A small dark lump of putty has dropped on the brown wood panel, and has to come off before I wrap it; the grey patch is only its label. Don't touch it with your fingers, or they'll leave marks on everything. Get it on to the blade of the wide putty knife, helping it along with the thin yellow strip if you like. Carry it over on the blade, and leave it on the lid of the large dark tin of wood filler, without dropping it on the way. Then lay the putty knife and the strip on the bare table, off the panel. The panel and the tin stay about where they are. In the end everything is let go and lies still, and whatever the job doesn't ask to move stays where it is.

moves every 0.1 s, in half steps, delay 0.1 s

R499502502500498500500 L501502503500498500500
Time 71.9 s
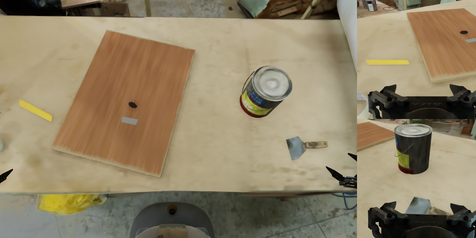C569 R647703297462558572589500546102e624675172 L351705294535560572590500456102e377673168

R501504503499496497500 L500504507500494500500
R501510506498490496500e518466509 L502510518500486500500e507484485
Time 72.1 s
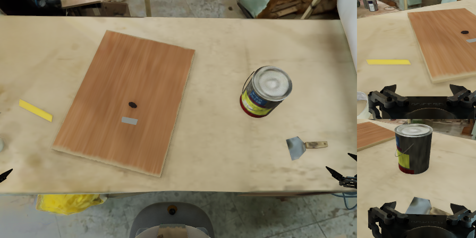C569 R647703298462558572588499548102e625674172 L351705294533560572591500458102e377673168

R502516508494486494500e524454518 L506514528498480499500e509484482
R509526513492482490492 L511526535496474500492
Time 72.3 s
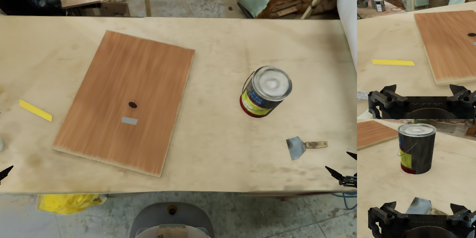C569 R647704299459560569585498552102e627671174 L350706297527560575594500466102e378672167

R506528516493478488492 L511528545498468499492
R508532517491476487489 L517526551500466500489
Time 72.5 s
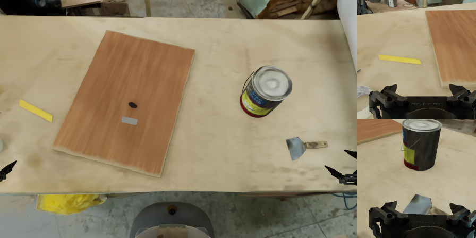C569 R647707300456563564580496559096e631667178 L350709302517561577598499479096e380675166

R508532517491474487493e535452556 L519526552500466500493e503498495
R507532519491474487491e535448560 L521524552501466498491e487452494
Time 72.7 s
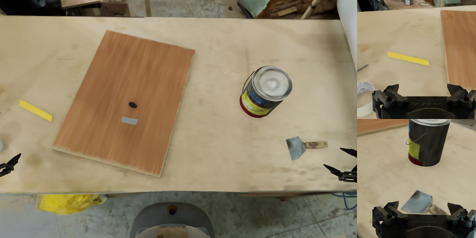C569 R647709302453566558574493567090e634663184 L350711308506560580600499493091e380675165

R508536517490474486494 L517534547496466500493
R508532517490474486491 L519532548496466500491
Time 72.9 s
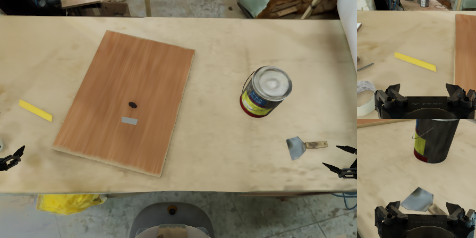C569 R648713304451571551566492574085e637659190 L350715312495561579600499508086e379673166

R507532519490474486494 L520528551497466501493e471496538
R509532520491474487491 L520528551497468501491e465498551
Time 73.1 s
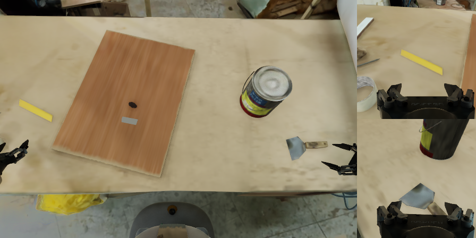C569 R648716306450575544558491581080e639657197 L351718317483562577598499522081e376672170

R507532519491474487494 L519526552498468499493
R508532517491474487491 L516526553498466499491
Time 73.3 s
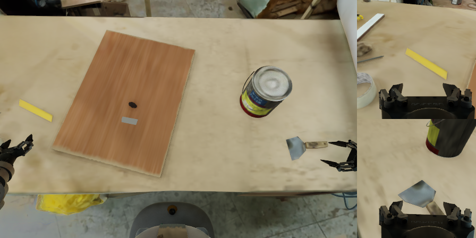C569 R649719308450578537550491586075e641655204 L351721322473563573594499535076e372672176

R507532519491472487494 L516526553500466500494e446466594
R510532518490474486491 L514526552500466500491e443446611
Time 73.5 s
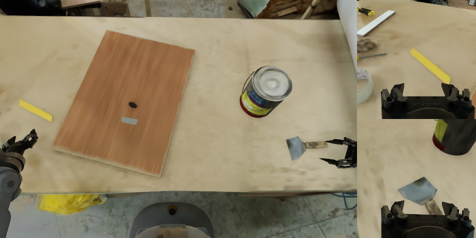C569 R649722310450581530540491591070e642654211 L352722328464562569588498547071e367670186

R510532518490474486494 L510534547496464500494
R508532517491474487491 L506532549496464500491
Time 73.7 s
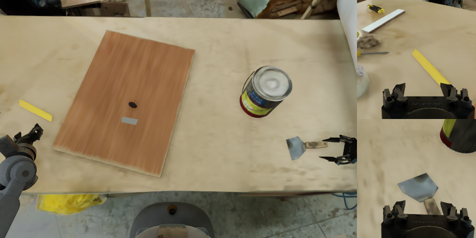C569 R650725312452585523530492595065e642652218 L353726333455563563580498559066e361664199

R508530517490474489494 L505528551497464501493
R509524520491472487491 L500528548497462501491
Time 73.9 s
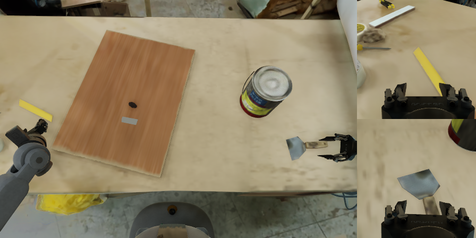C569 R650729313453587515520494598061e642649225 L354729338447564556572498570062e359655216

R514524519491474485494 L497526548498464503493
R510526518491476487492 L495526544498466503491
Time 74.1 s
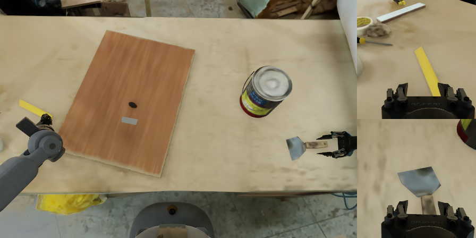C569 R651731316456590509510495599056e641646233 L355731344440564548561498579057e360646234

R507530514491478487495 L495528542496466502494
R506522509494484491495 L494516534499474502495
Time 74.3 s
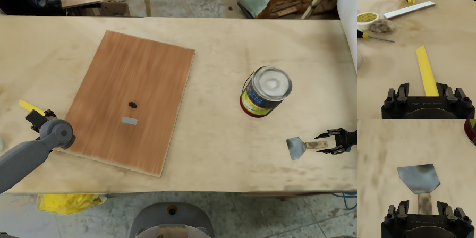C569 R652734317460592503501498600051e640644239 L355735347435565539551500586052e364640248

R506514506496490495500 L494506527501482503500
R506510502498494496500e492484523 L495508511499488502500
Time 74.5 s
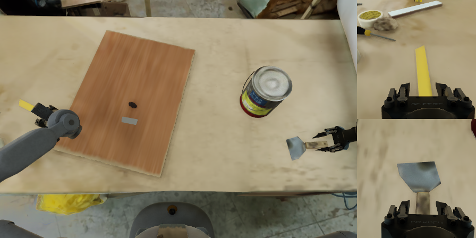C569 R652735318461592500497499600049e639643243 L355736350432564534545500589050e367639256

R503506499e494482517 L498502511
R504502498 L498502503
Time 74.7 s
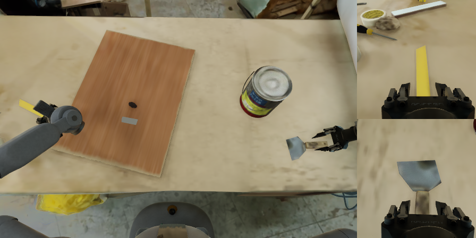C569 R652736318462593499496500600049e638642244 L355736351431564533544501590050e368639258

Le506490509
Le505490508
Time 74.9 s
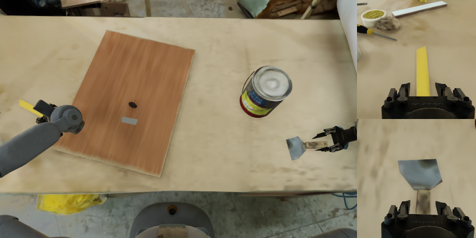C569 R652736318462593499496500600049e638641244 L355736351431564533543501590050e369638259

hold
hold
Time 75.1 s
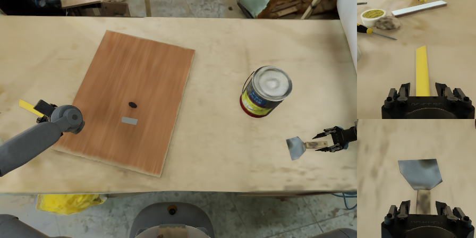C569 R652736318462593499496500600049e638641245 L355736351431564533544500590050e369638259

hold
hold
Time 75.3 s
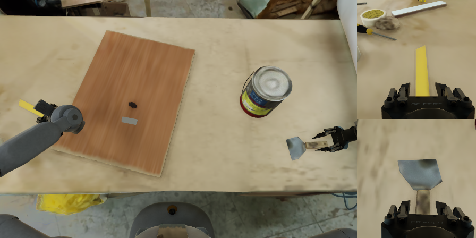C569 R652736318462593499496500600049e638641245 L355736351431564533544501590050e369638259

hold
hold
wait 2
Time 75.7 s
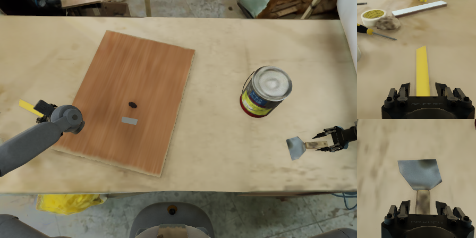C569 R652736318462593499496500600049e638641245 L355736351431564533543501590050e369638259

R502504501 L500504500
R502508501 L500506500500498500500
R503512499498500499500 L498510499
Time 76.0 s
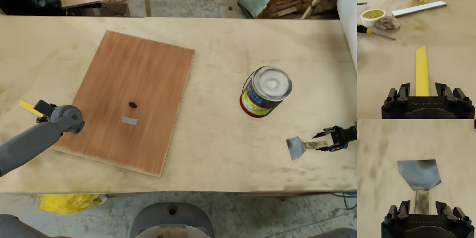C569 R652736319462593499496499600049e638641245 L355737351431564533543500590050e369638260

R502512497 L500508500
R502510497 L500508500
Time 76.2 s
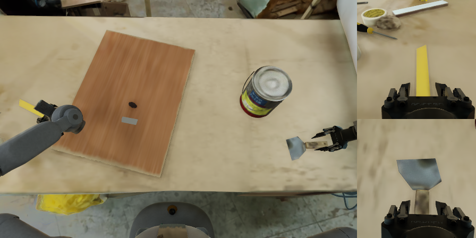C569 R652737319462593499496499600049e638642246 L354737351430564532542501591050e369638260

R504512498e495492511 L502510501
R504514498e495492516 L502510501
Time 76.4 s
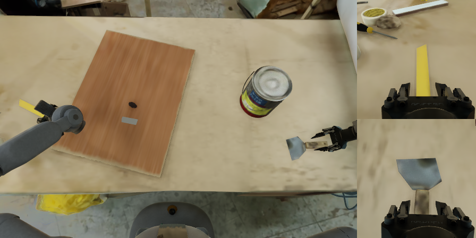C569 R652738319462592499496499600049e638641246 L354738351430564532543501591050e370638261

R508510495 L502508501
R504508498498498499500 L501508503
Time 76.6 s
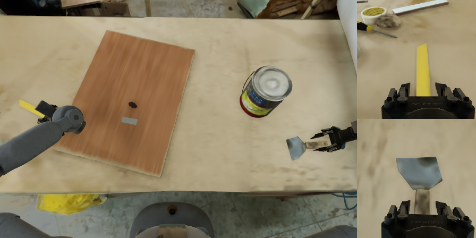C569 R652739319462593499496500600049e637640248 L354739352430564532543501590050e370638261

R503510499 L500508500
R504512498 L500508500501498498500
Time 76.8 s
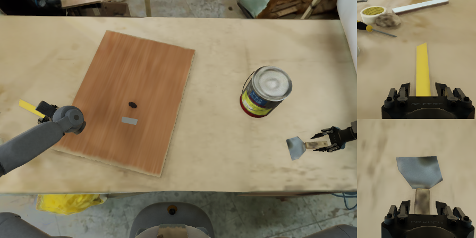C569 R652740319463593498494500600049e637641248 L354740352430564532543501590050e370639261

R504510498 L502508501
R504506498 L502508501
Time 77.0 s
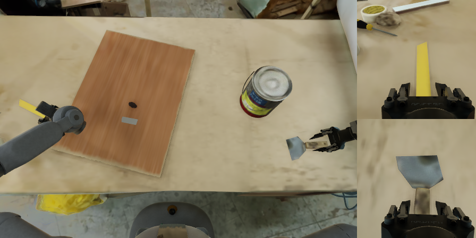C569 R653741319463593498494500600049e637641249 L354740352430564532542500591050e370639261

R501504498 L502508501
R504502498 L500508500
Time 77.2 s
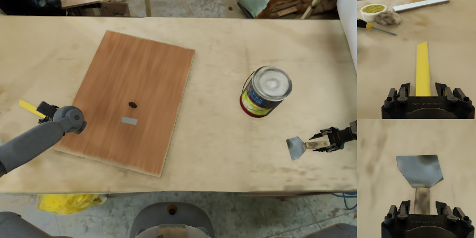C569 R653741319463593498494500600049e637641249 L354741352431564532542500591050e370639262

R502502497 L502508501
R502502497 L502508501
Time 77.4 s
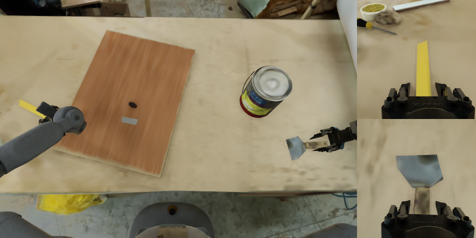C569 R653741319463593498495500600049e637641249 L354741352430564532542500591050e370639262

L503510499
Re497490505 L502514497
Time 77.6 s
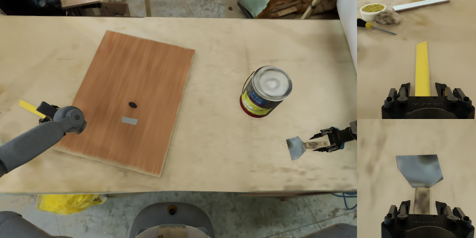C569 R653741319463593498495500600049e637641249 L354741352430564532541499591050e370640262

Re497490505 L503516495
R500500500 L500500500500500500500
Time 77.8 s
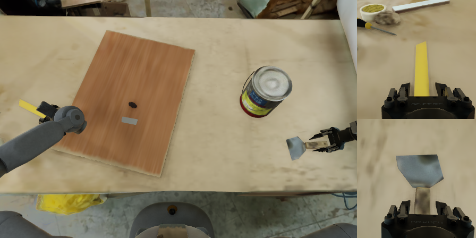C569 R653741319463593498495500600049e636640249 L354741353430564533541499591050e371640263

R500500500 L500500500
hold
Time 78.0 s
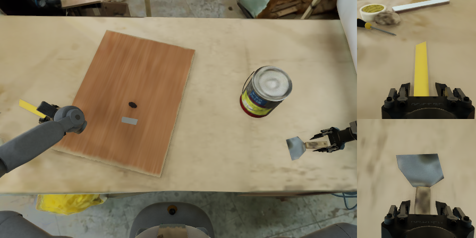C569 R653741319463593498495501600049e636640250 L354741353430564533541499591050e371640263

hold
R500500500500500500460 L501502498500500500460
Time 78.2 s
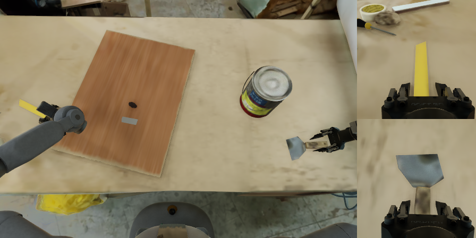C569 R653741319463593498495500600049e636640250 L354741353430564533541499591050e371640263

R500500500500500500460 L501502498500500500460
R500502500500500500462 L501502498500500500461
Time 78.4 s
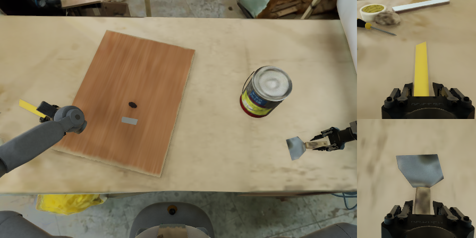C569 R653741318463593497495501600030e636640250 L354741353430564533541499591028e371640263

R499500502500500500471 L501502498500500500473
R500500500500500500471 L501502498500500500473
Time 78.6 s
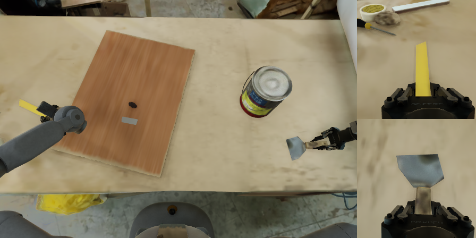C569 R653741318463593497495501600030e636640250 L354741353430564533541499591028e371640263

R500500500500500500471 L500502500500500500473
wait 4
R499482502 L500492500
R499462502 L500484500
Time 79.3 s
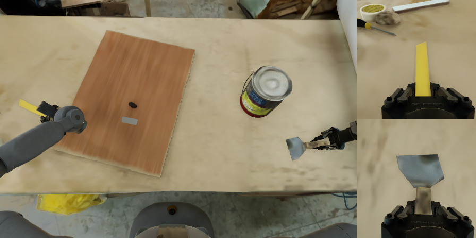C569 R653741318463593497495501600030e636639249 L354741353430564533541499591028e371639262

R476434504 L500468500
R455420504 L499456502
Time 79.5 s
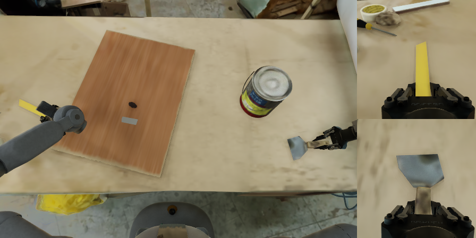C569 R652735317464593496495502600030e637637246 L354739352430564532541499591028e370639261

R415442507504498500490 L512446500
R391472506504498498490 L523440498
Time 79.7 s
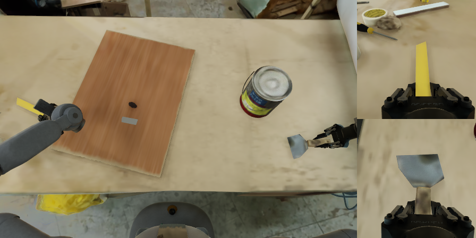C569 R646729318465593497496501600030e638636241 L355734352430564532541499591028e369637260

R375488502e505484458 L537452498500512500490
R375490502503498499490e501480472 L543468497500522500490
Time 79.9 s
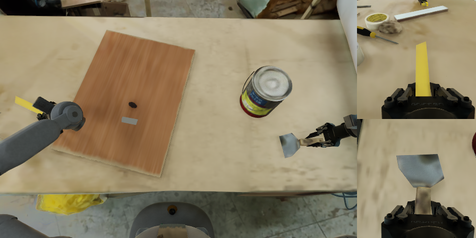C569 R633728319465594498496501600030e639635236 L358728352431564535544499590028e368636257

R381494497 L555486488497522501490
R380494498501496498490 L565494487499522502490e499482490
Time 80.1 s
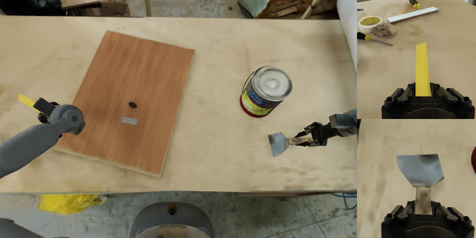C569 R622728319466594499497501600030e639633235 L363727351434564539551500586028e368635255

R381496500 L570496488500524500490e500480493
R380494501501496498490 L571498486498524499490
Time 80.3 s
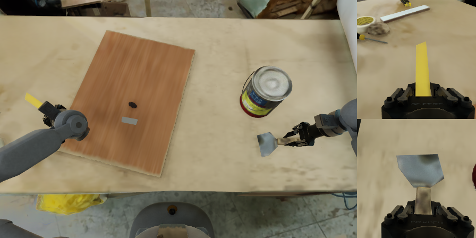C569 R610728319467594498497501600030e639632234 L370727349437564544558500582028e367633254

R381494504502498497490 L571498486499524502490
R381492507 L570498488499522502490
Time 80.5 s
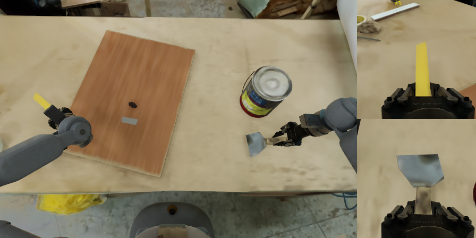C569 R598727320468595500498500600030e638630236 L377727348441564549565501576028e367632253

R382496510499496497490e474456555 L571498486498522499490
R385498516e467456567 L569496490500524500490
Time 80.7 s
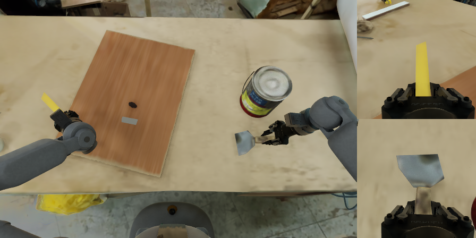C569 R586727321469595500497500600030e636626241 L384727346445564553570502571028e367632253

R387498520499498494490 L568500487499522502490
R389498524 L569500485497522501490e510482511
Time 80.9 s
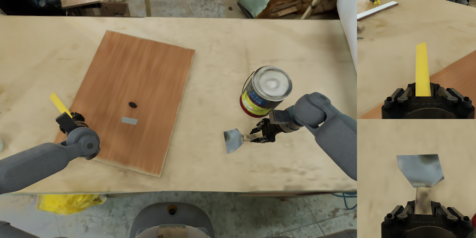C569 R575727323470595499498500600030e632622249 L391728345449565557576502565028e368631254

R390498531 L570498488499524502490
R392500538499498497490 L568496487500522500490
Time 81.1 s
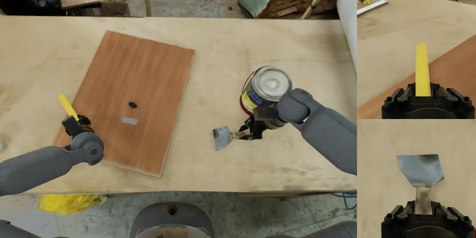C569 R564727326471596499497500600030e627619257 L398728344454565560581503559028e368630255

R397498545 L571498486500522500490
R398496551502498497490 L570496488499524502490
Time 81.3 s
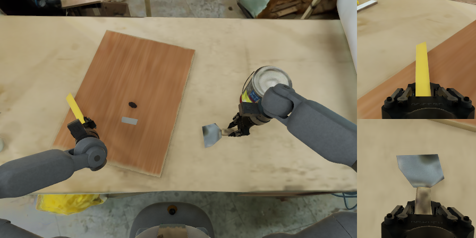C569 R553727330472596498497501600030e621617265 L405728342459565564585503552028e369629256

R401498558 L569500485497524501490
R400496559502500497490 L568500487499522502490
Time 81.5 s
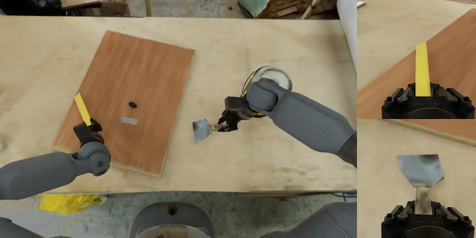C569 R542727335473596499497500600030e613616273 L412728340464566566589504545028e370628257

R404496564 L570500488500522500490e520482525
R401496565501500498490 L571500486500522500490
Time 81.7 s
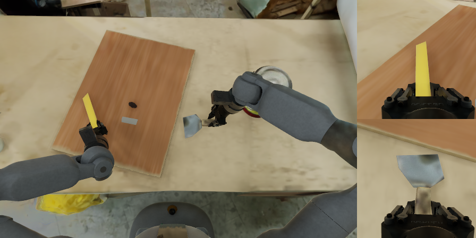C569 R533727341474597499497500600030e605616281 L420728339469566569593504538028e372627260

R403496566502500497490 L566498486499522502490
R401496565 L568498487497524501490
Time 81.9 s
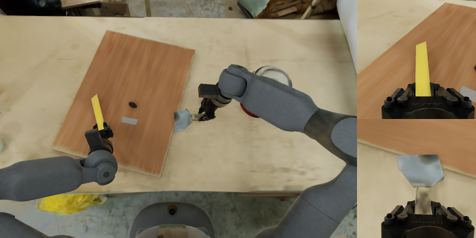C569 R523727347476597500497500600030e596616288 L426729337474566570595505530028e374625262

R401494565501500498490 L567496488500522500490
R403496566e388508549 L564496489500520500490
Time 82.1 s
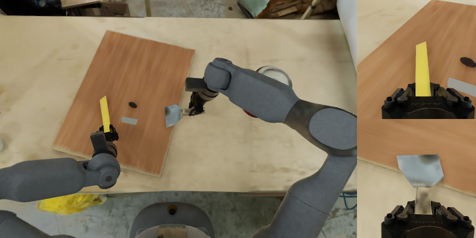C569 R513727353476597499497500600030e586617293 L433729336480567572597505523028e376624264

R401494565501502498490e385512542 L556498491500518500490
R409496567 L545498493500514500490
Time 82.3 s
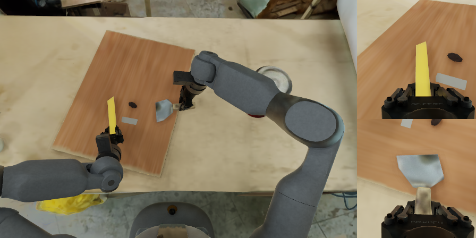C569 R503727359477597499497500600030e575619298 L439729335485567573599505516028e377624266

R422496554501502498490 L531498496500510500490
R437494545 L522496500500508500490
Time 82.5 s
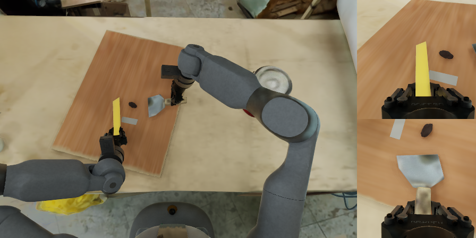C569 R495727364478598499497500600030e566622301 L442729334487567573599505513028e378623268

R462492530 L513496501
R479494518 L512496503
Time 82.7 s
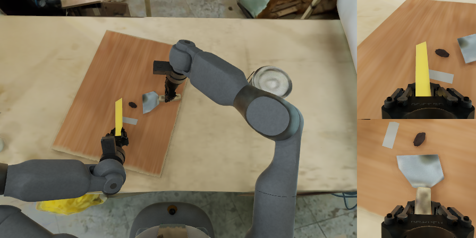C569 R490727367478598500497500600030e561623302 L443729334488568573599505511028e379623268

R492494509 L508496503
R495496504 L503496502
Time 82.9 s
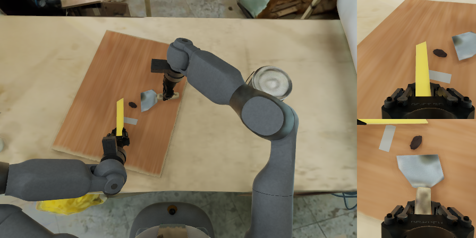C569 R490727368478598500497499600030e559624302 L444729334489567573599505511028e379623269

R498496503 L501496503
R497496501 L501496503
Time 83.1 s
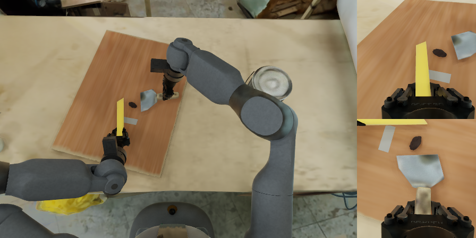C569 R489726368478598500497499600030e559624302 L444729334489567573599505511028e379623269

R497496501 L501496503
R497496501 L501496503
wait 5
R498504499
R498510496
R499512494
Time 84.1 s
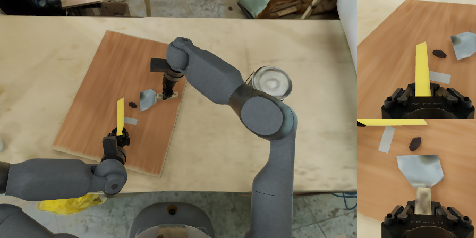C569 R489726369478598501498499600030e559624302 L444729334489567573599505511028e379623269

R497516491
R498518492
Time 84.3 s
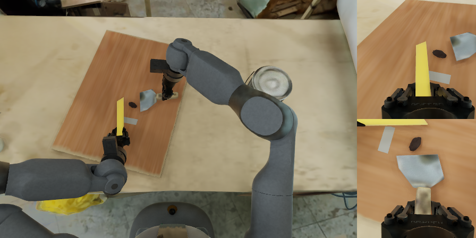C569 R489728368478598501498499600030e559624303 L444729334489567573599505511028e379623269

R498516492
R499516490
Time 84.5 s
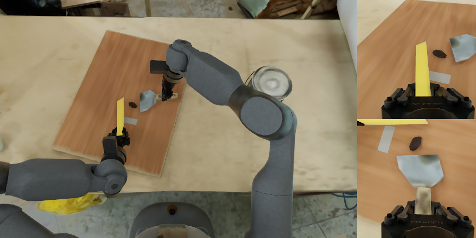C569 R489729368478598500498499600030e559625303 L444729334489567573599505511028e379623269

R498516492e511516505
R498516492e511518505
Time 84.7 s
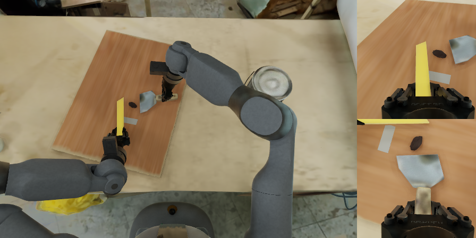C569 R489730368478598501498499600030e560626303 L444729334489567573599505511028e379623269

R497514491
R499512494
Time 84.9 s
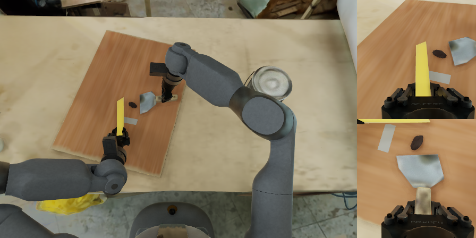C569 R488731367478598500498499600030e560627303 L444729334489567573599505511028e379623269

R502512497
R501512498
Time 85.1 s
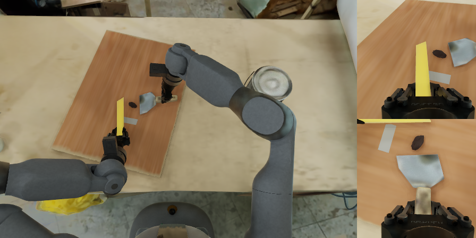C569 R488731367478598500498499600030e561628303 L444729334489567573599505511028e379623269

R501512498
R501512498
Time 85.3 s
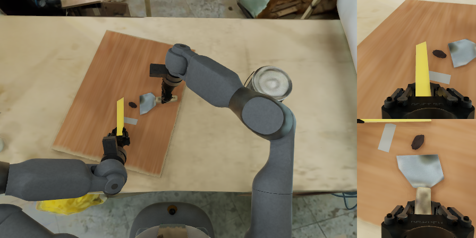C569 R488732366478597500498499600030e561628303 L444729334489567573599505511028e379623269

R501510498
R503510499
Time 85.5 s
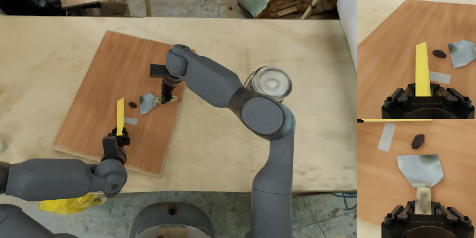C569 R488733367478597500498499600030e561628304 L444729334489567573599505511028e379623269

R501510498
R501510498
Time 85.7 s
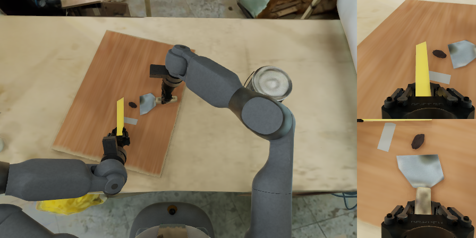C569 R488733366478597500498499600030e561628304 L444729334489567573599505511028e379623269

R500500500
hold
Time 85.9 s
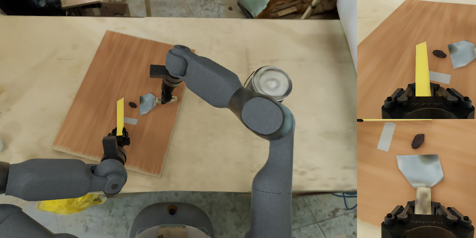C569 R488733366478597500498499600030e560629304 L444729334489567573599505511028e379623269

hold
hold
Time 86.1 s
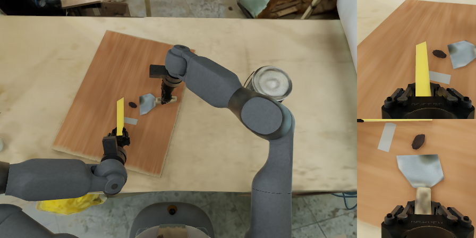C569 R488733366478597500498499600030e560629304 L444729334489567573599505511028e380623269

hold
R502502501 L503514499502502501490
R502504501 L504528498
L504540493
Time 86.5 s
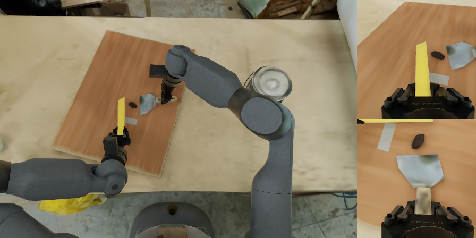C569 R488733367478598500498499600030e560629304 L445730334489566574599505510028e381624271

L509534497
L517518499
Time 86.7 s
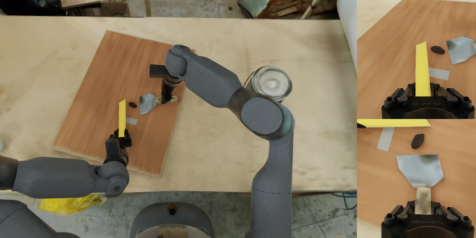C569 R488733367478598500498499600030e560629304 L446734334489566574599505510028e383625274

L523508501e513516520
L525504502e511518519
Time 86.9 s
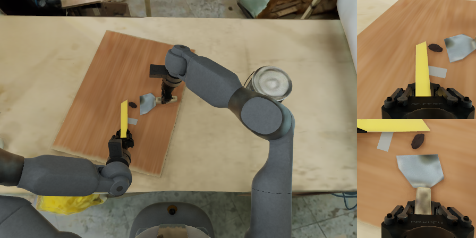C569 R488733367478598500498499600030e560629304 L448734334489566574599506510028e385627277

L523504501
L523504501
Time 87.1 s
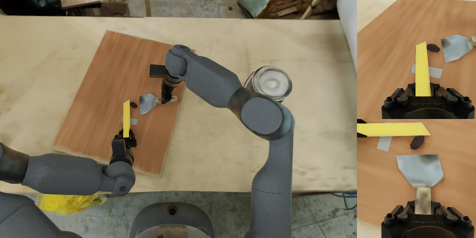C569 R488733367478598500498499600030e560629304 L451734334489566574599506510028e386628279

L524504499
L526504500
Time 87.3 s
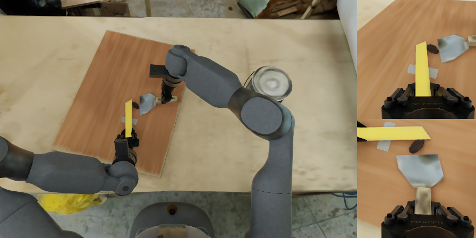C569 R488733367478598500498499600030e560629304 L453734334489566574599506510029e389628281

L523504501
L523502501
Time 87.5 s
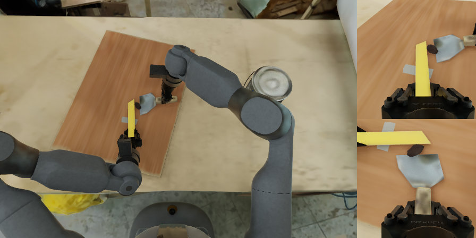C569 R488733367478598500498499600030e560629304 L456734335489566574599506510029e391629284

L523502501
L523500501
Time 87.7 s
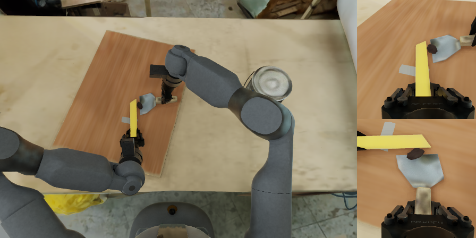C569 R488733367478598500498499600030e560629304 L459734335489566574599506510028e394629286

L523498501
L523498501
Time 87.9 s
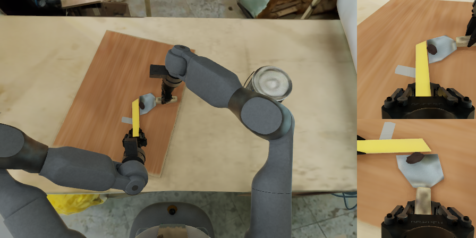C569 R488733367478598500498499600030e560629304 L461734335489566574599506510028e396629287

L523500501
L523500501
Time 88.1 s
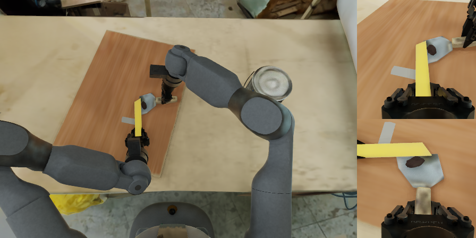C569 R488733367478598500498499600030e560629304 L463733335489566574599506510028e398629289

L523500501
Re509508501 L498496499
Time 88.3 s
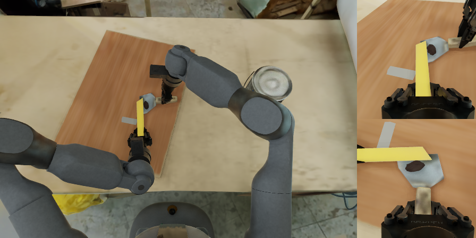C569 R488733367478598500498499600030e560629304 L466733335489566574599506510028e400629290

Re509508501 L479494496
L472494496
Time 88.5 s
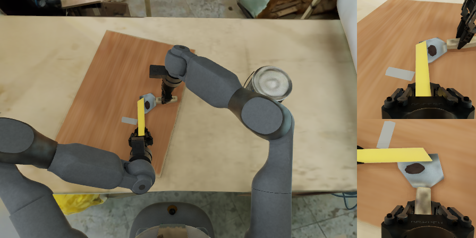C569 R488734367478598500497499600030e561630304 L464732335489566574599505510028e398628289

L481498497
L483498496
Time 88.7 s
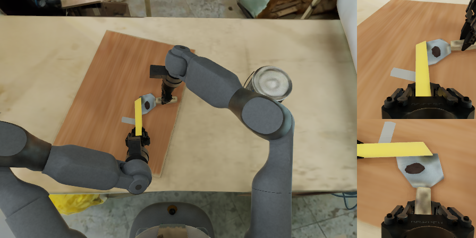C569 R488734367478598500498500600030e561630304 L462731335489566574599505510028e396628287

L486498496
L488498497
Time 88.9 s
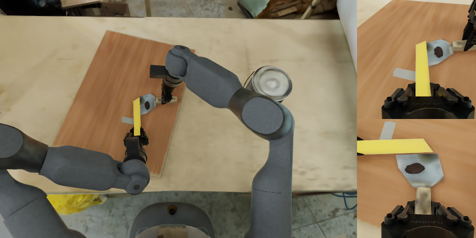C569 R488734367478598500498499600030e561630304 L461731335489566574599505510028e395627286

L488500497
L488500497
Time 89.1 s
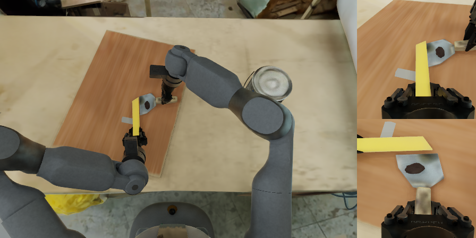C569 R488734367478598500498499600030e561630304 L460731335489566574599505510028e394627285

L488500497
L489500498
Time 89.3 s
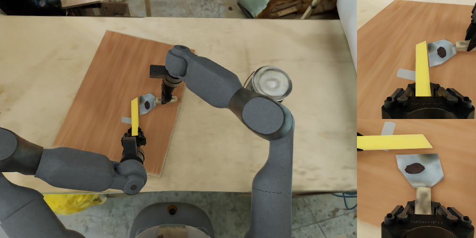C569 R488734367478598500498499600030e561630304 L459730335489566574599505510028e392627284

L494502498
L497502498e501490498
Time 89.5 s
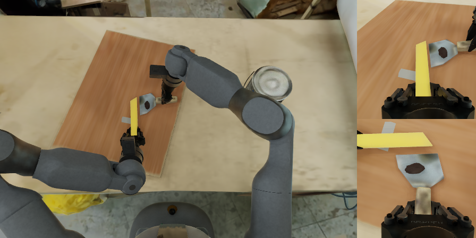C569 R488734367478598500498499600030e561630304 L458730335489566574599505510028e392627283

Le503490499
hold
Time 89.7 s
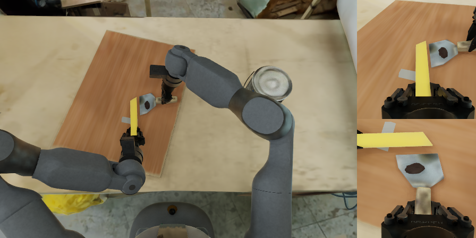C569 R488734367478598500498499600030e561630304 L458730335489566574599505510028e392626283

L498504496
L498504496
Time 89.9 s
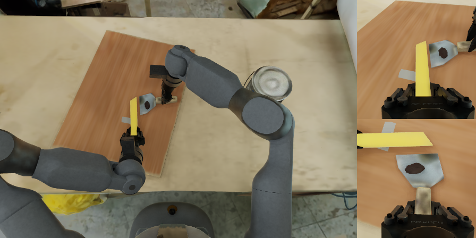C569 R488734367478598500498499600030e561630304 L458730335489566574599505510028e392626283

L498504499
hold
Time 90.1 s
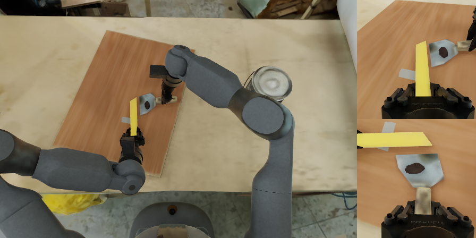C569 R488734367478598500498499600030e561630304 L458730335489566574599506510028e392626283

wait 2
R504488500500500504490 L488496500
R509474501498502506490 L476490496
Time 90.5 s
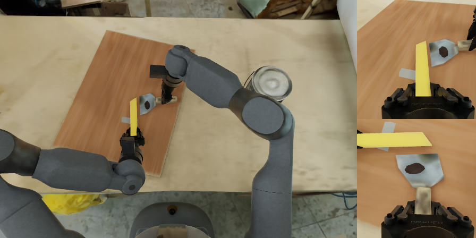C569 R488733366477597500497500600030e562630304 L457731335489567574599506510028e391626282

R521456501500504512490 L457482496
R526446500500504514490 L446478496
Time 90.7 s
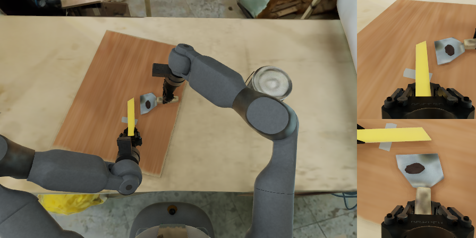C569 R490729366473596499499501600030e566628303 L453729334489567574599506510028e387625278

R547440504500506514490 L444476495
R556432502500506514490 L447476494
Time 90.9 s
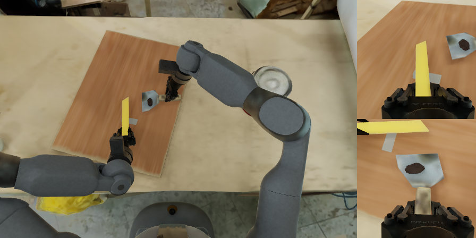C569 R494724366468595499501501600030e573626301 L447727334489567574599506510028e380624270

R569432504502510508490 L460482496
R576434504502512504490 L471488498
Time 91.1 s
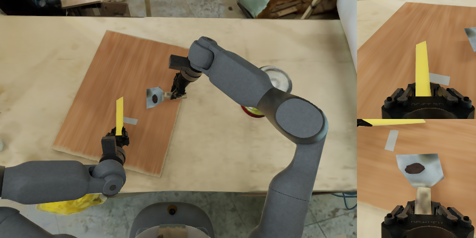C569 R502717367465594501504500600030e581623298 L442725333489567574599506510028e375624264

R580438502502512501490 L488492500
R585440505503514499490e546450458 L497494501
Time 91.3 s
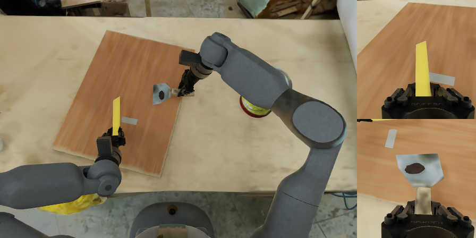C569 R510711367465594503509500600030e587619294 L440725333489567574599506510028e374624261

R585440505503514499490e538448456 L502496501
R587440506504512498490
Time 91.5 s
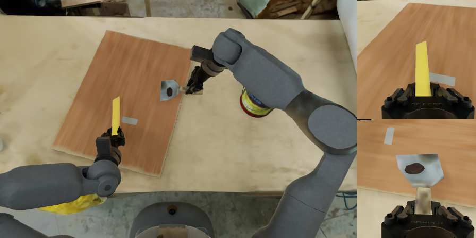C569 R518705367465594505514500599030e591614290 L440725333489567574599506510028e373624261

R587442506503514499490
R587442506503514499490
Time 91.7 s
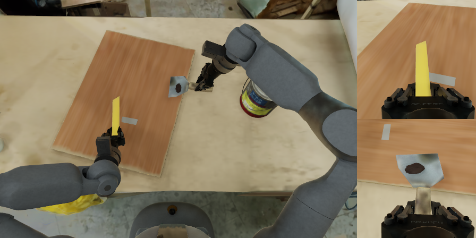C569 R527700367465594507518499598030e596611285 L440725333489567574599506510028e373624261

R589446505503514499490e527464458
R589450505503514499490e522464459
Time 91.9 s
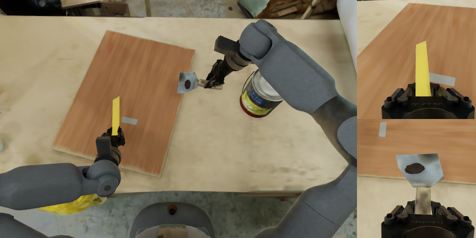C569 R535694368466593509523499597030e599608281 L441724333489567574599506510028e373624260

R596456507501514498490
R597458508503514499490
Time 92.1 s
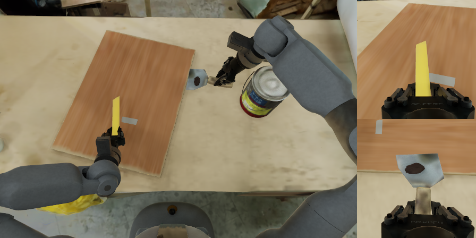C569 R545690367467594511527499596030e602605277 L441724333489567574599506510028e373624260

R602462511503516499490
R601466510503516499490
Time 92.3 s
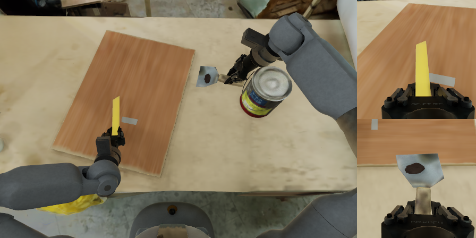C569 R555687368467594513532498595030e605605274 L441724333489567574599506510028e373624260

R602474511503516499490e518484469
R603478510503518499490e515484469
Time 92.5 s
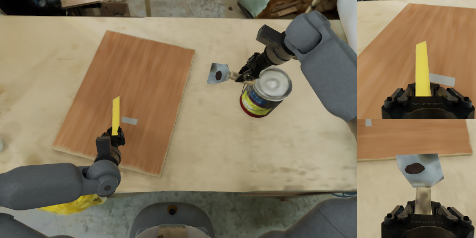C569 R564684369468594515537498593030e607604271 L441724333489567574599506510028e373624260

R609484508504518498490
R607488507504518500490
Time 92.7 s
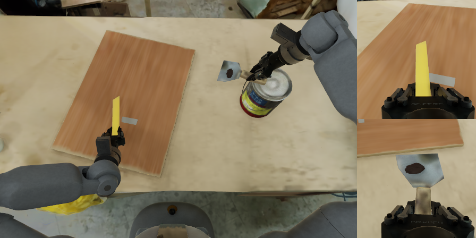C569 R575683369470594518543497590030e609603268 L441724333489567574599506510028e373624260

R607496507503518499490
R606500509503518499490
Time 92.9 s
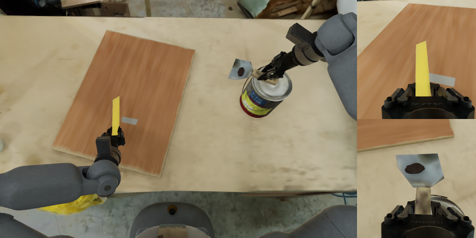C569 R586683370471594520548496588030e612604266 L441724333489567574599506510028e373624260

R604504508503516499490
R607508507503516499490e513508491
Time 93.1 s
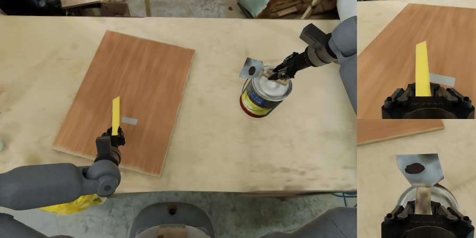C569 R596683370472593522553495585030e614606265 L441724333489567574599506510028e373624260

R603512507503516499490e509508497
R601512506501518498490
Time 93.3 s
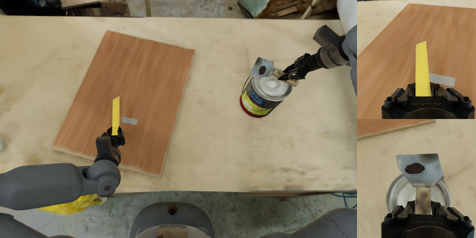C569 R606685371473593524557495582030e616607264 L441724333489567574599506510028e373624260

R582508505501514498490
R566506505503510499490
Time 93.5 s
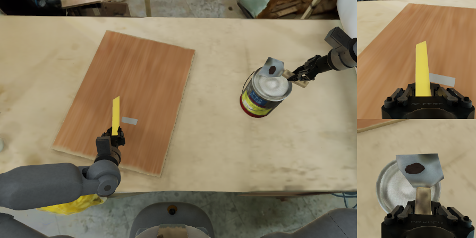C569 R614686371475593526561495579030e617608264 L441724333489567574599506510028e373624260

R543502504503508499490
R529502502
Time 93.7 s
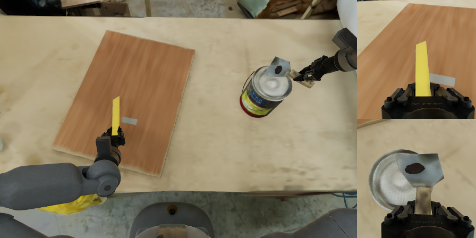C569 R619687371476593527563494577030e617609264 L441724333489567574599506510028e373624260

R514500504
R508500503
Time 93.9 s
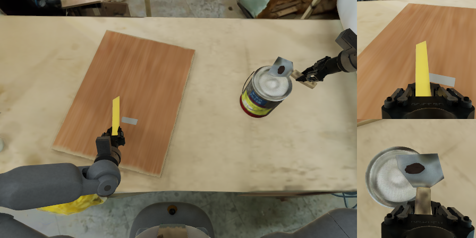C569 R620687371476593527564494577030e618610264 L441724333489567574599506510028e373624260

R504498500
R504498500
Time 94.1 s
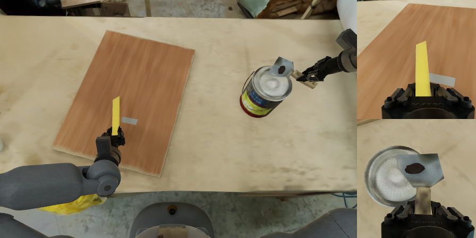C569 R620687371476593528564494577030e618610264 L441724333489567574599506510028e373624260

R503498502
R503498502
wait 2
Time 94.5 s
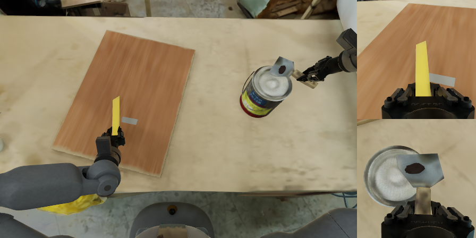C569 R621687372476593528564494577030e618610264 L441724333489567574599506510028e373624260

hold
R501500503505500496490
R501502503509500494490
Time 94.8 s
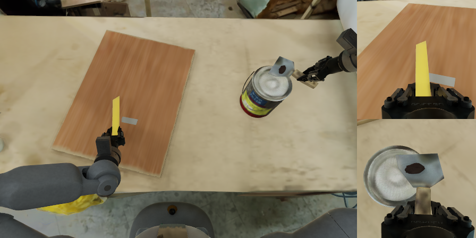C569 R621687372478593529564491576030e618609263 L441724333489567574599506510028e373624260

R496502502518500488490
R497504505524500482490
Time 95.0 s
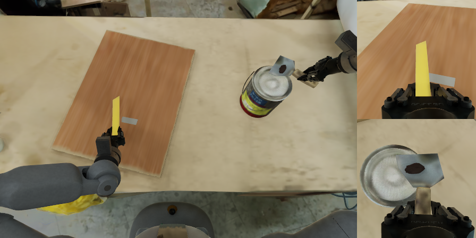C569 R623687373483592535564483575030e620609259 L441724333489567574599506510028e373624260

R487506499526498481490
R487506499527498480490
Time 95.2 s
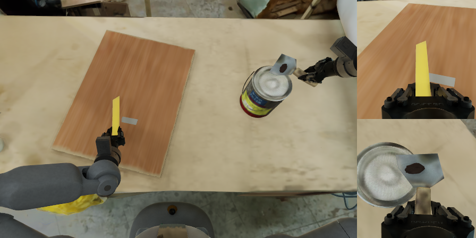C569 R623687374490589545563471572030e624608252 L441724333489567574599506510028e373624260

R484504495522498484490
R483502494519498489490e514496457
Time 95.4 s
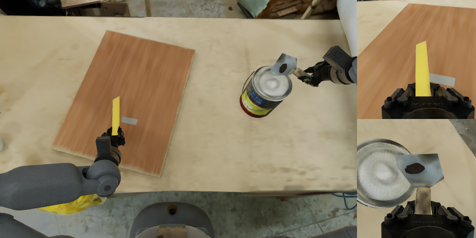C569 R622688374496585552560460569030e626609247 L441724333489567574599506510028e373624260

R485500493519498489490e509492460
R489498491518498488490
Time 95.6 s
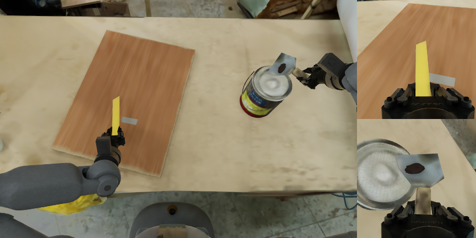C569 R622687374500581559558452566030e628609243 L441724333489567574599506510028e373624260

R489498491516498486490
R488496492518498488490
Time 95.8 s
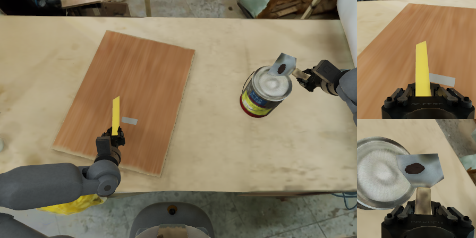C569 R622687374504577563556445563030e629609239 L441724333489567574599506510028e373624260

R487496491516498489490
R487496491516498489490e504496472
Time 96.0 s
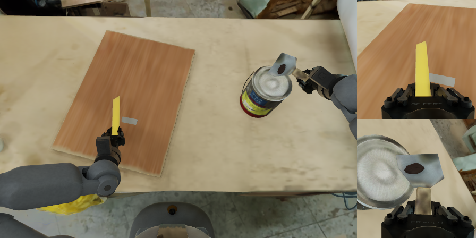C569 R621687373507573568553439559030e631610236 L441724333489567574599506510028e373624260

R492496497513498491490e493482486
R497498501506498494490
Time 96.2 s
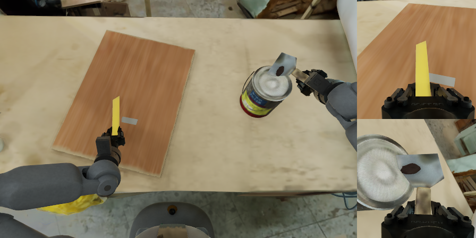C569 R621686373509569572551435556030e631610234 L441724333489567574599506510028e373624260

R503496509
R504496512
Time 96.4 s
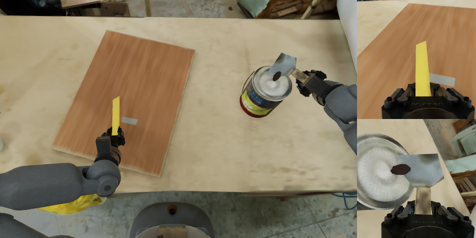C569 R621686374509568572550434556030e630609234 L441724333489567574599506510028e373624260

R509496513e485480512
R509496513e482476512
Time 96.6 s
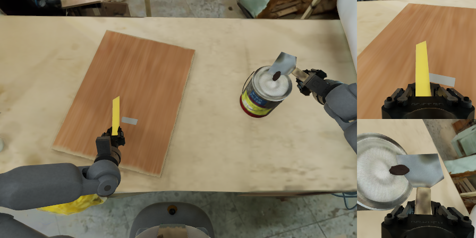C569 R621686375509568573550434556030e629607235 L441724333489567574599506510028e373624260

R514498511
R512500510
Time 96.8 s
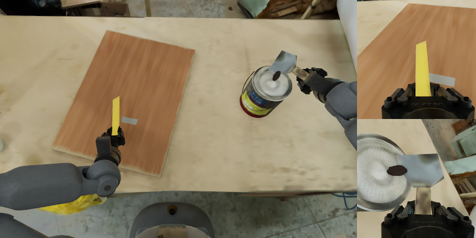C569 R622686376509568573550434556030e628606237 L441724333489567574599506510028e373624260

R507500507
R501496506
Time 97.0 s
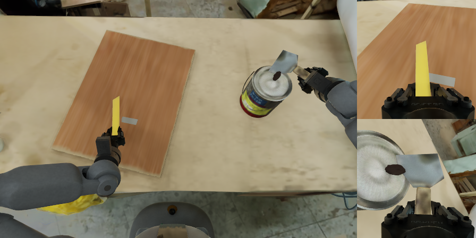C569 R623686377510568572550434556030e628606237 L441724333489567574599506510028e373624260

R498496503e492490505
Re493490503
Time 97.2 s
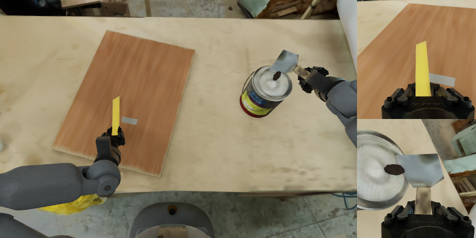C569 R623686377509568572550434556030e627605238 L441724333489567574599506510028e373624260

hold
R502496501
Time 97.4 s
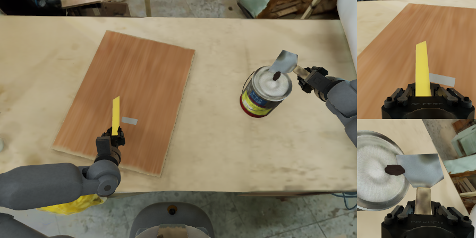C569 R623686377509568572550434556030e627605238 L441724333489567574599506510028e373624260

R499496502
hold
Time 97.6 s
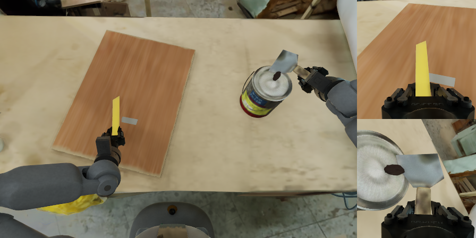C569 R623686377510568573550434556030e627605238 L441724333489567574599506510028e373624260

hold
hold
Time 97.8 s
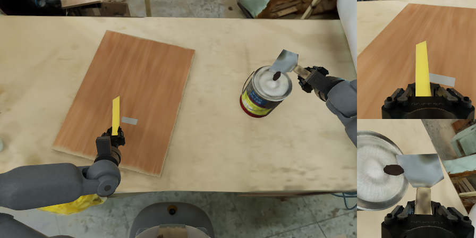C569 R623686377510568573550433556030e627605237 L441724333489567574599506510028e373624260

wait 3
R499504497507500500490
R500506496513502501490
R498514489515502503490
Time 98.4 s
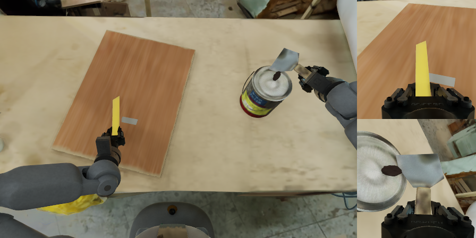C569 R624686377510564576550431552030e629607236 L441724333489567574599506510028e373624260

R498512489519500500490
R500512496512500500490
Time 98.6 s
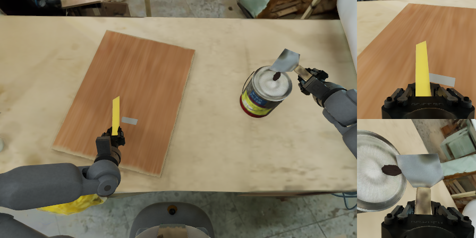C569 R624686377511558581550427546030e631610233 L441724333489567574599506510028e373624260

R502512504503500502490e502502501
R507502512e495492511
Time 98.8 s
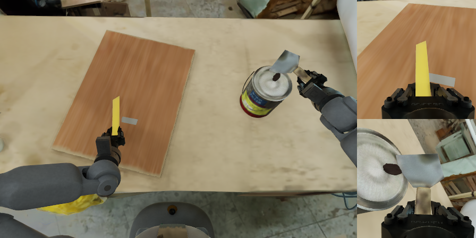C569 R623687377510557582551426545030e632611232 L441724333489567574599506510028e373624260

R514502511
R514502511
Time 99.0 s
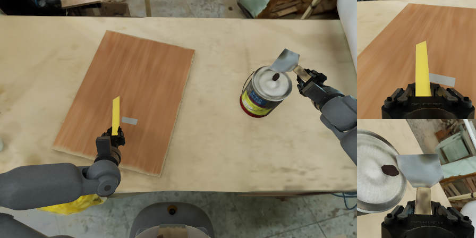C569 R624687378510557582550426545030e631611234 L441724333489567574599506510028e373624260

R510500511
R510500511
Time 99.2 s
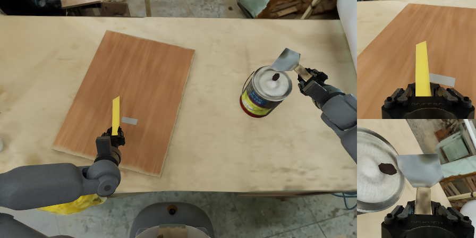C569 R625687379510557582550426545030e631611234 L441724333489567574599506510028e373624260

R511502509
R510502507
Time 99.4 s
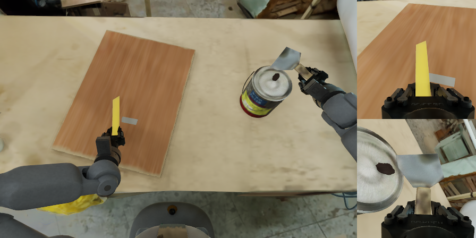C569 R626687380510557582550426545030e631611235 L441724333489567574599506510028e373624260

R505502503
hold
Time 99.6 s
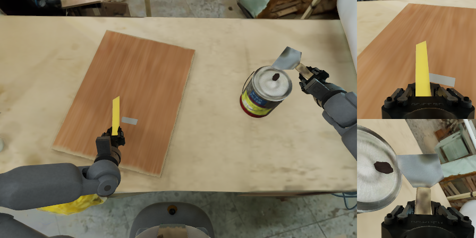C569 R626687380510557582550426545030e631611236 L441724333489567574599506510028e373624260

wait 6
R513488491 L492500502
R522476484 L486500503
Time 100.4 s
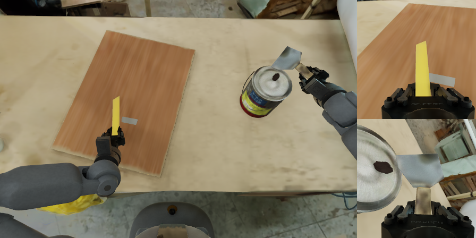C569 R627687380510557581550427546030e631610235 L440724333489567574599506510028e373624259

R536466463495500504490 L465502506
R540466445486498510490 L450502508
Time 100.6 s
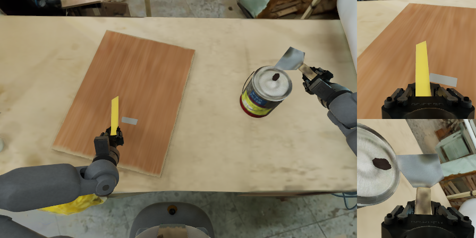C569 R629685376509560580551429548030e631610231 L438724334490566574599506509028e370626255

R544468436480498513490 L427504510501498498490
R543474430474500514490 L415502514
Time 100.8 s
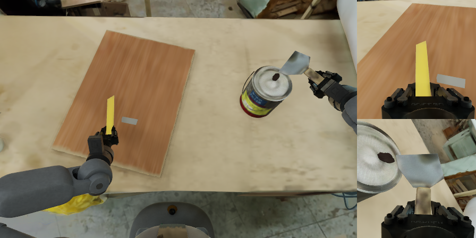C569 R633682369504567575554436554030e631608226 L431724335490566574599505509028e365630245

R540478426471500515490 L406506513500496496490
R539478428470498517490e493488481 L406504516502494497490
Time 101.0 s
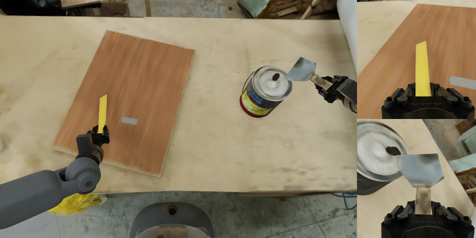C569 R636681361499575566557446562030e630606223 L421725336490566574599505509028e360645229

R540490431470500517490e496494495 L408506517500494496490e506710354
R538500437473500516490 L408504517502494494490e523622398
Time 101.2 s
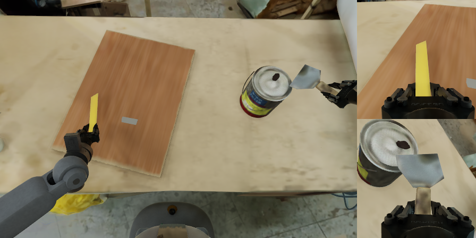C569 R639680353493582557560458568030e629605223 L413726337491567574599503509028e359663214

R535520439471498515490 L398500518504494498490
R536538440471500515490 L400506514
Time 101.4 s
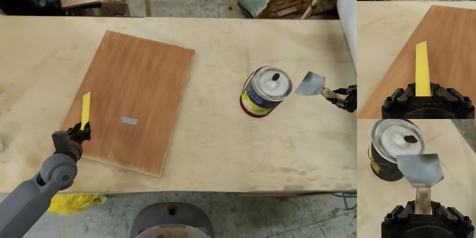C569 R641682346487587548561469573030e629605224 L403726339490565575599502511028e362672205

R535564442475500513490 L400506514501496498490e506496461
R532584442482500510490 L399504513e498476473
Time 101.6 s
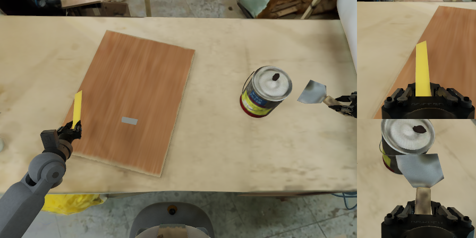C569 R645687340483590540562478576030e629606226 L394726340491565575599501511028e363673201

R524602449483500508490 L398504515500496500490
R515606458485500509490 L399506513499494497490
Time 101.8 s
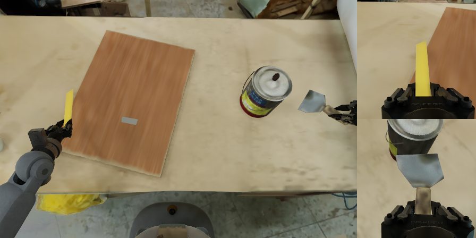C569 R647697335480592535562484577030e631609227 L385726342491565575599501511028e363672198

R515608462486500507490e525554513 L397506512499494497490
R515608462486500507490e525556516 L397506512e492464497
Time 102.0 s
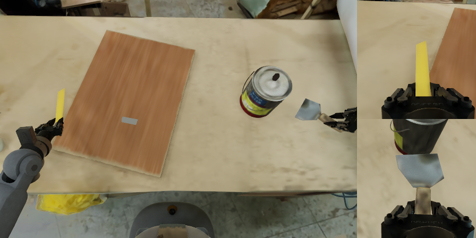C569 R649708331478593530562490578030e633614229 L375727343491565575599500513028e363671197

R508606469487500509490 L404518512501496498490e488452504
R511606472486500507490 L410530514
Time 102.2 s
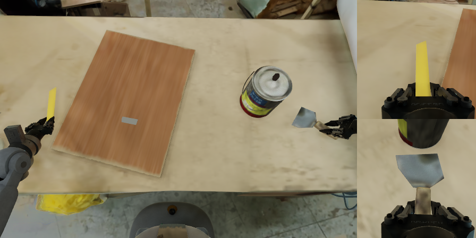C569 R649718328475593526562495578030e635619231 L366728345491564576599499513028e362668198

R510602478490500505490 L437548505
R507594485 L466558502
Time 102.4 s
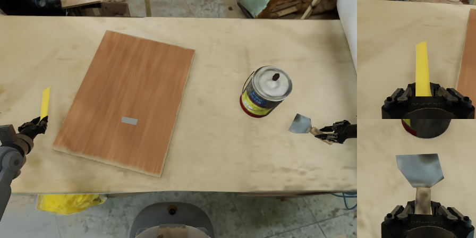C569 R650729326473594522562499579030e636623234 L359732346490564576599499514028e361666199

R503570492 L489550498e492474516
R500550496 L494534498e493476515
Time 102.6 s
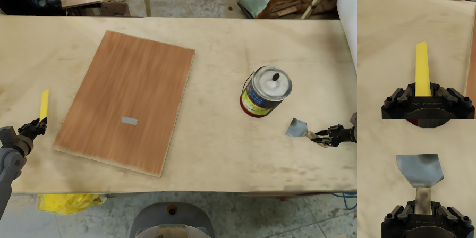C569 R651736325473594521562500578030e637625237 L358737345490565576599499514028e361664200

R500532500 L500522500
R501526498e506518502 L500520500
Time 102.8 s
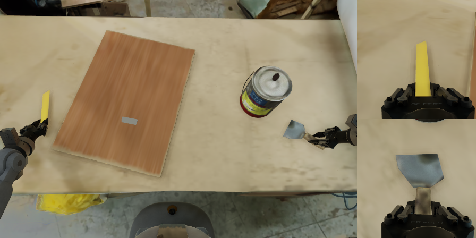C569 R651740325473594521562500578030e637627238 L358739346490564576599499514028e360662201

R501514498e504514498 L500514500
R500504500 L500506500
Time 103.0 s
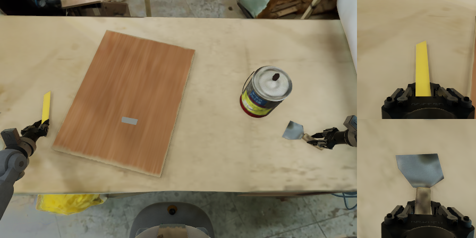C569 R651741325473594522562500578030e637628238 L358741346490565576599499514028e360662202

hold
hold
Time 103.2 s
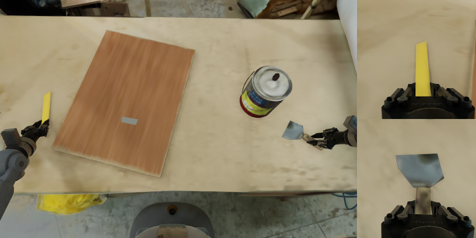C569 R651741325473594522562500578030e638628238 L358741346490565576599499514028e360662202

R499502497500500500515 L500502500500500500517
R499502497500500500515 L500502500500500500517
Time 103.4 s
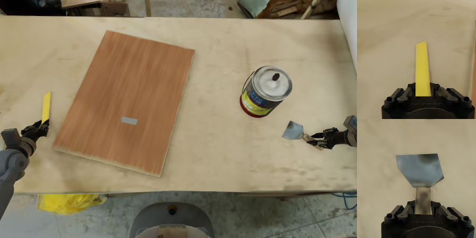C569 R651741325473594522562500578031e638629238 L358741346490565576599499514029e360662202

R499502497500500500513 L500500500500500500514
R498502499 L501500498500500500505
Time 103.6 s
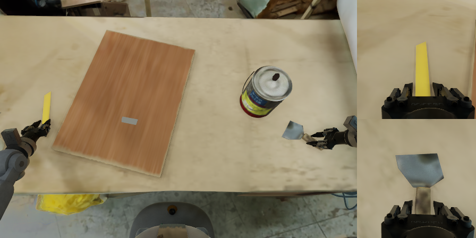C569 R651741325473594522562500578043e638629237 L358741346490565576599499514043e360662202

hold
hold
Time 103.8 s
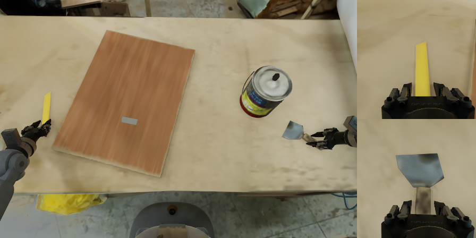C569 R651741325473594522562500578044e638628237 L358741346490565576599499514044e360662202

hold
R501486498 L500486500
R501470498 L498470499
R510446495500500500510 L500444488501500498510
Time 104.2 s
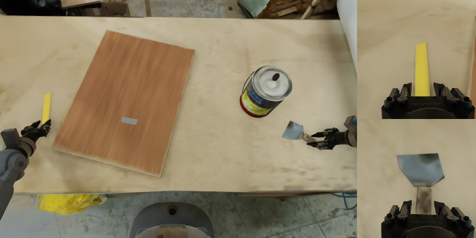C569 R651739325473594521562500578044e638628236 L358739345490565575599499514044e361663200

R518430488500500500510 L504428479501500498510
R529428485503500499512 L507424474502500501512
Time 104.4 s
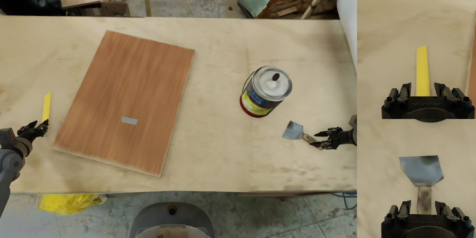C569 R652732323472594520562501579052e638626234 L358732342490566575599498515051e362665196

R534432481503500499507 L510428470503500502507e511492457
R529450485502502501505 L508448477503500499506e506476468
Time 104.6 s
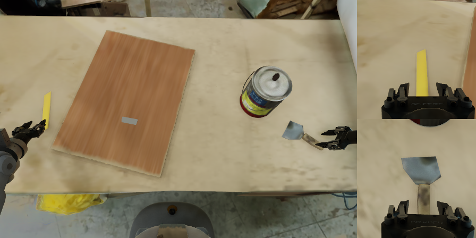C569 R655726320472594521561501579057e638624231 L358725339489565575599498515057e363665192

R522464492 L505468482
R512482496 L501484491
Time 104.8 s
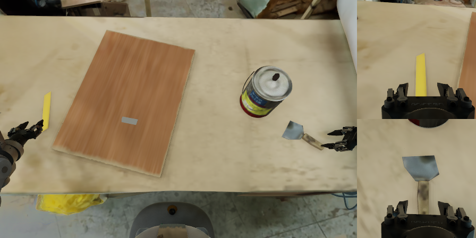C569 R657722319472594521562501578059e637624229 L359722337490565575599498515059e364663190

R507492500 L501494498
hold
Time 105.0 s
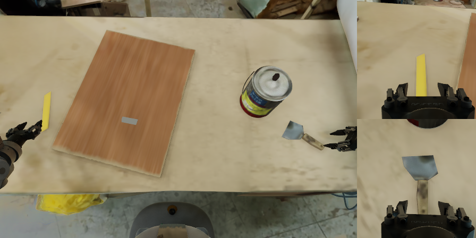C569 R657722319472594522562500578059e637624229 L359721337490565576599498515059e364663189

hold
hold
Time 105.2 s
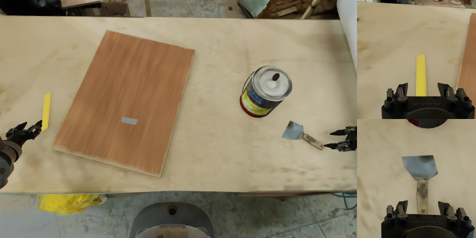C569 R658722319472594522562500578059e637624229 L359721337490565576599498515059e364663189

hold
hold
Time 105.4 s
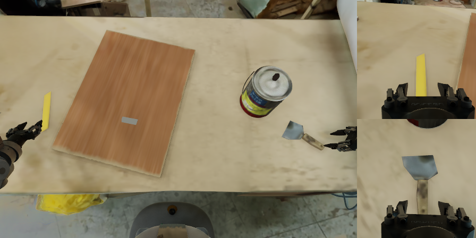C569 R658721319472594522562500578059e637624229 L359721337490565576599498515059e364663189

hold
hold
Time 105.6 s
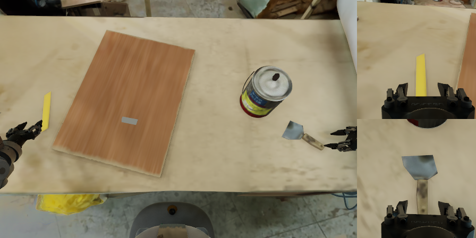C569 R658721319472594522562500578059e637623229 L359721337490565576599498515059e364663189

hold
hold
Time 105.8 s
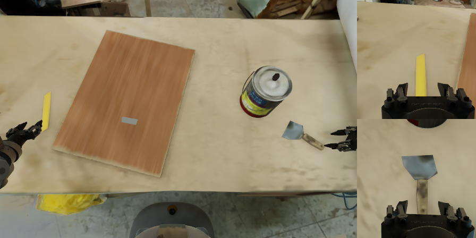C569 R658721319472594522562500578059e637623229 L359721337490565576599498515059e364663189

hold
hold
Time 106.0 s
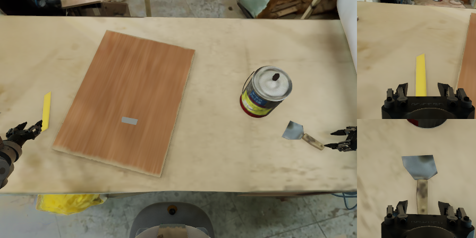C569 R658721319472594522562500578059e637623229 L359721337490565576599498515059e364663189

hold
hold
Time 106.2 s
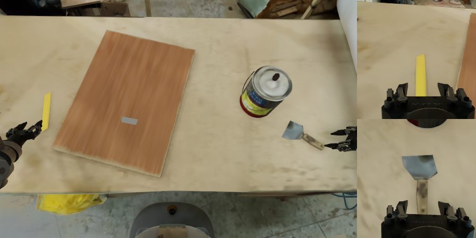C569 R658721319472594522562500578059e637623229 L359721337490565576599498515059e364663189

done
